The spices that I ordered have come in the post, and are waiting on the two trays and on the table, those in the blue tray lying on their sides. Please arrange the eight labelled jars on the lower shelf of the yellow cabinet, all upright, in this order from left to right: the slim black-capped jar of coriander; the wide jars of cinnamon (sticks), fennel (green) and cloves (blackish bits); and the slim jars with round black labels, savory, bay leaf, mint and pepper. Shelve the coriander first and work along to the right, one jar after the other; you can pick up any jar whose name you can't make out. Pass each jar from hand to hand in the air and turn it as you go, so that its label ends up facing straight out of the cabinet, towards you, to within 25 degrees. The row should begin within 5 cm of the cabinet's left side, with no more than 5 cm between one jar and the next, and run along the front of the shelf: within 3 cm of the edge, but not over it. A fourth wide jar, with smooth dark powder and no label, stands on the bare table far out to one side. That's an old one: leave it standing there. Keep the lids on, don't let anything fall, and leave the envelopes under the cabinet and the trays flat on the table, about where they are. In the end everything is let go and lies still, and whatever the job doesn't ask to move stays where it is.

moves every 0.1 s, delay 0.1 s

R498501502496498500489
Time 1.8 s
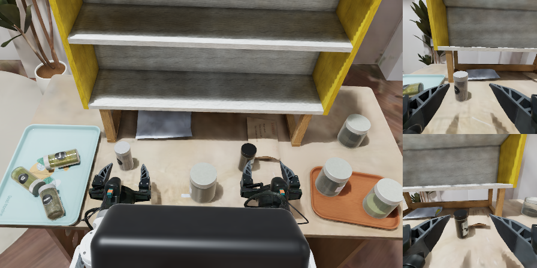C550 R549683379499510599600503500079e550663238 L458688379506514599600497495079e451662238

R497502504492497500489
R494499508486495500494
R491500509481494499500
R489496510482496497500
R486497509482497496500
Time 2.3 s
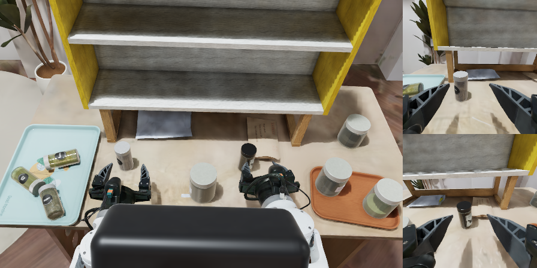C550 R545687381492540591600503507069e552664244 L458688379506514599600497495079e451662238

R487497507486498496500
R490495506491500496500
R495498502496500498500
R497497502
hold
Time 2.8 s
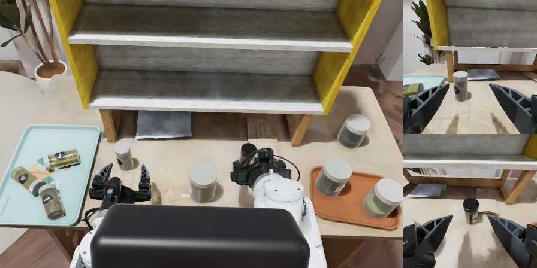C550 R541687383493554584600500508069e551665254 L458688379506514599600497495079e451662238

hold
R501506510
R501513520499501500500
R500517526
R498516529
R499516526
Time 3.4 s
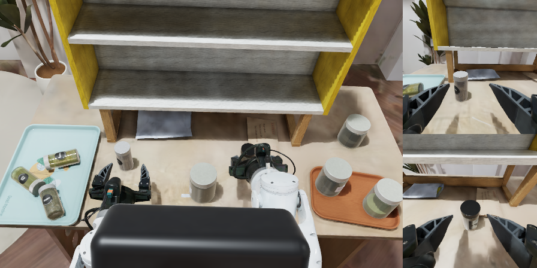C550 R541693393494554584600500507069e550665260 L458688379506514599600497495079e451662238

R499515523
R499509513500500500460
R500503505500500500460
R500500501500500500460
R500499501500500500460
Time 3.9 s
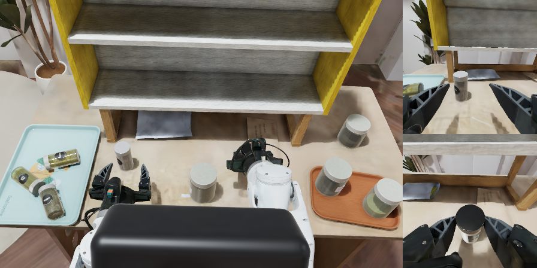C550 R541697398494555584600500507043e550664267 L458688379506514599600497495079e451662238

R500499501500500500460
R500499501500500500460
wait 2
R500488500 L501499502503503504489
R499476500 L503497503506506507489
R490467500506489494490 L506497505509510512493
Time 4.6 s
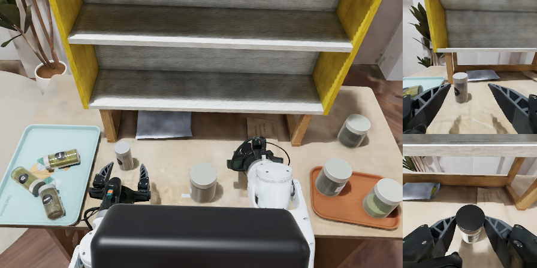C550 R541693398494555583600500507043e554664267 L458687379509510599600502491069e448662239

R482467498509478489490 L508495507512514516500
R479478494510472484490 L508495508513517519500
R475483494512470482490 L508494508514517520500
R474488493512469481490 L507493508513518520500
R475489492511468481490 L508493507512519520500
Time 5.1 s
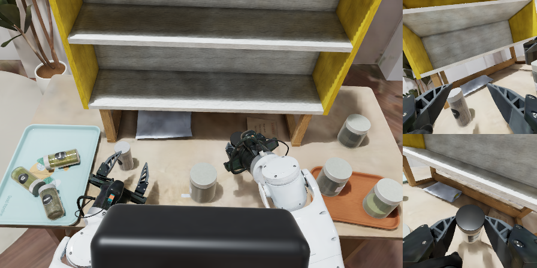C550 R528681396465544582581470551043e572660269 L463683382538493592586539467068e434662248

R477492492510469481490 L506491507512519521500
R477493493511470481490 L507492506511519521500
R476494492511469481490 L507490505510519521500
R477495492511469480490 L507489504509520521500
R479495492511470480490 L506487502508520521500
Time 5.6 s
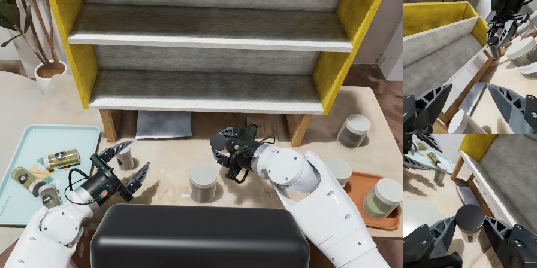C550 R515677392438548562526437574043e587650280 L467679384571497570549573453068e420657262

R478495491510471480490 L505487502507520522500
R478496492510471480490 L505486500505520522500
R477496492511470480490 L504485499503520522500
R478496491511471480490 L504483496502520522500e473470531
R477496490511471480490 L504481496501519521500e476468531
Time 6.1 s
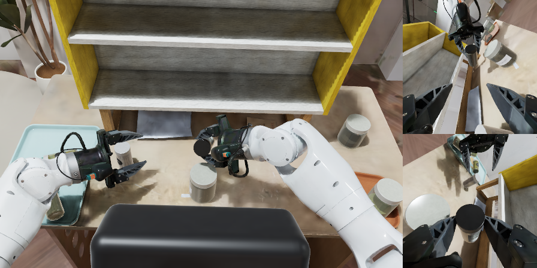C550 R504676386432564535461427557043e587640295 L470673382588525541498587450068e408647277

R476496489511471479490 L504482494499518520500
R476496489511471479490 L504482493498517520500
R476496487511471479490 L502485495499512515500
R478497487511471478490 L501488497500507509500
R477497486511471479490 L501496498499503504500
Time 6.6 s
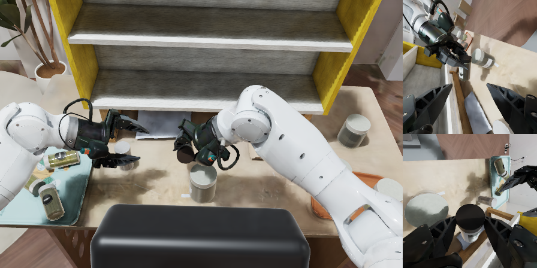C550 R492675379448584516416447509043e578631309 L471666379584552518461579453068e402635288

R477497485511472479490 L501498500
R483499487508479483490
R487499491506485488490e489476515
R495500496503493494490e498482510
R500499500501498498490
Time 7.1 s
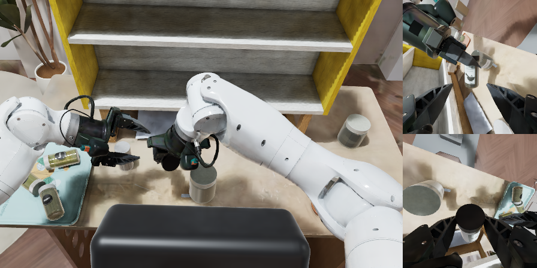C550 R484674374467594513408471474043e570623318 L471666379583552517460579453068e401635289

R500501499
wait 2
L507507501502497500500
L514515501504493499500
L524518501502496498500
L528519503
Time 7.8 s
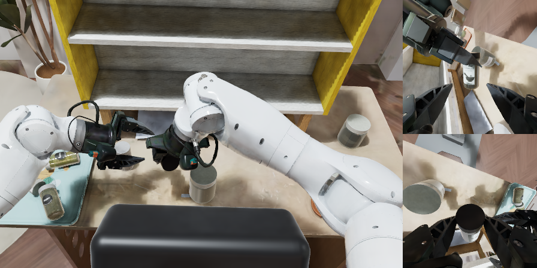C550 R485674374467594513408471474043e570622318 L476671380582551524464580453068e403638288

L527515507
L524514507
L514507505500500499460
L505502501500500499460
L500499501501499500460
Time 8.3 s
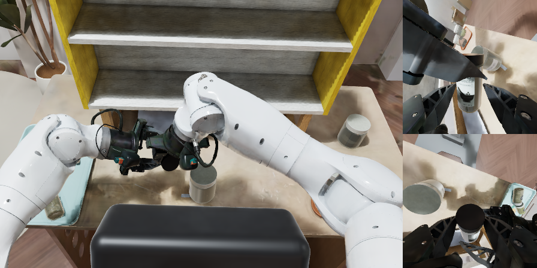C550 R485674374467594513408471474043e570622318 L485676382583550524464581453043e410642290

L500499500501500500460
L500499500500500500460
L500499500500500500460
hold
hold
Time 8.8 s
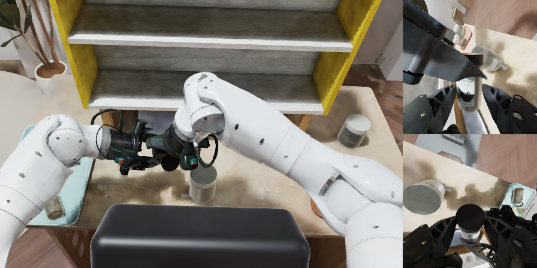C550 R485674374467594513408471474043e570621319 L485676382583551524464581453043e410642290

R500500500500500500527
R500500500500500500527
R504489499500500500522
R508478498500500500505e514476505
R513468500e519468506 L498500502500499499490
R516465499501502499500 L497499504499497497490
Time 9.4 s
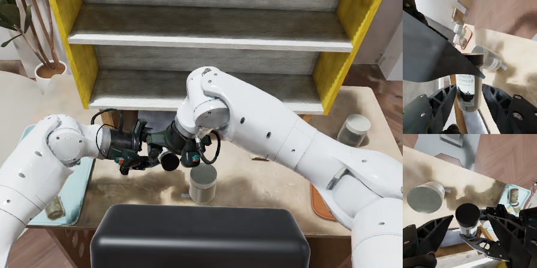C550 R487667372466593511408470474068e574617319 L485676382583550525465581453043e410643289

R514477499496512505511 L490497510497490490490
R512488500493521511511 L485494516496484483490
R514502499489526514506e527505486 L479495518495479479490
R512507498487528516500e527509483 L477494519494476476490
R514512499486528515500 L476494517494475476490
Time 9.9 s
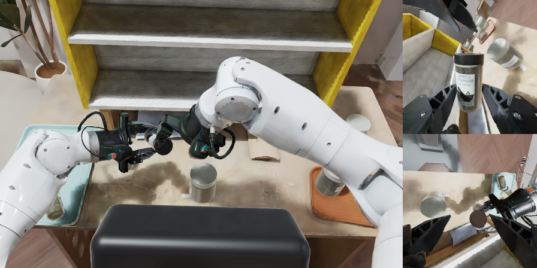C550 R493661372453587514414451515079e585615314 L477671392584526548507582443043e411647282

R512514497486528516500 L477494516494474476490e506514473
R513515497486528516500 L478492514495474477490
R513516495485527517500 L479493512495474478490
R514517495484527517500 L478492512495473477490
R516519495484527517500 L478492511496473477490
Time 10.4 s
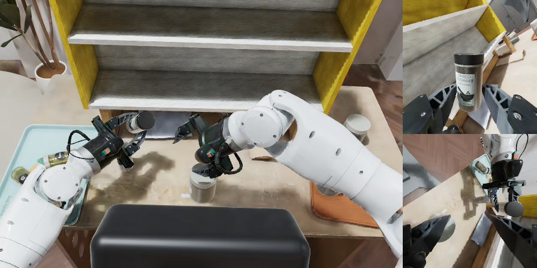C550 R498667371435573522454440565079e596623301 L464666401555502583566561455043e418655270

R517519495484526518500 L478491512496473478490
R518520494483526518500 L479491512496473478490
R519521493483525518500 L478490513496473479490
R520521492483524519500e511519461 L478491514496473479490
R523523491483524520500e509517460 L476489517497473479490
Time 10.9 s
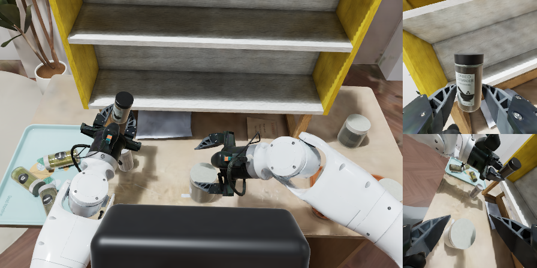C550 R506675369426556536511457590079e603631284 L451662408506498600597526495043e437662267

R524523490483524521500 L476488520497473479490
R527524489483522520500 L477493525497478483490
R529523488483520520500 L480497529498483486490
R525519490487515515500 L485501529499491493490
R520516492491511510500 L493503527
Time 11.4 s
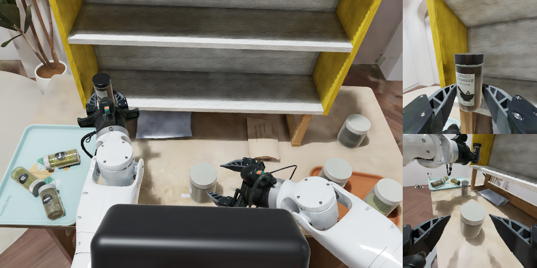C550 R518685364424540551554495584079e607636268 L440660421471506595596500529043e454661279

R511508496496505505500 L494507521
R505505498 L494508518
L497507512
L499506506
L500503502
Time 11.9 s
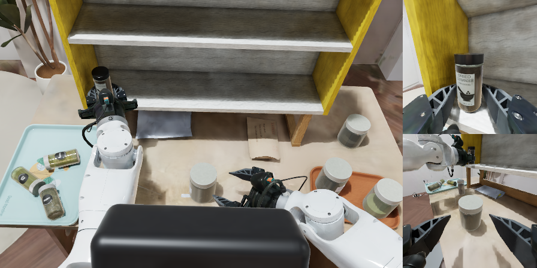C550 R521687363425538554558500581079e607636265 L438663428471506595596500529043e454658287

hold
hold
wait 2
L501500501500500500514
L501500500500500500511
R493506504501504502500 L504499489500500500508
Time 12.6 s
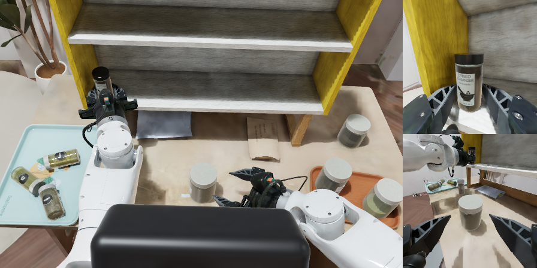C550 R521687363425539553558500582079e606637265 L438663428471506595596500529052e454659286

R485511509502508504500 L508499478
R478513510501505503500 L512501469
R477512513 L514500465
R478509518 L517499465503507508526
R478508519 L520499467507513516526
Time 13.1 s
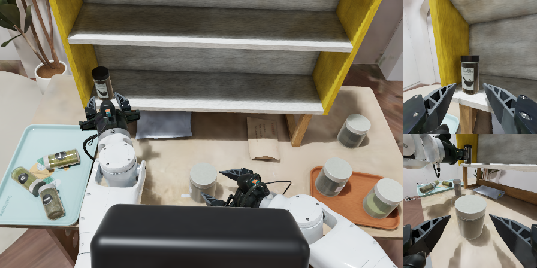C550 R512693370428535559563500577079e599644268 L443661414474502597597503526064e454663274

R481507516 L517506471506512514514
R484506513 L518509476505509508500
R490504508 L512506487503504503500
R494501504 L505505496
R497499502500500500460
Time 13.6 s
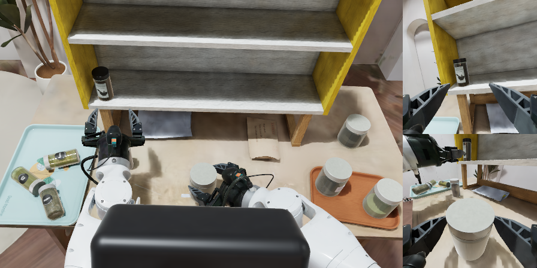C550 R506696375428535560564500577079e593649273 L448663405487491599598515514078e447665263

R498499501500500500460
R498499501500500500460
R498499501500500500460
R499499501500500500460
hold
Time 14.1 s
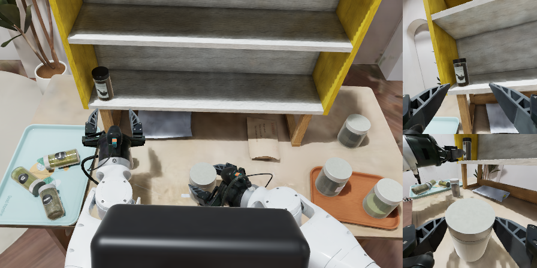C550 R505696375428535559564500577070e593648274 L449663405487491599598515514078e445664261

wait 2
R500489501 L504501494502504501500
R500478501 L508501488504508502500
R492463506503493501490 L514505476505514503500
R484454510506487501490 L520505469506519504500
R477455515508481501490 L522508464504522504500
R472463516509476500490 L524506463502524504500
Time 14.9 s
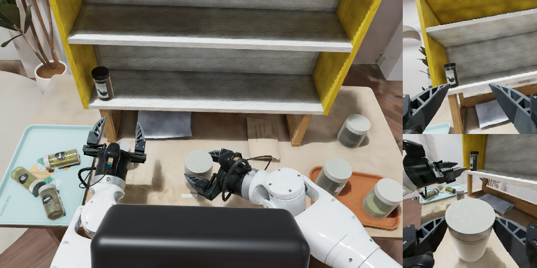C550 R499680377418533547548496587070e592644282 L457664393516481597597519488078e436663254

R470465518509475499490 L524504465497525503500
R469464519508475499490 L524503467494525502500
R469461517507477498490 L522500470491523501500
R471460516507479497490 L519500474489521501500
R479466512505485498490 L514497482492515501500
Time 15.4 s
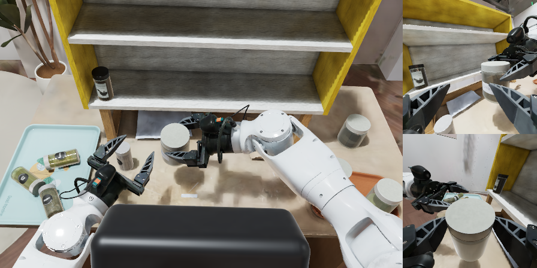C550 R483663384406532510505483599070e580637304 L470666376557493582582516445078e420657247

R486474509503491498490 L508497489494509501500
R494487504501496499490 L504498494496505501500
R497494502 L500498498
hold
hold
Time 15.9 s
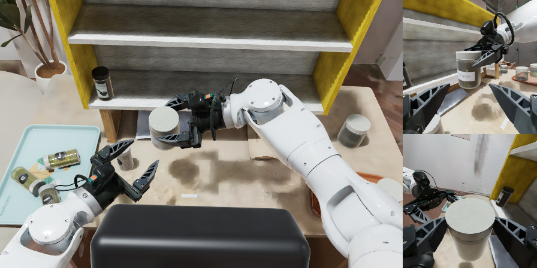C550 R480657386406534504497481598070e573631312 L472665374563499577577514437078e414654247

hold
hold
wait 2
L505499509499502500500
L510498519499504501500
L514497523500503501500
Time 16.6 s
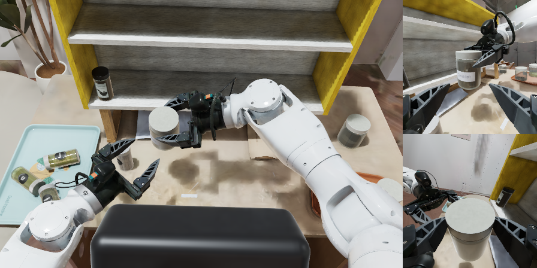C550 R480656386406533504497481598070e573631312 L474665377566500575575514435078e415655250

L517499522
L520500522
L520499523
L517499520
L515499517
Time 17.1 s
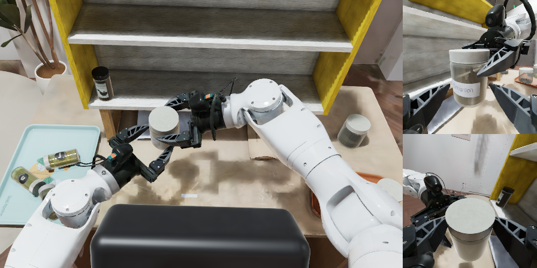C550 R480656386406533504497481598070e573631312 L483665387566500575574514434078e420658261

L509500510
L505500505
L502501503500500500460
L502500502500500500460
L501500501500500500460
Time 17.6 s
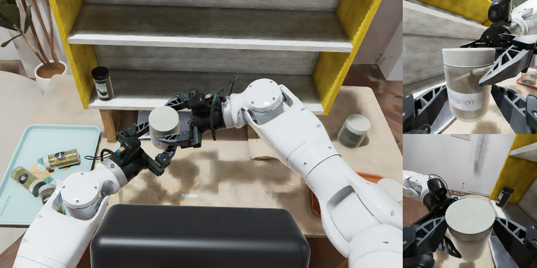C550 R480656386406533504497481598070e573631312 L485664390567500575574514434070e422658265

L501500501500500500460
L501500501500500500460
hold
R500500499500500500514
R501500499500500500510
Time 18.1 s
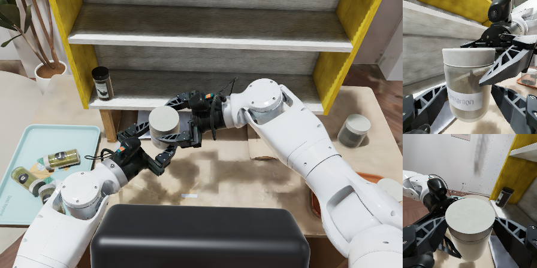C550 R480656386406533504497481598070e574630312 L485664390567500575574514434070e422658265

R512496499500500500508
R525495500 L501497501
R535491501 L500497501
R538489500 L500498501
R546496501502507504500 L495495508500495498490
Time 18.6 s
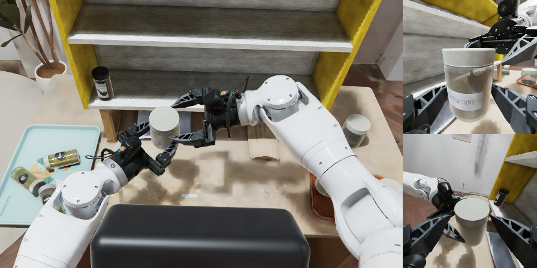C550 R491651385405532503497481598079e582631307 L485665390567500575574514434070e423659265

R551503501504513508500 L490492516499490497490
R554517497504519512500 L483487522497483496490
R552521495505523515500 L478484527496478495490
R551528490503524515500 L478485524497476495490
R550527490503525515500 L478488521496474496490
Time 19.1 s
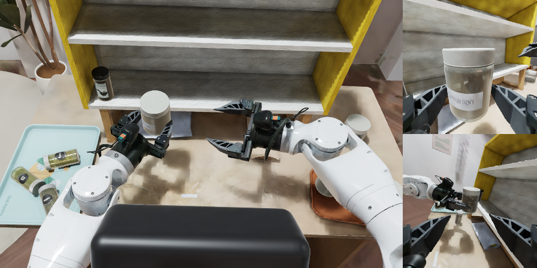C550 R517656385408507539536475590079e597637285 L476660402538502592592505462070e432661266

R550528489503526514500e511516443 L479490519495474496490
R550529487502526513500e504515447 L479491518496474497490
R551528486501527512500 L479495520495474498490
R551528486500527511500 L480499521494474498490
R550528484499527510500 L484500525496481499490
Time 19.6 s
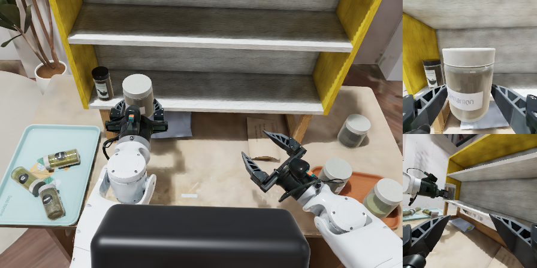C550 R544667380439483578579484559079e600644260 L464659412489512599599500511070e449663273

R551527483498527510500 L486502528497488500490
R551525482497527509500 L487504526498493500490
R552524481496527508500 L493503524
R553523479495526507500 L494503522
R554522479493526506500e483506468 L494503522
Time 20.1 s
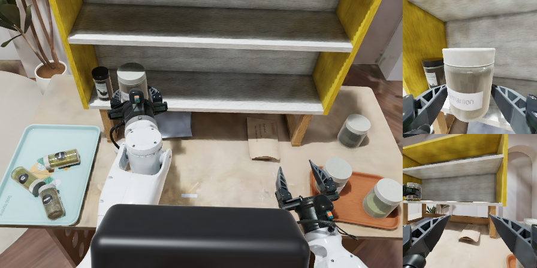C550 R572679371488481597599501513079e595648243 L459660425478514596597500522070e457659285

R554520478491525504500e484504469 L495504519
R556518476491525504500 L495506515
R556515474489524503500 L497506509
R555515473488524502500 L497506505
R554511473487522502500 L498503502
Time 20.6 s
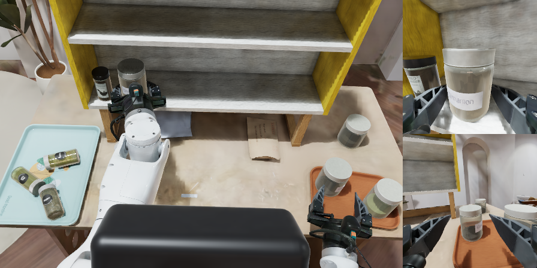C550 R601688359534500594594506466079e590648231 L458663431478514596597500522070e457656291

R553511472486521502500 L498501501
R541504478490515500500
R529502484493510500500
R515501492496505500500e497500496
R505499498e496502498
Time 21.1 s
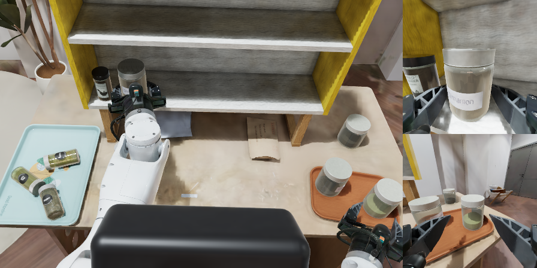C550 R619692349556516582583501444079e590645226 L458663431478514597597500522070e457656291

hold
hold
hold
hold
L500501499500500500514
L500501499500500500509
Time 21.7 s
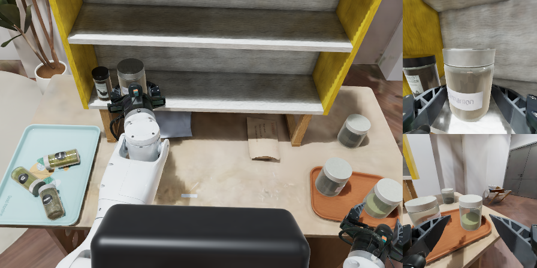C550 R619692349556516581582501443079e589646227 L458663431478514597597500522070e457657290

R505502509498504501500 L503499489500500500507
R510503518497508502500 L505498479
R513501524499506501500 L509498470
R515503524 L511498465
R517506523 L513498467501503501500
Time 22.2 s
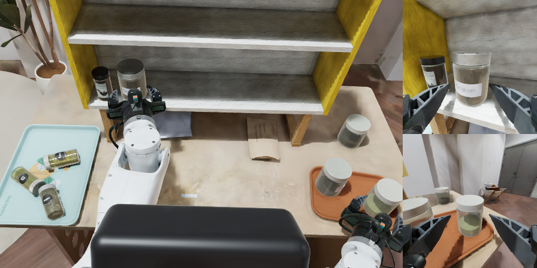C550 R624693356561520577578500438079e588650234 L459661421477514596597500523078e455660283

R518505523 L513500472502505503500
R516504520 L517503480505514508500
R514503518 L523505486508523512500
R508502511 L520507488506519510500
R504500506 L519506488504514505500
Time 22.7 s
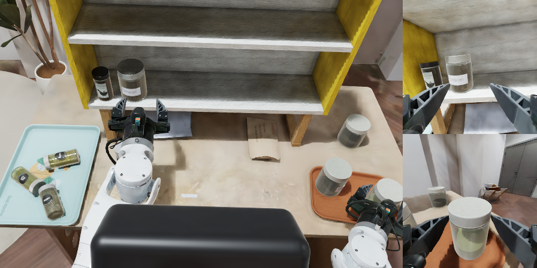C550 R632695365561519577578499438079e589652242 L467661412502502600599511498078e447663272

R501501503500500501460 L514503493502508502500
R501500502500500501460 L504504497
R501500501500500500460 L503502499
R501500501500500500460 L502502499
R501500501501500500460 L502502499
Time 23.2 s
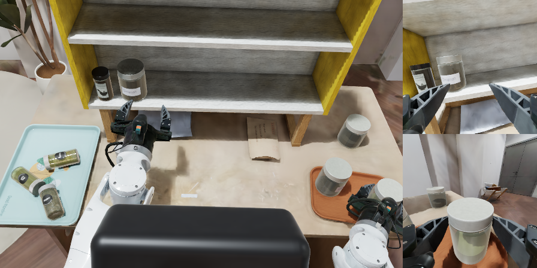C550 R632696365561520577578500438070e589652243 L470661410508500600599513492078e442663270

L502501499
hold
hold
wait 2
R499488500 L506500498501505501500
R499476500 L512501496502509502500
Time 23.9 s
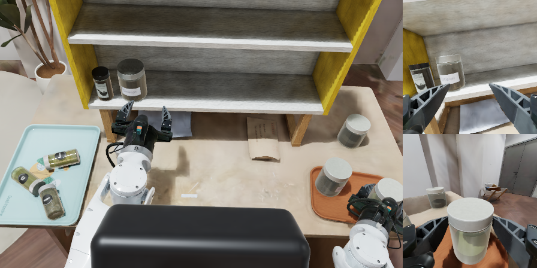C550 R632695365561520577578500438070e590651241 L472662409512500599598514488078e441663270

R487460502504491498490 L520502492503515505500
R474452504507482498490 L529503488504521506500
R462457503509476497490 L531504486503524507500
R456462503510473496490 L532503486503525508500
R453471501509471496490 L531499485503525508500
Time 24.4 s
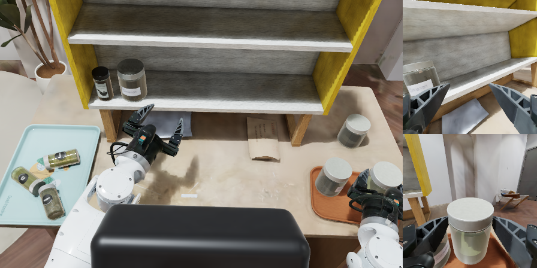C550 R616676368533508594594503467070e597643234 L487663402549497587585525454078e431660271

R453474501509471496490 L530500484502525507500
R452477500508471495490e511487498 L529499484502525507500
R451479500508471495490e509491504 L528499484501525507500
R451481500508472495490 L528498483501525507500
R450482501508472495490 L528498482501525508500
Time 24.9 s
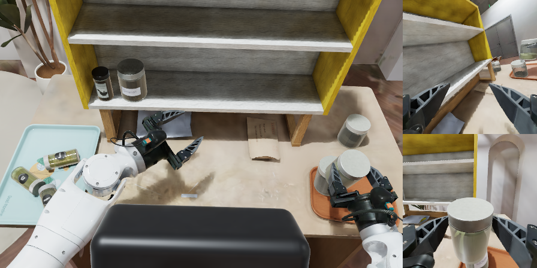C550 R589665368478493597598497521070e604636234 L504663392584504555550535421078e424655281

R447484500507472495490 L527497481499524508500
R446485500507472495490 L526496480499524507500
R444486500507473495490 L525496479499524507500
R444486500507473494490 L526496479498524508500
R443488498506474494490 L525495479497523508500
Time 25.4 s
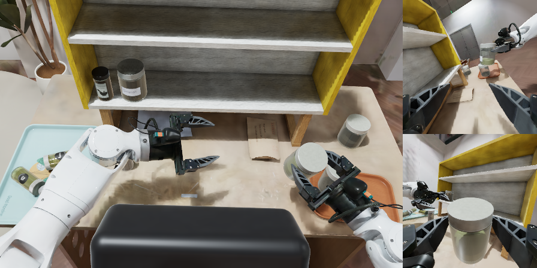C550 R559659367432488572573484566070e607636246 L518663378598518511504536407078e425648296

R443489498506476494490 L523494479497522507500
R455492498504482495490 L517496485498516505500
R468493500503488497490 L511496492499510504500
R485495501502494499490e494507510 L505498497500505502500
R495496501 L502497501
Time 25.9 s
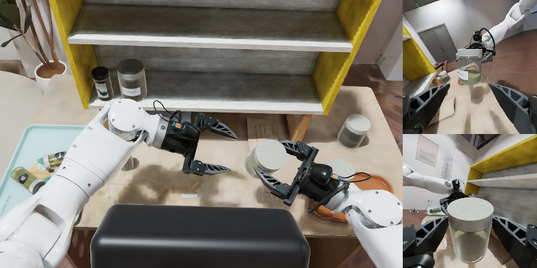C550 R539657366413491549549475583070e605639258 L525662370595527485477532408078e432642306

R501497502
R501498501
R500498501
R500497501
R500497501
R500498500
hold
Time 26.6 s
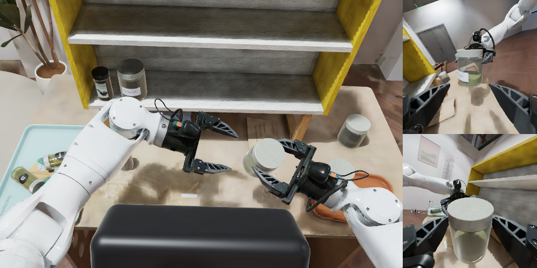C550 R539656366413491549549475583070e604640259 L525662371595527485477532408078e432642307

hold
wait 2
R490499499501496498490 L491500500502500500500
R481498499502491496490 L482500500504500500500
R466496498505484492490 L465498500507499501500
R455495498506479489490 L455496498509500501500
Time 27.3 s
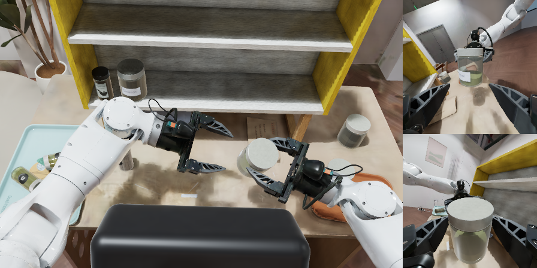C550 R531656365407496536536469588070e602641266 L518661370595528486476538411078e427641305

R450492498507477489490 L448493498508499500500e462490486
R450491498507477489490 L447491497505498499500e461487485
R450491497507478488490 L449492495503498500500
R451491497507479487490 L453490494
R463492498505484490490 L465491496500498499500
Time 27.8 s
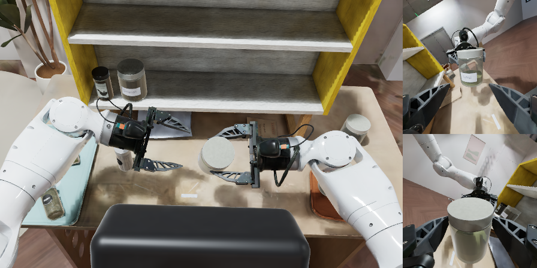C550 R506653362401516496489455589070e594641286 L492656369596528490478546414078e411637299

R475493499503489494490 L476492499e481487493
R489498500501495497490 L489497498e488489497
R496500501e501494506 L496501499
R500502501e504495502
hold
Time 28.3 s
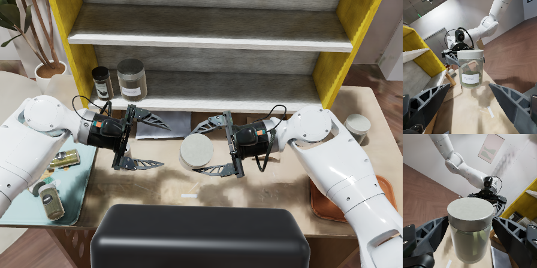C550 R499652362403522487478454586070e589639296 L486654369596527492480546413078e406634296

hold
hold
L507505497499496499500
L515509495498493497500
L521511493498496498500
L525508496
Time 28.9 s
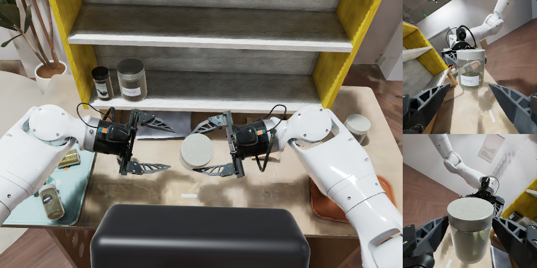C550 R499652362403522487478454586070e589638296 L491657368597525498487545411078e406635294

L529506498
L529507498
L525506498
L521505499
L513503500
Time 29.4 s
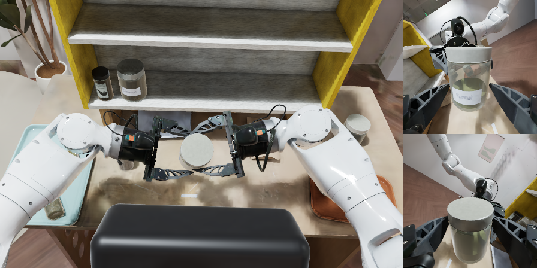C550 R499652362403522487478454586070e589638296 L504660367597524498487545411078e410639294

L506501500
L502501501500499500460
L501500501500499500460
L501500500500500500460
L501500500500500500460
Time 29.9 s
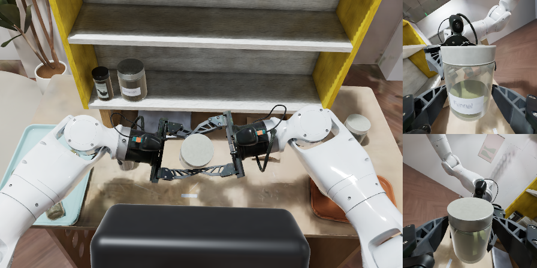C550 R500652362403522487478454586070e589638296 L505660367597524498487545411070e411639295

L501500500500500500460
hold
R500500500500500500514
R500500500500500500510
R511497501500500500509
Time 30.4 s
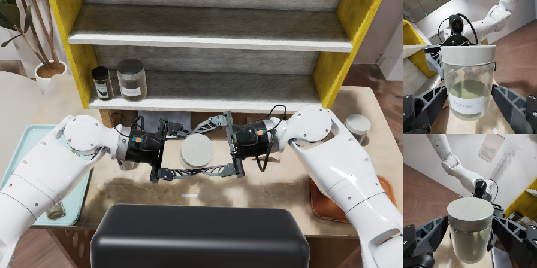C550 R499651363403521488479454586078e590637296 L506661367597525498487544411070e411639295

R524496502e514487500
R536495506e519482500 L499499501
R540497506 L499499502
R547501507497506496500 L498499510499495498490
R554504508494512495500 L497499518499490496490
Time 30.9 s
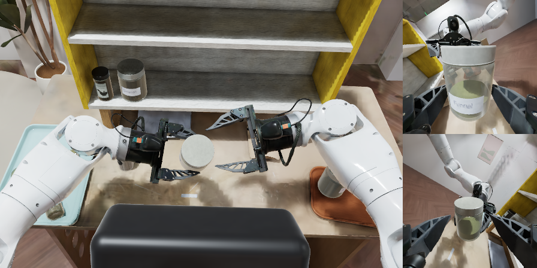C550 R516647365403522490481455587079e598631292 L506661368597524501490544411070e411640294

R558512506490519493500 L494500526498483494490
R556518505487524491500e539476459 L492501531496478493490
R554523501486526491500e537472457 L491501529496476492490
R552526499485527490500 L489501528496475492490
R549527497485527491500 L489501524496475492490
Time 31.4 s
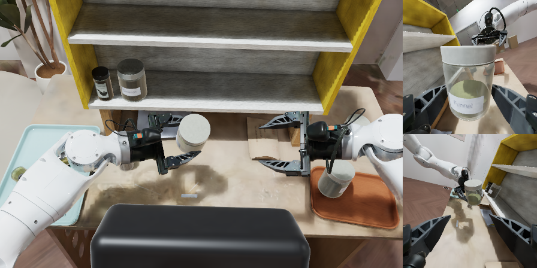C550 R545654369411536527519476595079e613619276 L502661384591512538532537413070e411645287

R549525497486527492500 L489499523496475492490
R548527495485527492500 L490498520495476492490
R548527495485527493500 L489497520496476493490
R546526495486526494500 L489497519496475493490
R545526494486525494500 L489497518495475492490e527520487
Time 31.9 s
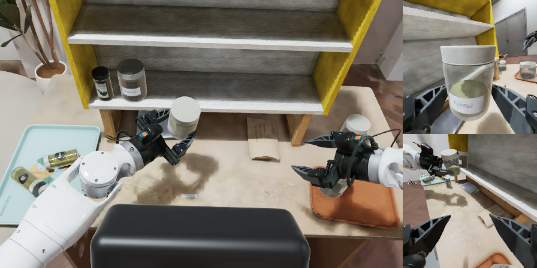C550 R571665371438555557564494576079e621604262 L495661397564507576573523436070e417652279

R528519494491516496500 L489496518495475493490
R512511494496506497500 L487496519496475493490
R505507495497503499500 L487495519496475493490
R505506497498502499500 L487497520495474493490
R505506497498502499500 L486498523495474493490
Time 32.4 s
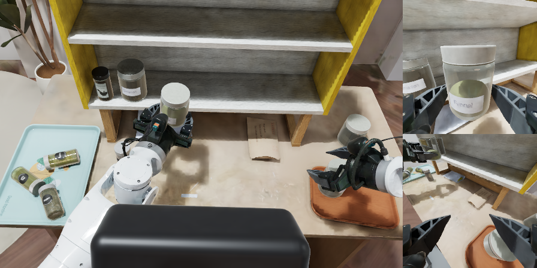C550 R579669370450562561576497565079e622597259 L488661407522511597597508477070e434660277

R505506497 L485497526495475493490
R504505496498501499500 L488497528497483495490
R504505497498502499500 L492499530499490497490
R504505497 L493501527500494499490
R503505496498502500500 L497500524
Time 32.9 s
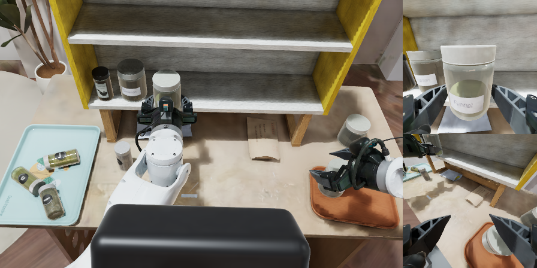C550 R581670370453563562578497562079e622597259 L483662421496517599600499504070e451659286

R504505497498502499500 L498500523
R504505497498501499500 L498499523
R504505497498501499500 L498501519
R504505497498502499500 L498502516
R504505497 L499504510
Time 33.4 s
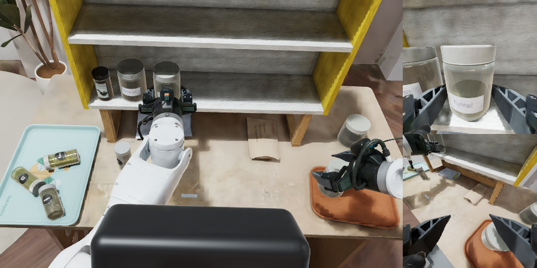C550 R583671370456564563581498559079e622596259 L482665430495516599600500505070e454655293

R504505497498502500500 L500503505
R504505497 L500502502
R505505497499502499500
R505505497
R503505497498501499500
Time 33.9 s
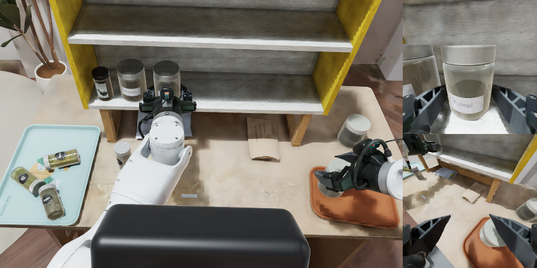C550 R584672370458565563583498556079e622596259 L482665432495515599600499505070e455654295

R504505497498502499500
R504504498
R503504497498502500500
R504505497498502500500
R504505497498502499500
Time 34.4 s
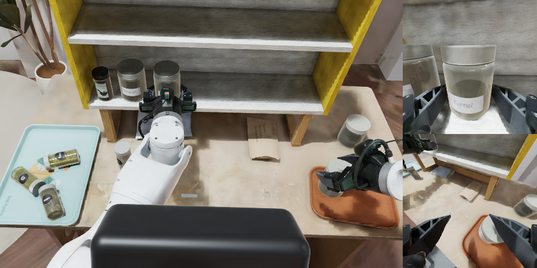C550 R586673369461566564585499553079e622595259 L482665432495515599600500505070e455654295

R505505497
R505505496498502499500
R507506497498503499500
R521513496495511498500
R535519495491519497500
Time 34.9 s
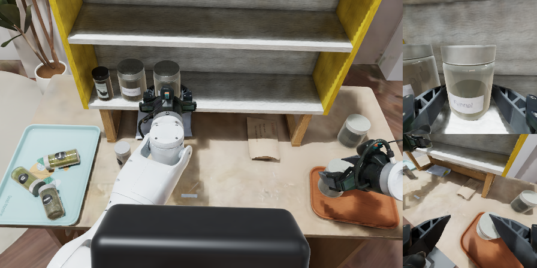C550 R591675370469569565590500544079e622595258 L482665432495515599600500505070e455654295

R533518494492517497500
R526514496495513498500
R514510496496507499500
R504506497
R500502499
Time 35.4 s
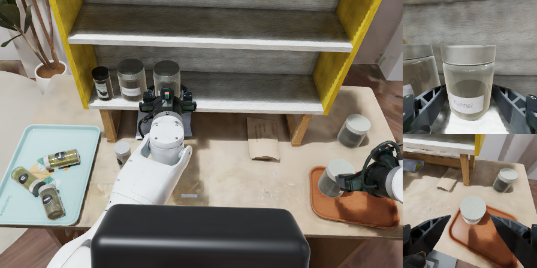C550 R602680368483576563597500525079e622595258 L482665432495515599600500505070e455654295

R501501499
hold
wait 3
L500501500499500500514
L500501500499500500510
L500499490500500500508
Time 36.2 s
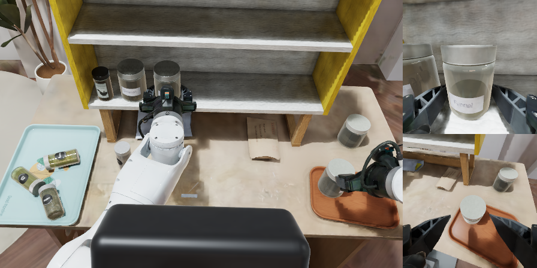C550 R602680368484576563597500525079e622595258 L482666432495517598600500505077e454655294

L501494481
R500501500 L502494471
R500502500 L503492466
R501503501 L506493467501502502500
R501505503500499500500 L507493470501502503500
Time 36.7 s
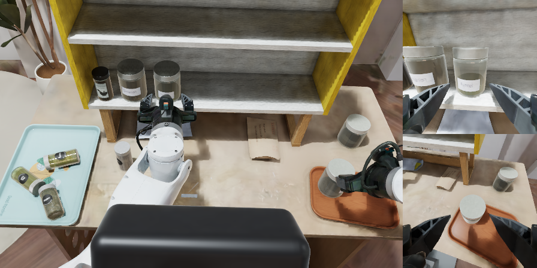C550 R602681368484576563597500525079e622597259 L483663418496516599600501504078e451659285

R503511506499498500500 L517494477501508511500
R504514510 L528495482502514519500
R501515515 L525497487503513517500
R496516518 L520498490503510513500
R493517519 L510498495502505507500
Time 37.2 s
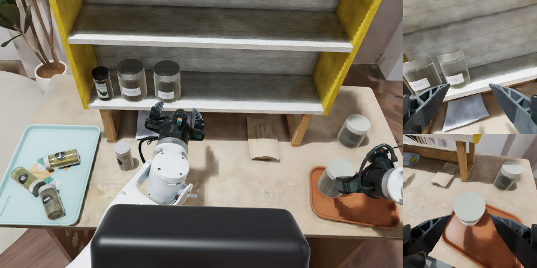C550 R603689373483577562596500527079e620606262 L492663409509514599596525487078e443661281

R494518519 L505496498
R495516516 L502495500
R495514514 L501496500
R497507510 L501496500
R498503506 L501496500
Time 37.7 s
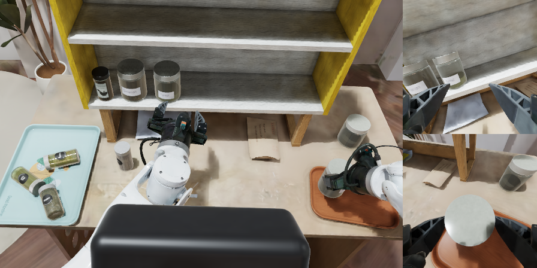C550 R601697379482577562596500527079e617617267 L493663409511514598595527486078e442660281

R500500503500500500460 L501497500
R499499502500499500460
R499499502500500500460
R499499501500500500460
R499499501500500500460
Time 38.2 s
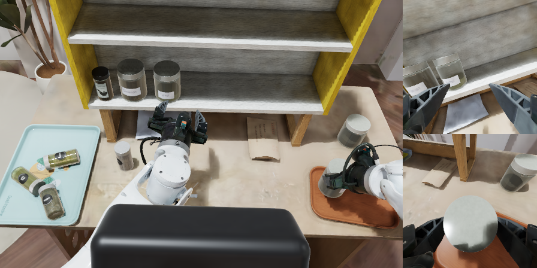C550 R601698380482577562596500527070e616618268 L493662409511513599595527486078e442660281

hold
hold
hold
hold
R499487501 L505500498501504503500
R500476501 L509501497503507506500
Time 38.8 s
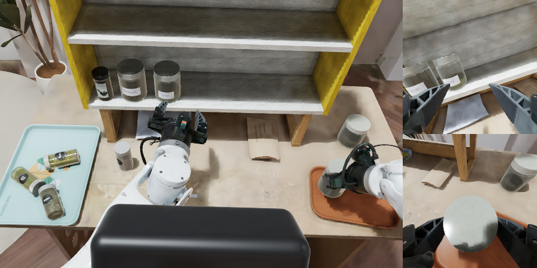C550 R600697379482578561596501527070e617617268 L494662409513513598595528484078e439660281

R490467503505490498490 L516504493505512510500
R480466503508481497490 L522506489507517514500
R469474500510474496490 L523508486507521516500
R467480500511470494490 L523508484506522516500
R464485499510469494490 L520505482506523514500
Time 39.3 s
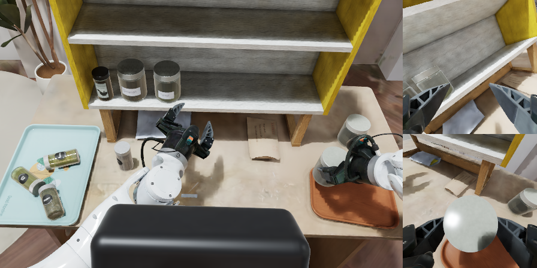C550 R589684380465571561579488560070e618613267 L504664403541507591576552462078e428656283

R465485501511469494490 L520503480505524512500
R465487500511469494490 L516503480504524511500
R465488500511470493490 L515502478503525510500
R465489501511470493490 L510502477501525509500
R464488502511469493490 L507502476500525508500
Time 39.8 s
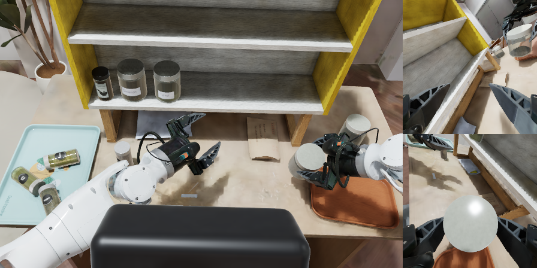C550 R570678379442567546530466589070e616615274 L514665390577513563540567438078e416647288

R465488502512469492490 L504500477499524506500
R464487502512469492490 L502500478498522505500
R464488502512470491490 L499500485498515504500
R464487503512470491490 L498500491498510502500
R463485502512470491490e481509528 L499501496499505501500
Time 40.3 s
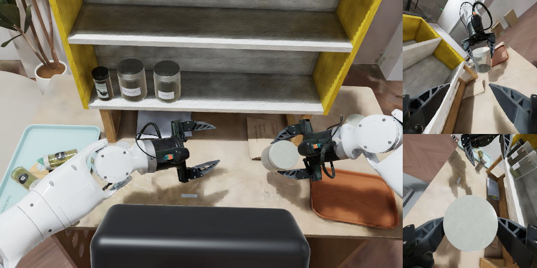C550 R551674378434571522471448580070e609620286 L515665379592520532511567427078e411641293

R463484502513470491490e479506528 L499501501
R462482503513471491490
R463483503513472490490
R471485502510479492490
R479488502507486495490
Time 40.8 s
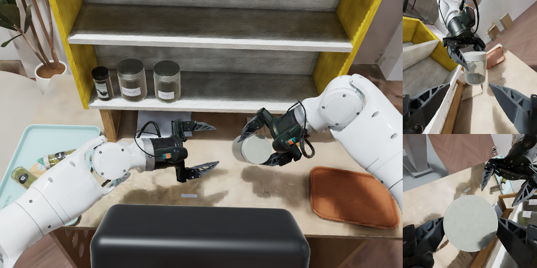C550 R534667379441580506429444543070e600621299 L515665379593521532510567427078e411640293

R491493501504493497490
R496497501e501493502
R501499500e503493500
R501498500
R500498501
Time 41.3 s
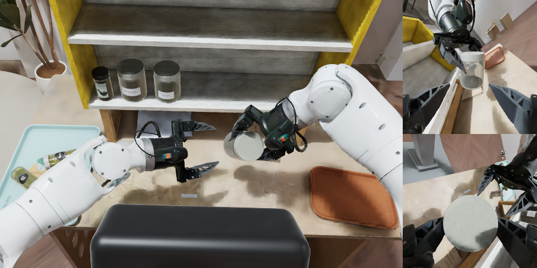C550 R532666379443582505424445536070e599619302 L515665379592521532510567427078e411640293

R499498501
hold
hold
R498498501498505506490 L498501501501496499500
R496497502496509511490 L497501502502492498500
R495499503492515517490 L495502500503488495500
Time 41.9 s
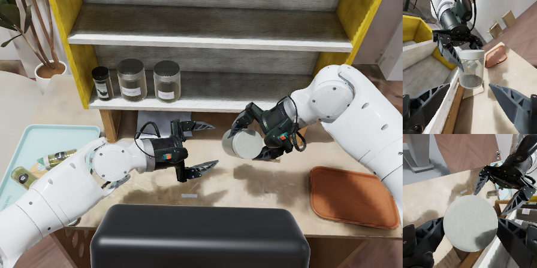C550 R530664380436577507432440542070e600620300 L514666380591519538515568429078e410642291

R491497505489520522490 L493501500505483493500
R492498505487523523490 L492504498506481492500
R492498504487523523490 L492503497507481491500
R491498502487523523490 L492502497507480491500
R490498502487523523490 L492501496507480490500
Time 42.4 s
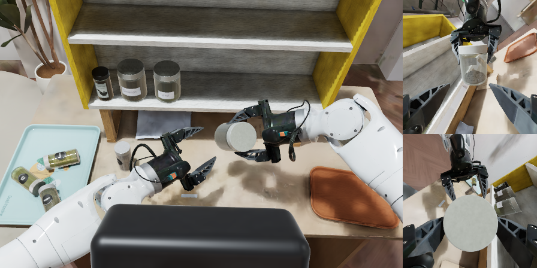C550 R524661384415546526486434574070e603626291 L509666382573500569547572450078e412649280

R490498502487522522490 L493500495508480489500
R489497501486522521490 L492501495508480489500
R489496501485523521490 L491501495508481489500
R488496500485522521490 L490501495509481489500
R488497500485522520490 L491501494509480489500
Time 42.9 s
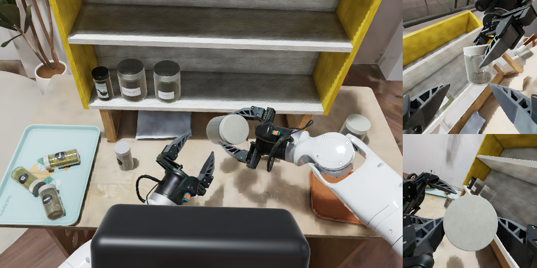C550 R520658387420522555545460580070e604634280 L504664380541474588574565485078e425658271

R487496500485522520490 L492501493509481488500
R485494499484521520490 L492500493509483489500
R485493499484521519490 L492500494508484490500
R485491500485521519490 L494500496506488492500
R485491500485520519490e466533490 L496500498504492495500
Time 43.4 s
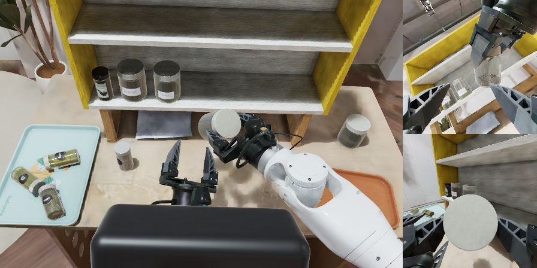C550 R515655390443517581582504557070e596645274 L501663377507456589585550518078e442663268

R486492500484520519490e458534492 L496499500503496497500
R487490501484521519490
R486490501484520518490
R485489501484519518490
R486489501484519518490
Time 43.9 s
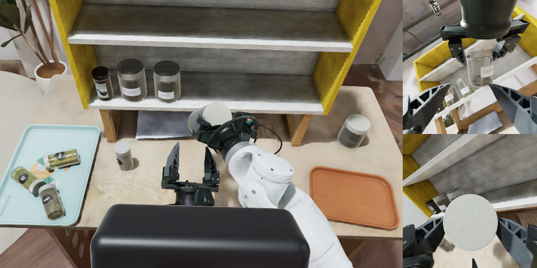C550 R510652391471530591589544514070e573658273 L500663377503453588585547522078e446664269

R486488501485519518490
R488489502489514514490
R491492502492510510490
R496495501496505505490
R496496501
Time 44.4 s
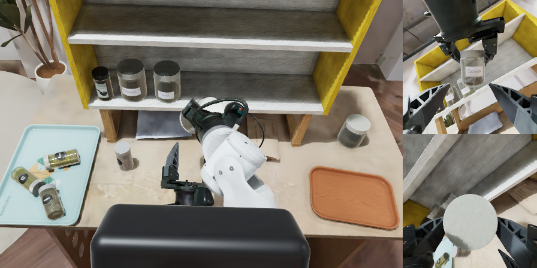C550 R506649391484543589577562484070e551662277 L500662377503453588586547522078e446664269

hold
hold
R499498500
R499498500
R499498500
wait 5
L496502512496501500500
L491504524493502500500
L489500528493502500500
L492497527494502500500
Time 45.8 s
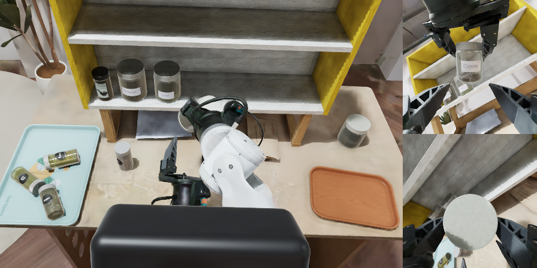C550 R506649392484542589577562484070e550662277 L498664385506461592586549516078e445663270

L503489505501501502500
L512483485507499503500
L513487494504500502500
L508490512
L503487523
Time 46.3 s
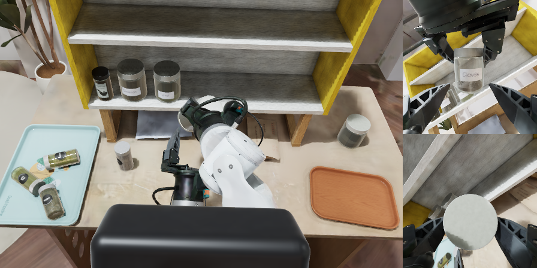C550 R506649392484542589577562484070e550662277 L501657387507457590585550517078e445663274

L501487526
L501489523
L500491520
L500495512
L500498506
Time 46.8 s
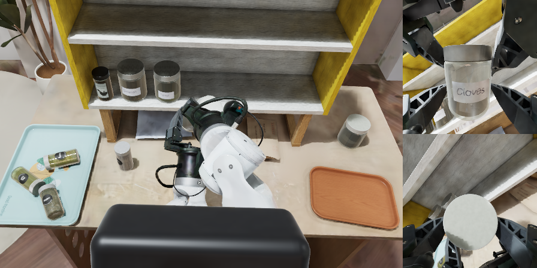C550 R506649392484542589577562484070e550662277 L501652397507457590585550518078e448661280

L501501502500500500460
L500501501500500500460
L500501501500500500460
L500501501500500500460
L500501500500500500460
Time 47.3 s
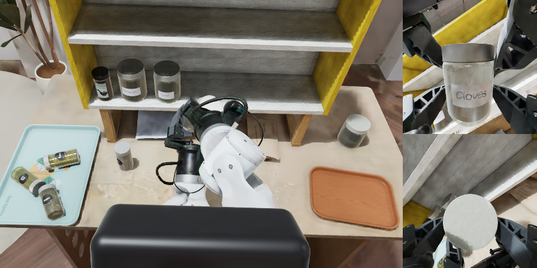C550 R506649392484542589577562484070e550662277 L502652397507456590585550518070e448661281

hold
hold
R500500499500500500514
R500500499500500500510
R502495488500500500508
R505492478
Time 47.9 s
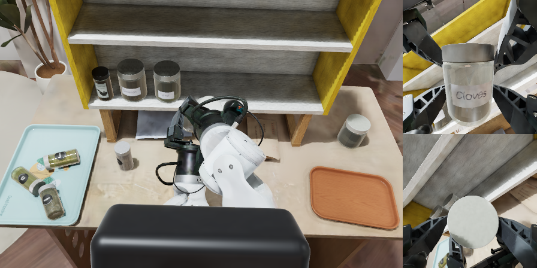C550 R506647390484542590576563485079e550662276 L501652398507457590585550518070e448661281

R507488468 L501499500
R508487463
R516487473503497494500 L499501508496503495490
R524487484506494490500 L497503515493505489490
R538488502511490483500 L496503522488504482490
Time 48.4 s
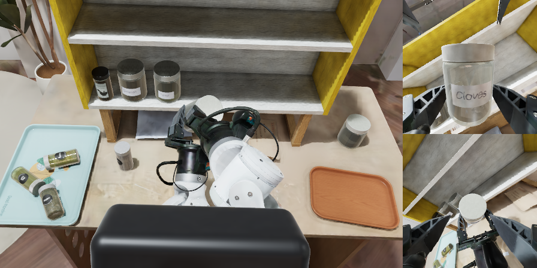C550 R511639376482539590581558492079e558663269 L501654400508462592589545511070e450661282

R545489515516487478500 L499505526483505477490
R542493515513491481500e558484496 L504503526481505476490
R532497509508494485500e540486495 L505505527480504476490
R517501504503498492500 L507503529484503480490
R510504502500501497500 L506502532487502485490
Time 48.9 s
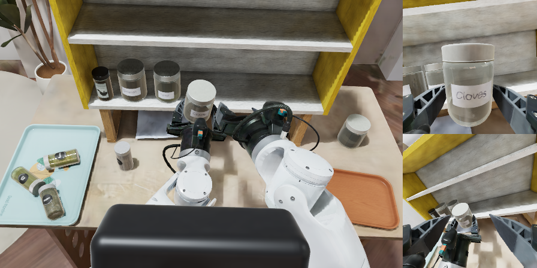C550 R526634381475526593593533516079e579658267 L505660414507494600600506493070e456659284

R503504501 L503503530493501493490
R503504501 L500500527
R503503501 L499503525
R503503500 L500502524
R502503500 L500502520
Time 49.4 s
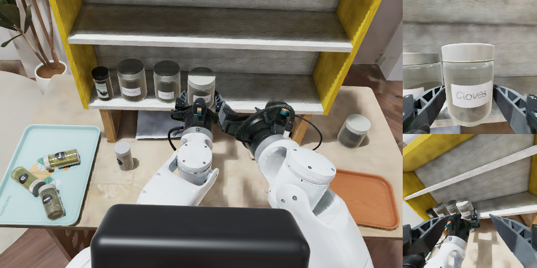C550 R526634381475527593593533516079e580658267 L506662427508500600600500492070e462654294

R502502500 L500503516
L500504510
L500504506
L500502503
L500502501
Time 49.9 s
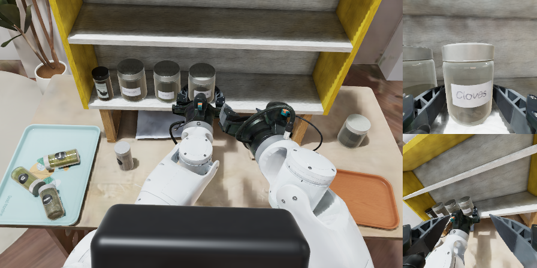C550 R527635381475527593593533515079e580658267 L507664432508500600600500492071e464650299

hold
hold
hold
L499501500500500500514
L499501500500500500509
L499501489500500500507
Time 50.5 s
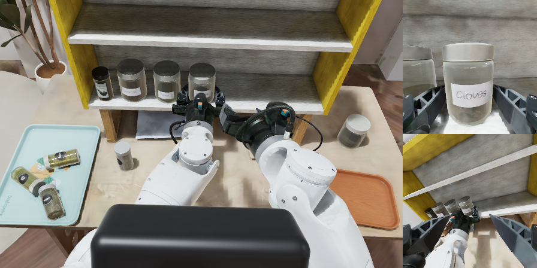C550 R527635381475527593593533515079e581658267 L507664432508500600600500492077e463652297

L498500479
L498501468
L499501463
L493502462499503502500
L486503462499506505500
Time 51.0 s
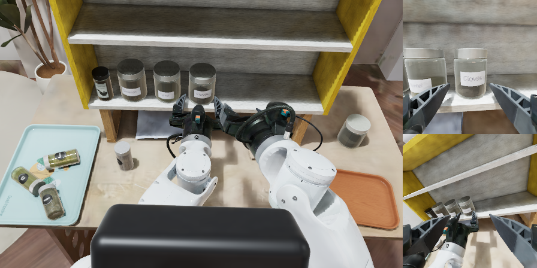C550 R527635381475527593593533515079e581658267 L504664417510501600600501490078e454657287

L468505469497512512490
L456509476495519517490
L444507484494520519494
L445507488493520521500
L445506491491519521500
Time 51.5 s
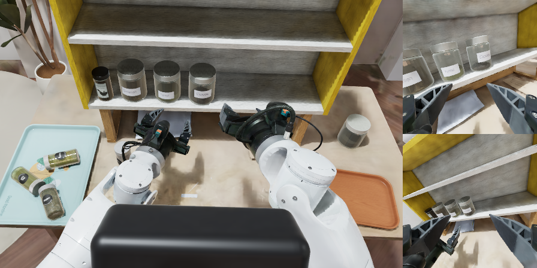C550 R527635381475527593593533515079e581658267 L483670406539519590587526457068e424655278

L444507493490518521500
L444506495489516522500
L443509496487514522500
L445510496486513522500e474465517
L444512496484511523500
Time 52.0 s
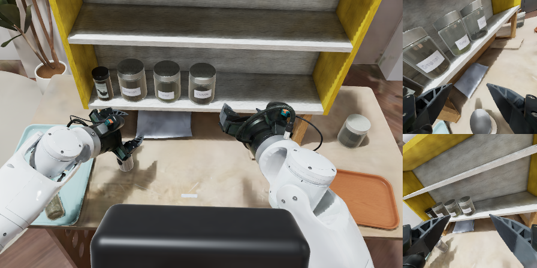C550 R527635381475527593593533515079e581658267 L455677402549556567555540427068e401637283

L445512496482508523500
L446511497482506524500
L448511496480504525500
L450512496479501525500
L456512495479498525500
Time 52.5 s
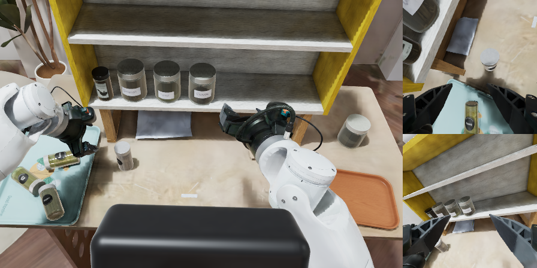C550 R527635381475527593593533515079e581658267 L428685398521592534531527409068e400623297

L458513493478495526500
L470509495483495520500
L480505497489496514500
L489503498495498507500
L496501500
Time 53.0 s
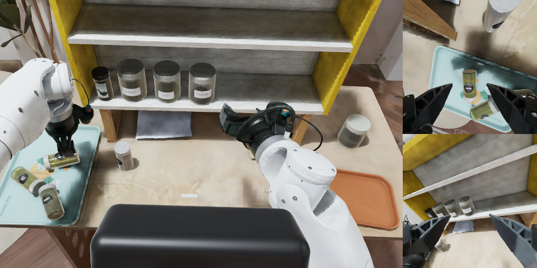C550 R527635381475527593593533515079e581658267 L414690395490599510531512406068e409617311

L498500500
hold
hold
L498512501500500504500
L496524503500499508500
L497533501499499505500
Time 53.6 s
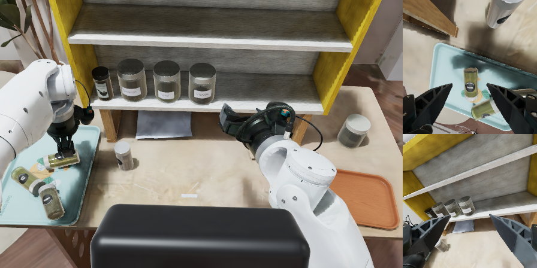C550 R527635381475527593593533515079e581658267 L413694396484598510531515406068e412618312

L495535500
L493532499
L496528500
L498516500500500500460
L499506498500500500460
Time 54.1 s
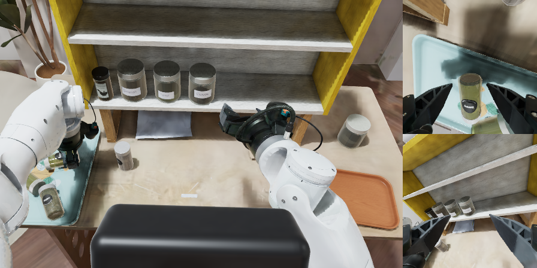C550 R527635381475527593593533515079e581658267 L411708397483598510531515406054e418622314

L500501499500500500460
L500501500500500500460
L500501500500500500460
L500501500500500500460
R497501501500500500489 L500490500
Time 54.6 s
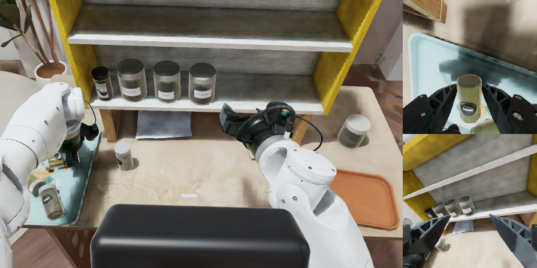C550 R527635381475527593593533515079e580658267 L411708397483598510531515406043e417622314

R495502502500499499489 L500479500
R491503504500498499494 L507468503504507503490
R488503505500497498500 L515463504507514506490
R484505506499497497500 L526468503510520509490
R482505506499496497500 L530473503512524512490
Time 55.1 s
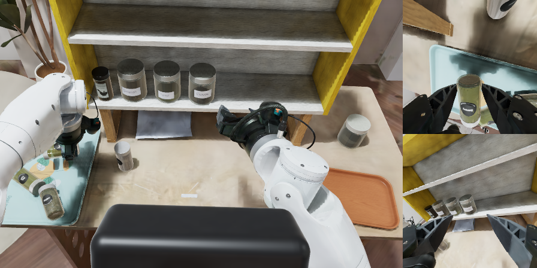C550 R523637383474529592594530517069e579657270 L416693398478595522514525404043e409619309

R479507507499495496500 L536478502513526513490
R478508508498495495500 L537480502514526514490
R476508508498495494500 L539482501513527515490
R477507508499495494500e499492522 L540484501513527515490
R477508507498495494500e501491523 L541485502514526516490
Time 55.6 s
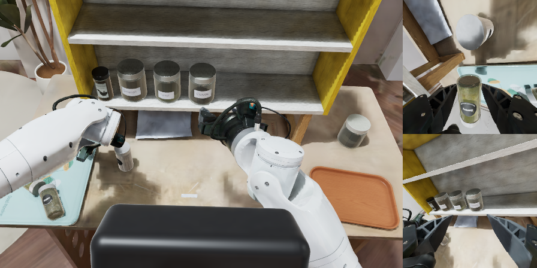C550 R512642386469535588594522524069e576656278 L434682400473578557461545420043e402618304

R478509507498495493500 L542485502514524517490
R476508506498494493500 L544487501514523517490
R476508506498494493500 L546488502515523517490
R477507506499494492500e497488523 L546490502514521517490
R477508506498494492500e499486525 L547491502514520518490
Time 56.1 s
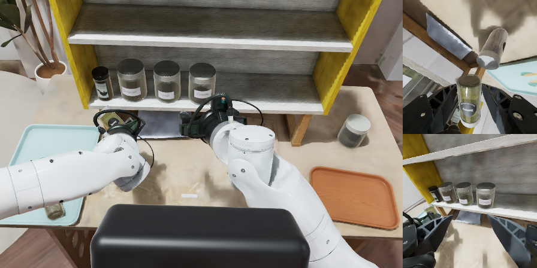C550 R501647390466544583594511533069e574652288 L456675401482550585420543458043e405619306

R481507506498495492500 L548491503515518519490
R483505504499495493500 L548493503516517519490
R485504503499496495500 L549494504516514518490
R487503503499497496500e502486517 L548496504515512518490
R490502502500498497500e507484516 L539497503512509514490
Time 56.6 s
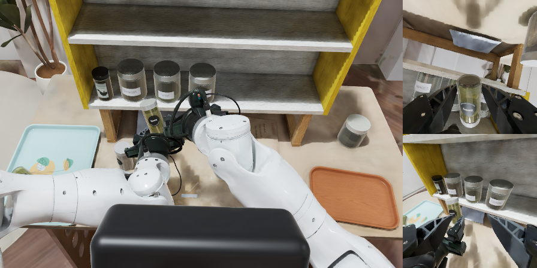C550 R493651391465550579592502540069e573648296 L482670403498518598402520494043e416622313

R496500503501498497500 L526499502509505510490
R497501501 L512500502504502505490
L503502500
hold
hold
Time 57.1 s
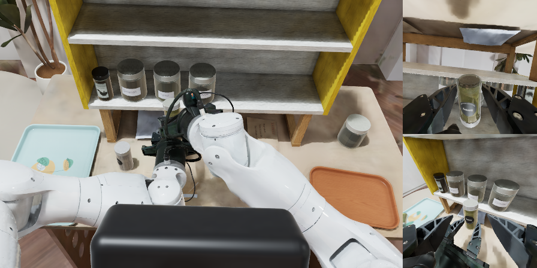C550 R492652392465551579591500541069e573644300 L488670403501511599401512499043e423624316

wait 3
R497500507499502500500
R494500514497503500500
R492508515497503498500
R494516515498503497500e492489514
R492520517e496487514
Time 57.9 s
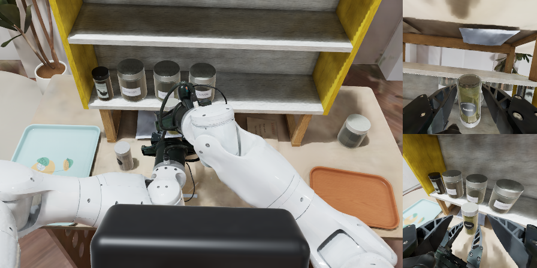C550 R489655397469554578593500537069e569643304 L488670403501511599401511499043e423624316

R493517522
R492515520
R493513517
R496507509500500499460
R499502503500500499460
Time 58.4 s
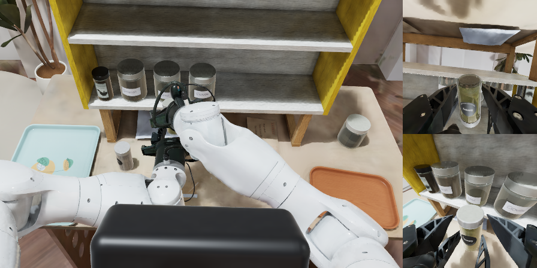C550 R486662406470555578593499537055e566639308 L488670403501511599401511500043e423624316

R499499500500500500460
R499499500500500500460
R499499500500500500460
R499500500500500500460
L501500500500500500526
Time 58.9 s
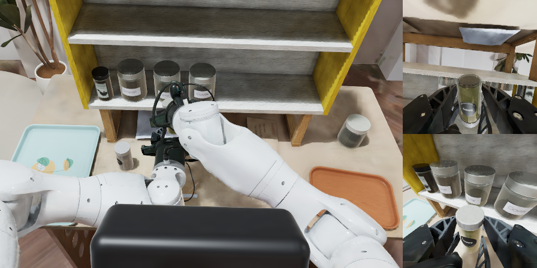C550 R486662406470555578593498537043e565639309 L488670403501511599401511499043e422624316

L501500500500500500526
L501498488500500500522
L500497475
R503498501 L499500465499500499500
R505497502501501501490 L498501461498499499500
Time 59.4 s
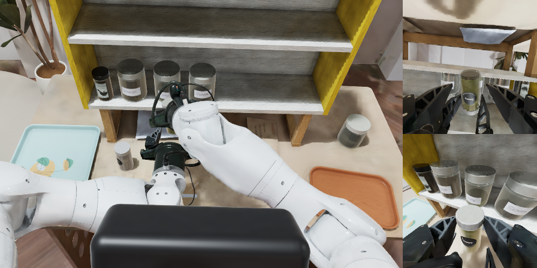C550 R486662406470555578593498537043e567639308 L488668395500510600401511499067e419624314

R517489505504503502490 L479510470490492496500e482510482
R528484507505504503490e522498495 L461517482483486492500e477509479
R543482508507507504490e529499489 L447518493480481490500
R550481507508508504490 L446517497480481490500
R553485507508509503490 L445515500481481491500
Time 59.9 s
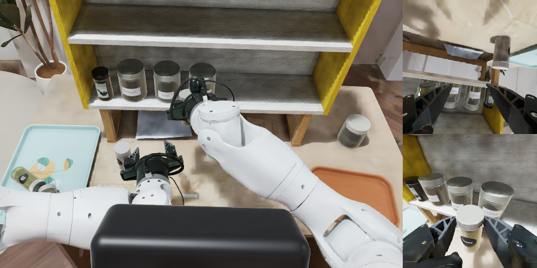C550 R502654410475545586596500528043e576638305 L468677387479539590406518470067e410625307

R554487508509509503490 L444514501480481491500
R551492513509508502490 L443512500481482492500e481493486
R548496518508508501490 L440510499482482492500e482493486
R529502522504505501490e501502497 L439514494482483492500
R513506524502503501490e490503505 L438512492482483493500
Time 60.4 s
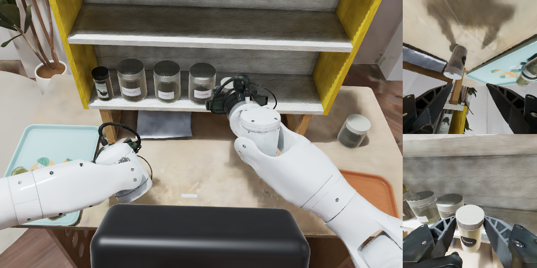C550 R525650417486532594599499515043e585638300 L438685385463572559424513437067e400620301

R501507523 L436510488482484493500
R499505523 L435508485483485494500
R497504519 L436507479485487495500
R498505515 L438506475486488495500
R499506509 L452504478490491497500
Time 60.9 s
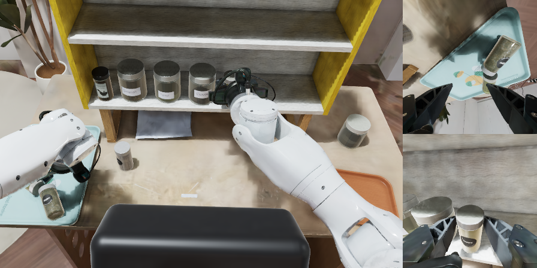C550 R525654427487531594599500514043e580638303 L406691375462589523442497419067e393614294

R500505505 L466502482494494498500
R499502502 L485502489496497498500
L494501496
hold
hold
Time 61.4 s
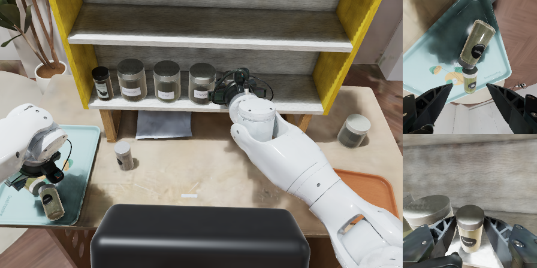C550 R525655429487531594599500514043e579638304 L398691371463591516446493416067e390612291

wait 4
R500500500500499500514
R500500500500500500512
R503497491500500499509 L496511502498501501500
R503495482 L491521505496502502500
R505495474 L487529505497502502500
R505494469 L485531504
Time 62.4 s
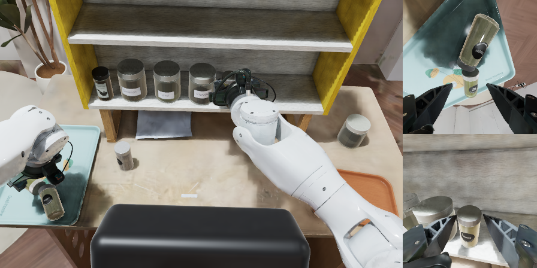C550 R526652423487530594599499514053e582639301 L395698373462591514444490418067e392614293

R501498470500499503500 L486530501
R496504473501499506500 L488526501
R492511478501498507515 L493515500500499500460e503500505
R488512481501497507515 L496505499500499500460
R493509489500498503508 L498499501500500501460
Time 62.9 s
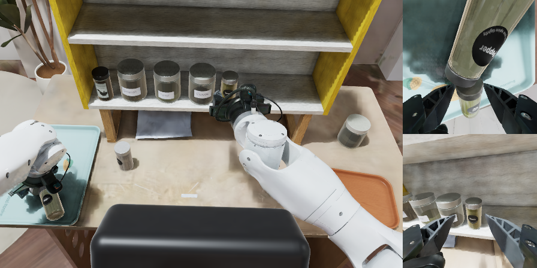C550 R523652411482526595598508517067e588642293 L391708374462591513445489417042e395617295

R497506495 L498498501500500501460
R500503498e498504497 L499498501500500500460
R500503498 L499498502501500500460
R499503499
R499502499
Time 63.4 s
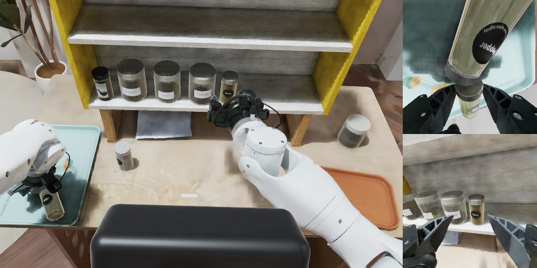C550 R523653410481526595598508517068e588643291 L391708374462591514445489417043e394616295

R499502499
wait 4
R496504495501499503500 L500489500
R492507489503498505500 L501477500
R484514480504497507500 L517466508502497494490
R476518473505496509500 L534462516505493488490
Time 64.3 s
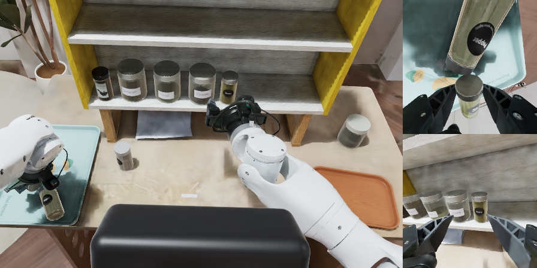C550 R519655406477520595597515520068e587646287 L393701374464592513447491416043e393614295

R469521468505496510500 L545463523508490484490
R465520467505496510500 L550468524508489482490
R463517470505497508500 L555473524508488480490
R464514474505498507500 L556475524507488480490
R473511481504499505500e481514489 L556476523507488480490
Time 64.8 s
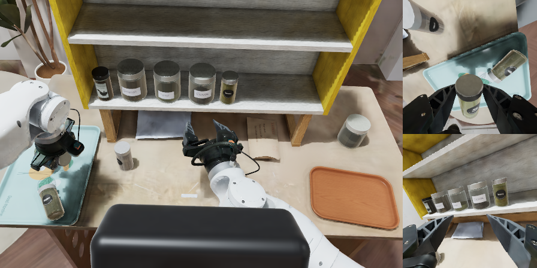C550 R502662392470504595592527528068e583653280 L419685385492598520467516407043e395613298

R482509487502500503500e485511491 L556476522507487479490
R492505495 L556478520506488479490
R498502499 L557481519506488478490
L558481517505488478490
L558482516504488478490e511512507
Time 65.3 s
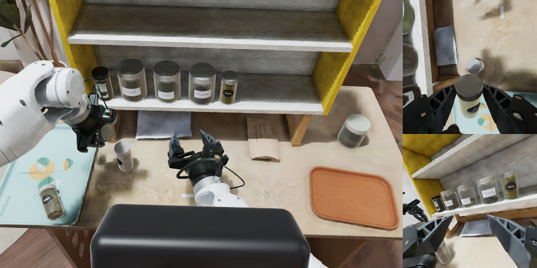C550 R497664389469502595591529529068e578656277 L448674395523592532501533406043e400617302

L559481515504488478490
L558482514503488478490
L560482512502489477490
L559482510501489477490
L558482508501489477490
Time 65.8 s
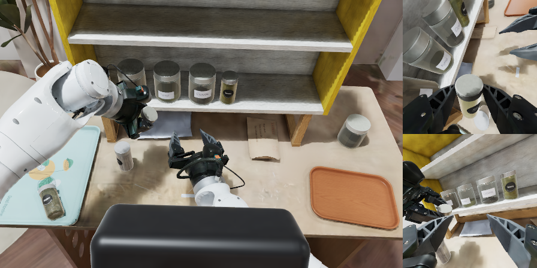C550 R497664389470502595591529529068e578656277 L478664402548575545535530411043e409626304

L558482506500490477490
L545487502499493482490
L532490501500495487490
L515494500500497493490
L506498498
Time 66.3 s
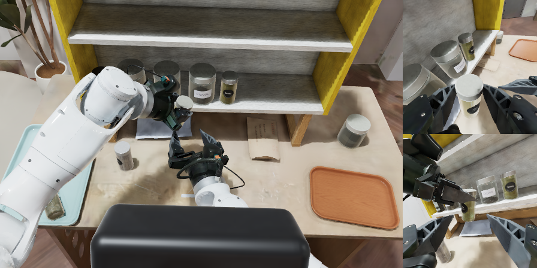C550 R497664389470502595591529529068e578656278 L498658404561561552552518417043e419637305

hold
hold
hold
R496501511501501500500
R492501523
R488498530
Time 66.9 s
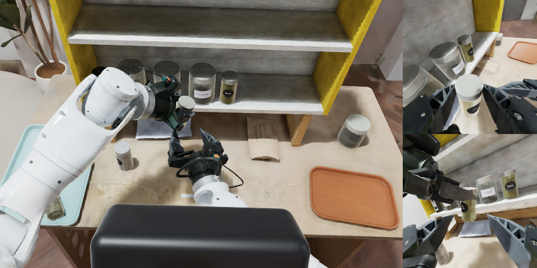C550 R496665393470501596592529528068e575656280 L497658404561560552553518417043e419637304

R489497533
R491498531
R492498528
R495498516501500501460
R498497506501500501460
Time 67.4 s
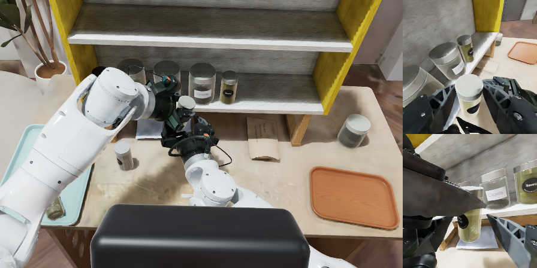C550 R492665406471500596592529528054e567655288 L498658404561560552553518417043e419637304

R499499501500500500460
R499499501500500500460
R499499501500500500460
R500499501500500500460
L500500500500501500526
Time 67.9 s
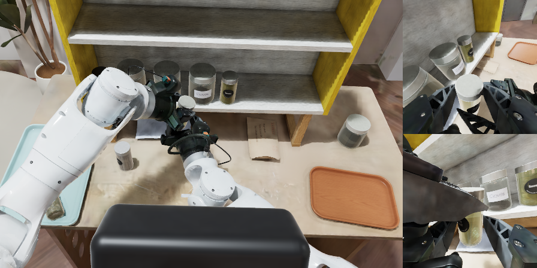C550 R492665406470500596592529528043e566655289 L498657404561560552553518417043e419637304

L500500500500501500526
L493494494500500500521
R499498500 L485488488
R502497501501499500490 L479481483
R506496501501498500490 L477479480
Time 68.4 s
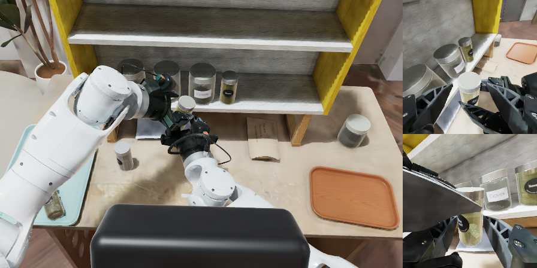C550 R492665406470500595591528529043e569654289 L493653400561560551553518417067e415639299

R525491503503493497490 L475496483506493499500
R541487505506489494490 L475514487512487498500
R560486509506489492490 L478535484513483497500
R563487508504488492490 L478542487514479496500
R567489511503490490490 L482547486512477493500e517533440
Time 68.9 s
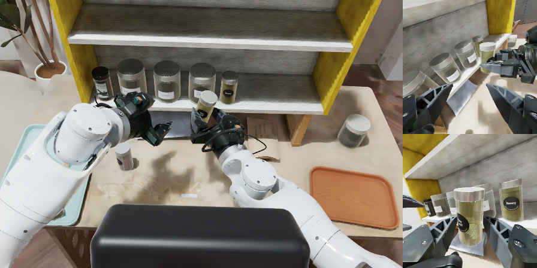C550 R512660408451498587586518548043e585647287 L479658395546543578573532439067e413648280

R567491513502491489490e533476496 L482548486511476492500e525528446
R566494516500491489490e524478500 L481547485509475491500
R567496520500493489490 L480548484507474490500
R550499526500495491490 L478545483505472489500
R532503530499497493490 L478543482504472487500
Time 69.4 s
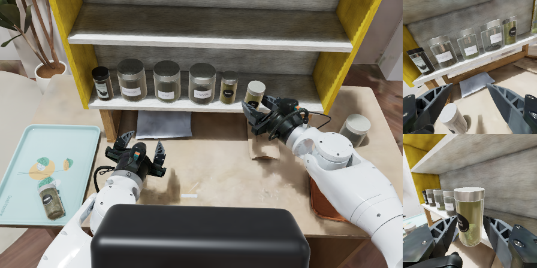C550 R543658416438508578579502562043e596636290 L467678390507520598596524488067e429661257

R505505527499498496490 L478537481503472485500
R491506524 L476534480501472485500
R484508517 L482524483500479488500
R488509514 L486516487500486491500
R494509509 L492508493500493495500
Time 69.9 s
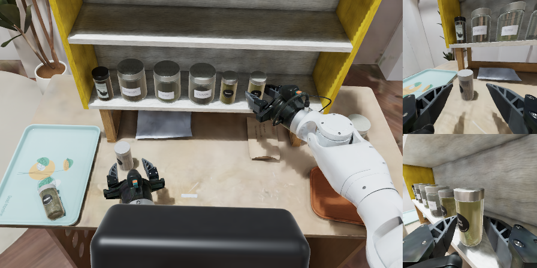C550 R540661427437511577578500563043e589634300 L457691381470519593595501530067e447664249

R497507504 L498504497
R500504501
hold
R500502499
R500502499
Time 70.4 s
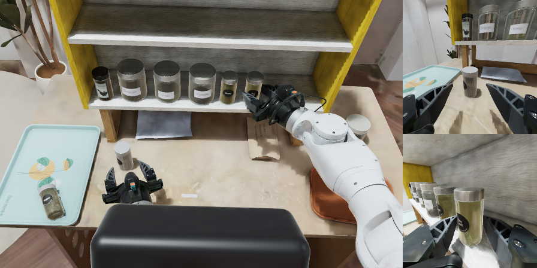C550 R540663428437511577578500563043e587634301 L456692381469520593595500532067e449664249

R500502499
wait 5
R500501500500500500514
R500501500500500500512
R508500490500500500509 L497502511498499500500
R516497481 L493504522497497499500
R523496476 L490503531
R522494473501500500500 L489505532
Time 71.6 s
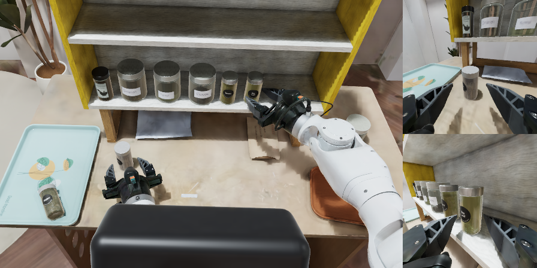C550 R545663421437511577577500563053e593634297 L454694388467523591594500534067e451665255

R512492472507491493515 L489506529
R501489472513483487515 L490505526
R497491479512484487509 L494502516500500500460
R498495485509488489500 L497499506500500500460
R498497493505494495500 L500500501500500501460
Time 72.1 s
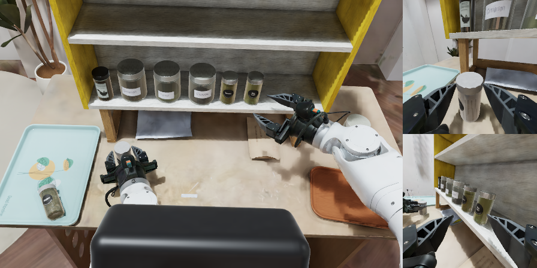C550 R546660408423513562558476577068e600631291 L451696397467523591594499534043e451665264

R501496500 L500500501500500501460
R501497501 L500500501500500500460
R500497501 L500500501500501500460
R500497501
R500497501
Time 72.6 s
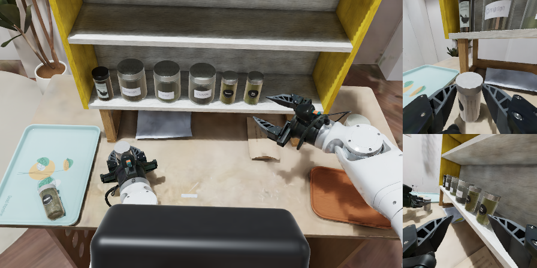C550 R546660407422513562557474578068e601630291 L451696398467523592594500534043e451665264

R500497501
R500498501
R501498501
R501498501
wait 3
R498499496502496497500 L500489500
R495499492504493494500 L500478500
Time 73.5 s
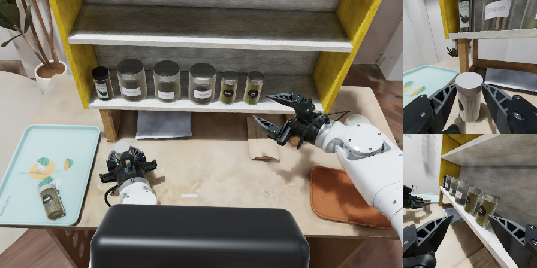C550 R545659407421513560555472579068e601630291 L451695397468524591594500533043e448664264

R491499487508488489500 L509470499504508505490
R488500482510483485500 L517471498506517510490
R488498481511482483500 L524480495506524515490
R487498481512481483500 L527484495508527518490
R485498481512480483500 L528489494508528519490
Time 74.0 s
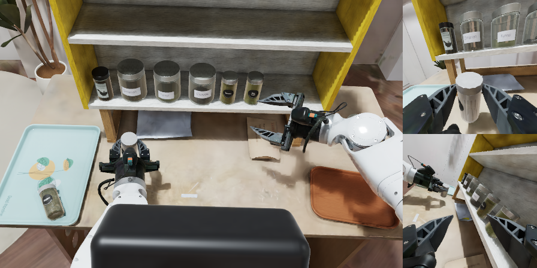C550 R540658398412527539521447582068e601625295 L460683396495511599598518503043e436663261

R485499483512480482500 L528492494508529519490
R485499483512480482500 L528492494508529519490
R484499484512480483500 L526493494508528520490
R484500485512480482500 L526493494508528520490
R484500485512480482500 L526493494508528520490
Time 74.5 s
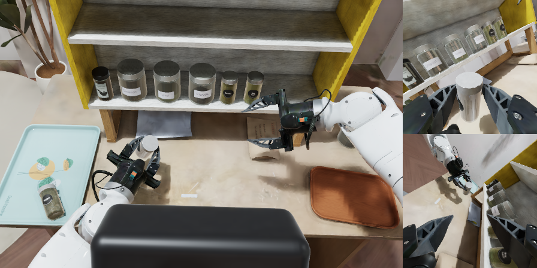C550 R533659389415551515472432568068e599620301 L475681392545505589575552459043e417655265

R484500486512479482500 L525493494508527521490
R484502487512479482500 L525493494508527521490
R484501488511481483500 L525493494509527521490
R485502489510482484500 L524493494509526521490
R489501492508486488500 L524493493508526521490
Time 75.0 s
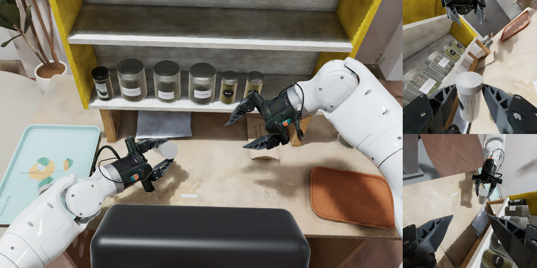C550 R526660383433574501431437536068e596615306 L489679387579520558522579443043e408647278

R492501495506491492500 L524492493508526522490
R497502497503496496500 L524491493509526522490
R497501498 L524491493510526522490
Re501492502 L525491492509525522490
Re502491502 L525490491509525522490
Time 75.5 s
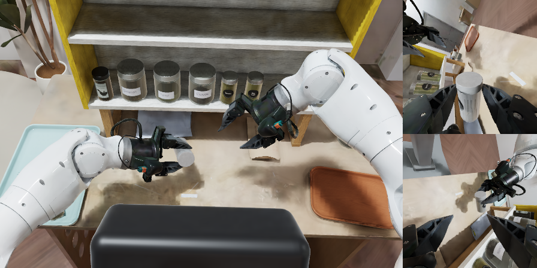C550 R523660382438578500425440528068e594614308 L500678380584549522462583458043e411638295

R502502499 L525489490510525522490
L525490490510525523490
R500502499 L524489488510524522490
L523488488510523522490
L518490490508518517490
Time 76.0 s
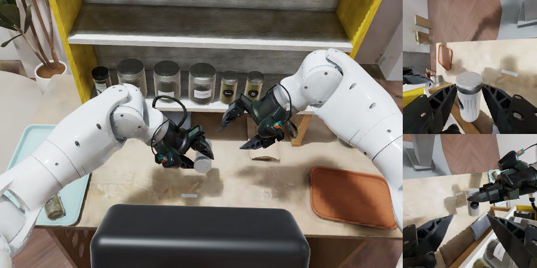C550 R524661381438579499424441528068e595612308 L511676373561580499420560497043e420630311

L515490492505513511490
Re501494501 L507495497503506506490
Re501494501 L504497500
hold
hold
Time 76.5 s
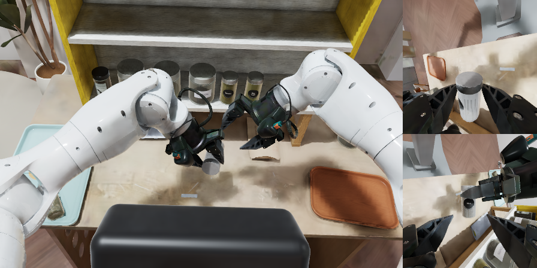C550 R524660382438579500424441527068e595611309 L515674371552585497415552508043e425625316

hold
hold
hold
hold
hold
R494511499
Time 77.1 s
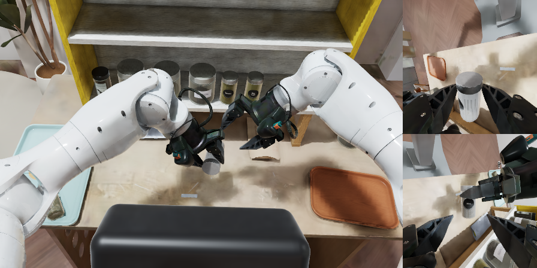C550 R524660382438579499424441527068e595612309 L515674371552585497415552509043e425625316

R487523498500501500500
R481531496
R478530495
R479527496
R482525497
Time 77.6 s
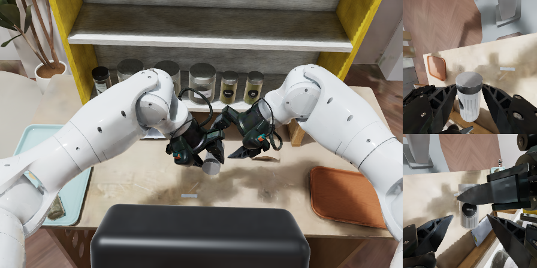C550 R515672381438579501425441528068e591616310 L515673371552585497415552509043e425625316

R490515498499500500460
R496507498499500500460
R500502500499500499460
R499501500500500500460
R499501499500500500460
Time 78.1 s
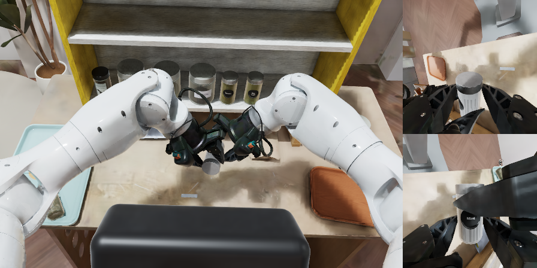C550 R513676381438579500424441528042e589618310 L515674371552585497415552509043e425625316

R499501499500500500460
hold
hold
L501499500499500499526
L500499500499500499526
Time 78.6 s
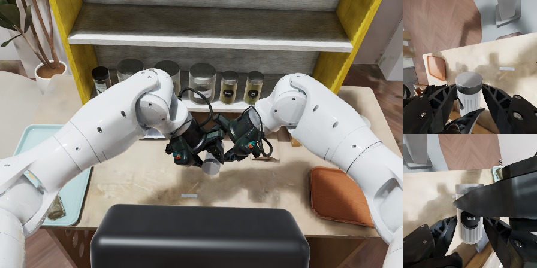C550 R513676381438579500424441528042e589618310 L515674371552585497415553509046e424625316

L493489501500500500521
L486479502
R501499502500501501490 L482472504501499499500
R501499504500503502490 L480470504500498498500e480477500
R506497512499511510490 L484480509495491489500e479489493
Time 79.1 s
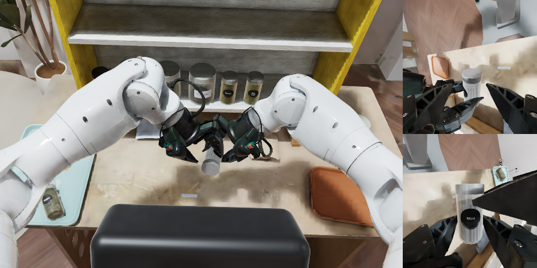C550 R513676381437578501426440530042e590619309 L509663371555583496417555507067e420622315

R511496518498517516490 L489491515490485481500
R519497521496523520490 L491503515486481476500
R519494521495525523490 L493506516485479473500
R522494519495526523490 L494508515484478472500
R521493518495526523490 L493510516484478473500
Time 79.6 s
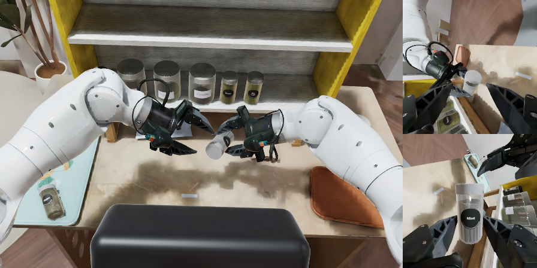C550 R520673392418551527470422555042e596625300 L507659379586550504453583469067e413627307

R522493515494526523490 L494510515485479473500
R523493514494526523490 L494510515485479472500
R524493513494525523490 L494510514484479473500
R524493512494525523490 L495510513484480473500
R525492512494525523490 L496508509488485479500
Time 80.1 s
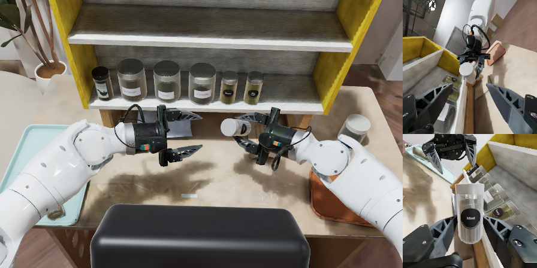C550 R532668401425520563534429562042e602632287 L506660388594507532515578440067e413640296

R524492511494524523490 L496508506491489486500
R525492511494525523490 L497504504496494493500
R525491511493525523490 L499504500
R524491511493524523490
R525489513494524523490e487520489 L498502501
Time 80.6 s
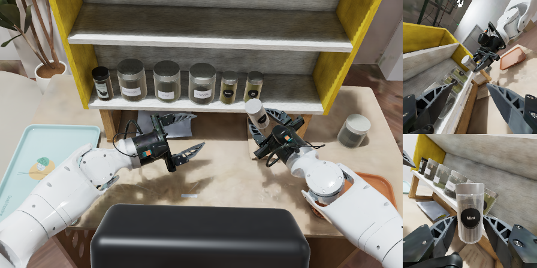C550 R546664407458503591583462540042e600639279 L505662389591498541530571436067e415645292

R525490515494524523490e482522493 L499502500
R527489517494525524490
R522492523496520519490
R515495527497515514490
R509499529499508507490
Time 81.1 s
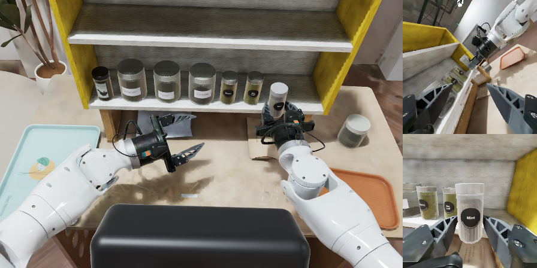C550 R558662417494505600600499506042e591647280 L505663389591498541530571436067e415645292

R503499527
R502504522
R500505519
R500504512
R501503507
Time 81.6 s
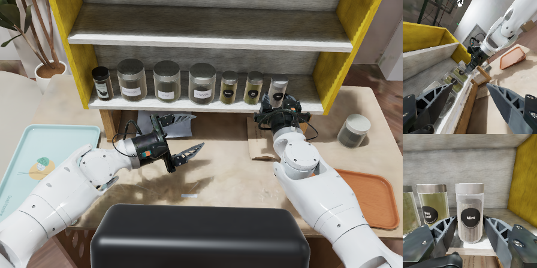C550 R558664427496504600600500504042e584648288 L505663389591498541530571436067e415645292

R501502503
R501502501
hold
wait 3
R501501500499500500514
R500501499499500500512
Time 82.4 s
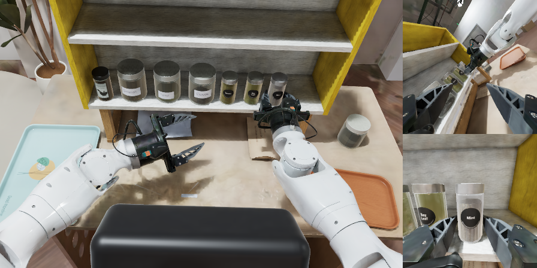C550 R558664428496503600600500504043e584648288 L505663389591498541530571436067e414645290

R501501490500500500509 L491504499497494497500
R501498481 L482509497494488495500
R502498471 L470518490489480492500
R502497466 L462521487486474490500
R490496464498501502500 L459525481484473489500
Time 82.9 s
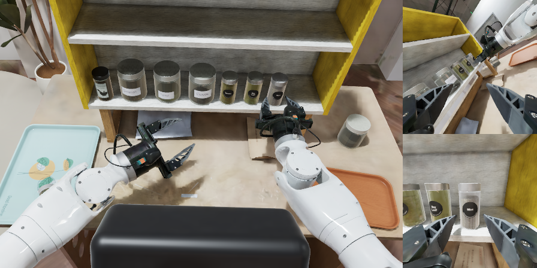C550 R559665417496503600600500504053e587649282 L493668388575497566556557440067e410647278

R478493464496502503500 L458523480485473489500
R458488470493502506515 L458522478485473489500
R448486476491502507515 L457522477484473489500
R439482480490501509509 L456521475484473490500
R440483481489501510500e458520506 L456519474484473491500e508503459
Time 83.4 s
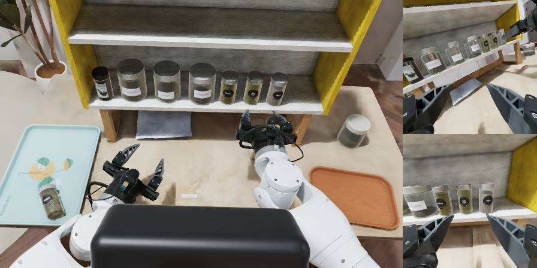C550 R540662403501520598600509497068e584653276 L468679379532510594590529467067e407649256

R444479480489501511500e455519505 L457517473484474490500e512504461
R449481477488501512500 L455516472484473490500
R463484480492499509500 L454516470485473491500
R476485484496498506500 L455515469485474491500
R491492492498500503500 L454515468484475491500
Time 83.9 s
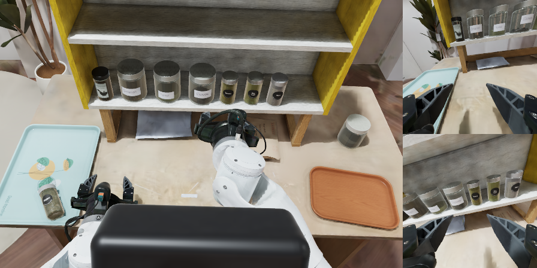C550 R517656393496537593597523495068e567659278 L444689365487537592599510510067e413651240

R497496497 L453512468485475491500
L453511467485475492500
R501498500 L454510466485476492500
R501498500 L464506474490482494500
R501498500 L474504482493487496500e522507495
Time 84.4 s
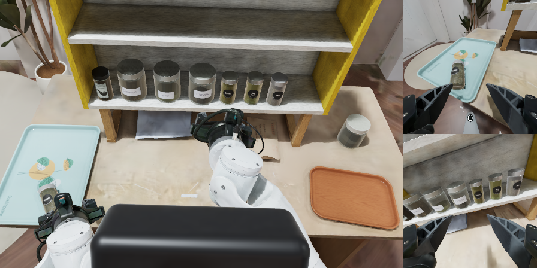C550 R516655393496537593597525494068e566660278 L420695349460562567588505548067e423654231

R501498500 L488503491496493498500e515505498
L496500499
hold
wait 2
L495507507497502498500
L489515513493503496500
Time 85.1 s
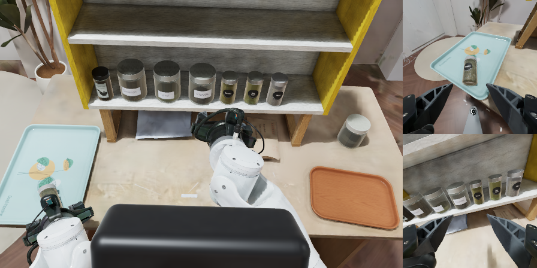C550 R517655393496537593597525494068e566660278 L417697347459568561586505551067e427656232

L483518519496501498500
L483520521
L486522518
L488520516
L494511510500500501460
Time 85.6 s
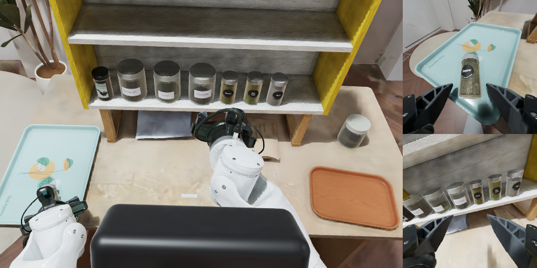C550 R517655393496537593597525494068e566660278 L410707356461570559586505551067e424657240

L498503503499500501460
L501501501500501500460
L501501500500501500460
L501501499500500500460
L501501499499500500460
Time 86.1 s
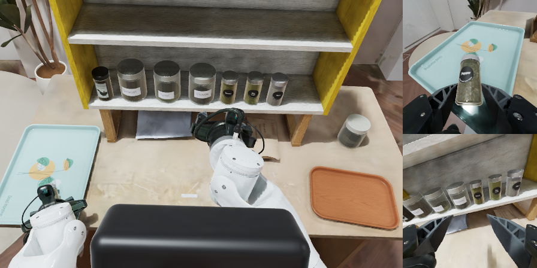C550 R517655393496537593597525494068e566660278 L409708357460570559586506550043e424658242

hold
hold
hold
R495499497498499501500 L501488500
R490497494495498503500 L501475501
R480491490492498506500 L516464512507503505490
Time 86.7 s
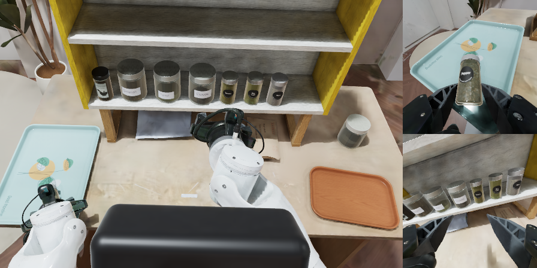C550 R515655391494541591596526495068e563660278 L410704356461572558586507550043e424658242

R475487487491498508500 L533461522512506510490
R472485485491497509500 L552470527514510512490
R474486485491497508500 L557475530516512513490
R480488489494498506500 L560481529515513514490
R486491493496499504500 L558482529516512515490
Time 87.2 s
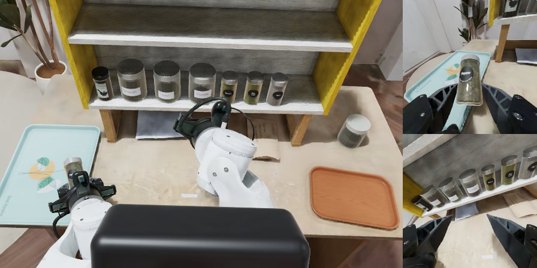C550 R502651384484554583592537493068e551661280 L433688369459543580591515539043e426660248

R494495497498500502500 L559483528516512515490
R498495500 L560484527516513515490
R500498501 L559482527517514515490
R499498501e506499505 L558482526517514515490
R499498501e506498505 L559480525518514515490e520504529
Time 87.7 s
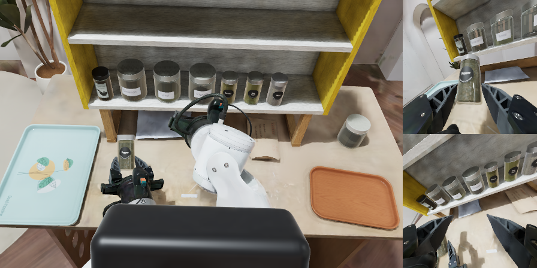C550 R501650383483556581592539492068e547661280 L463679382473505596592531525043e432662261

R500498501 L559479525518514515490e521502531
L556478522517513515490
L554474521518514515490
L542477516514511511490
L529482511510507508490
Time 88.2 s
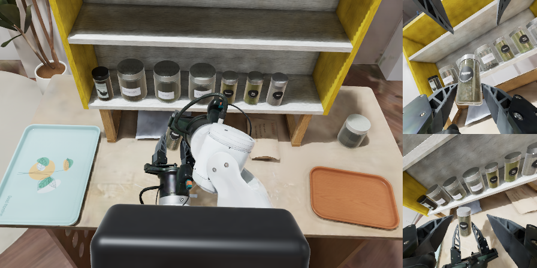C550 R501649383483555582592539493068e548660281 L491668392499471596587547515043e439662275

L514489506505504504490
L504495503
L500498501
L500498501
L500498501
L500498501
hold
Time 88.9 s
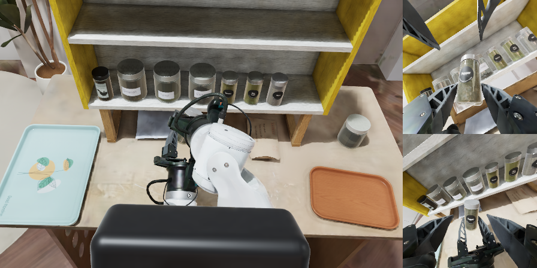C550 R501649383483555582592539493068e548660282 L495665393503467594586549514043e441661279

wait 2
R499507510498501501500
R499515519496502503500
R498518524498502502500
R496518526
R495518524
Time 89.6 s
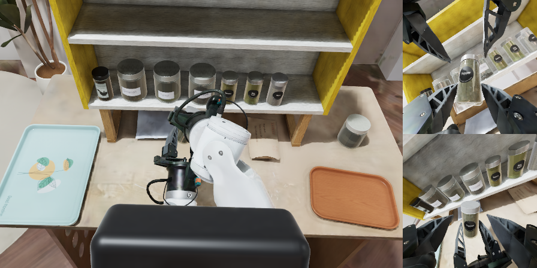C550 R500656392483557581591541489068e548659285 L495665393503467594586549514043e441661279

R496516522
R498509512500500500460
R500503504500500500460
R500500501500499500460
R500500501500500500460
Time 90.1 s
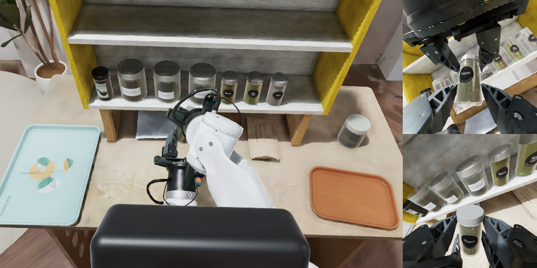C550 R499660397483557580591541490043e548657288 L495665393503467594586549514043e441661279

R500499501500500500460
R500499501500500500460
R501500500 L500499499500500499525
R501500500 L500500499500500499525
L500504488500500500521
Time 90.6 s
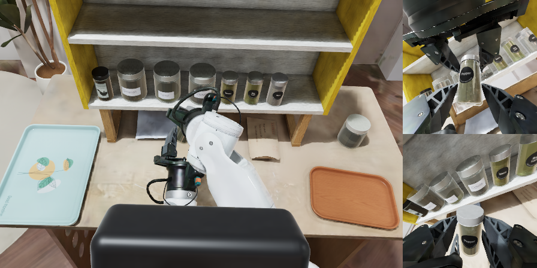C550 R499660398483557580591541489043e549657288 L495664393503467594586548514063e440661278

L499510478
R503499502501500499490 L499515468
R507499504 L499515462
R526496511506500497490 L482513463495500495500
R544492517511501495490 L466509466491499490500
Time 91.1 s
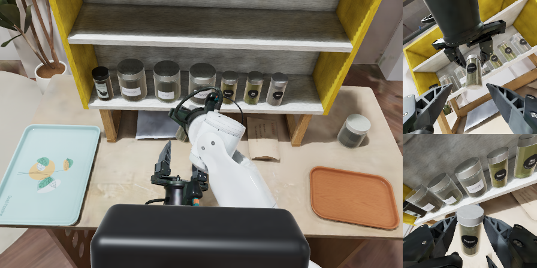C550 R503659400484554582591540492043e554657287 L491669378502469595587547513067e433661268

R561492517513502493490 L451501474488498486500
R564492515513501492490 L445497480487498484500
R569491513513501490490 L442492484487497484500e462482462
R568490511513500489490 L444493484487498484500e464478464
R569491509512500488490e542489482 L457494486491498488500
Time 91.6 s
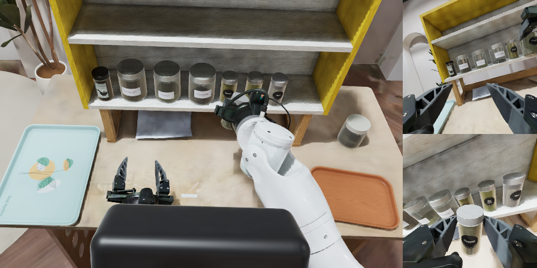C550 R535654407491534594597526499043e576654282 L464669368493493600597523508067e416655253

R569492509511501488490e538488482 L471496489494498493500
R569493511510501488490 L487499494496500496500
R569494513510500487490 L496500498
R559498521508500489490
R549503527505501491490
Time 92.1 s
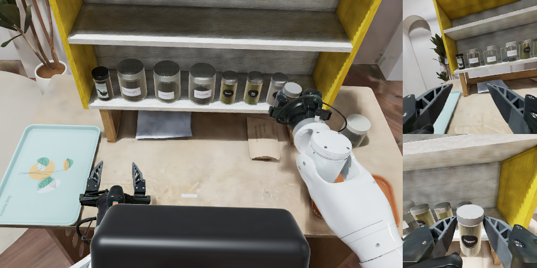C550 R568650414496517598600504503043e593647277 L456668366492499600598518508067e409650247

R526503529503501496490
R509504528
R497506524
R498506520
R499506513
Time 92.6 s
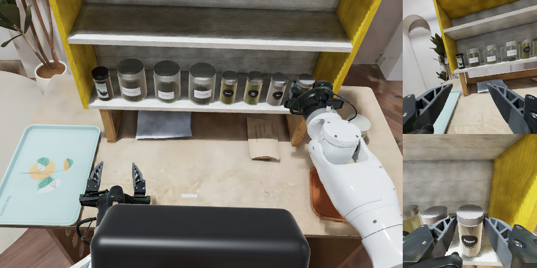C550 R575653427497515599600500503043e592644285 L456668366492499600598518508067e409650247

R499504507
R499501502
R499500501
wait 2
R499500500500500500514
R499499500500500500512
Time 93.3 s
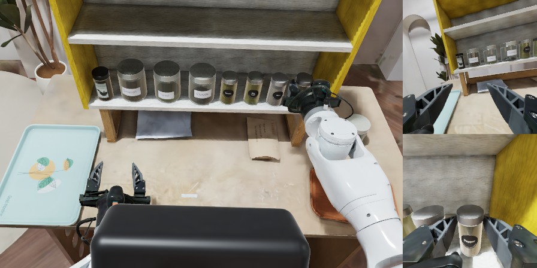C550 R575654428498515599600500502043e591644286 L456668366492500600598518508067e409650247

R500498490500500500509
R500497481
R502498471
R502497467
R503497463
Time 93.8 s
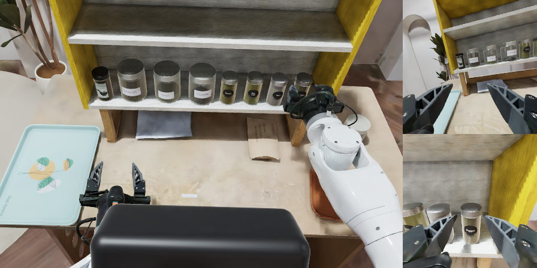C550 R575652418498515599600500502053e595644278 L456668366492500600598518508067e409650247

R502497460
R502498466499499500526
R501498472500499500526
R502499485500500499515
R500501495
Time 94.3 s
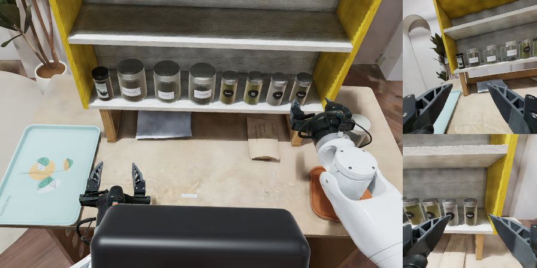C550 R575650404497514599600500503079e601643266 L456668366492500600598518508067e409650247

R501501499e497504498
Re497504498
hold
hold
hold
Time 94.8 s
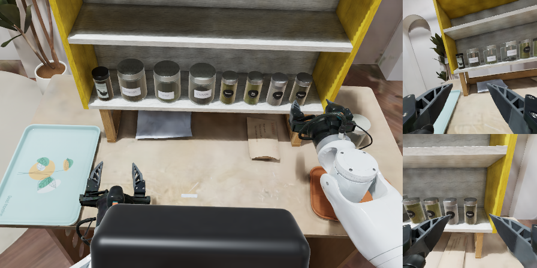C550 R575650404497515599600500503079e601644265 L456668366492500600598518508067e409650247

hold
hold
hold
hold
hold
hold
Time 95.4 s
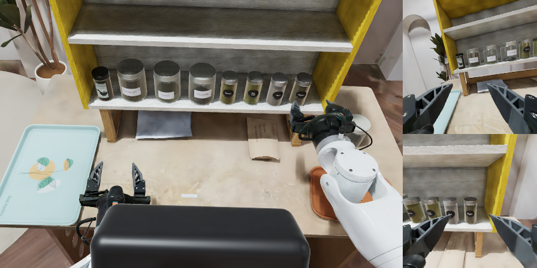C550 R576651404497515599600500503079e601644265 L456668366492500600598518508067e409650247

hold
hold
hold
hold
hold
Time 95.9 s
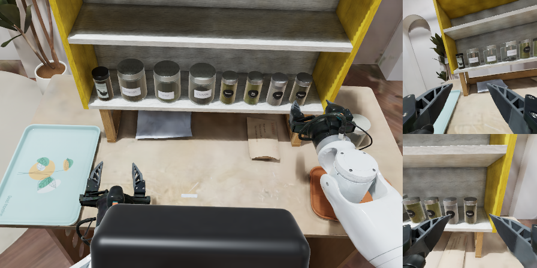C550 R576651404497515599600500503079e601644265 L456668366492500600598518508067e409650247

done
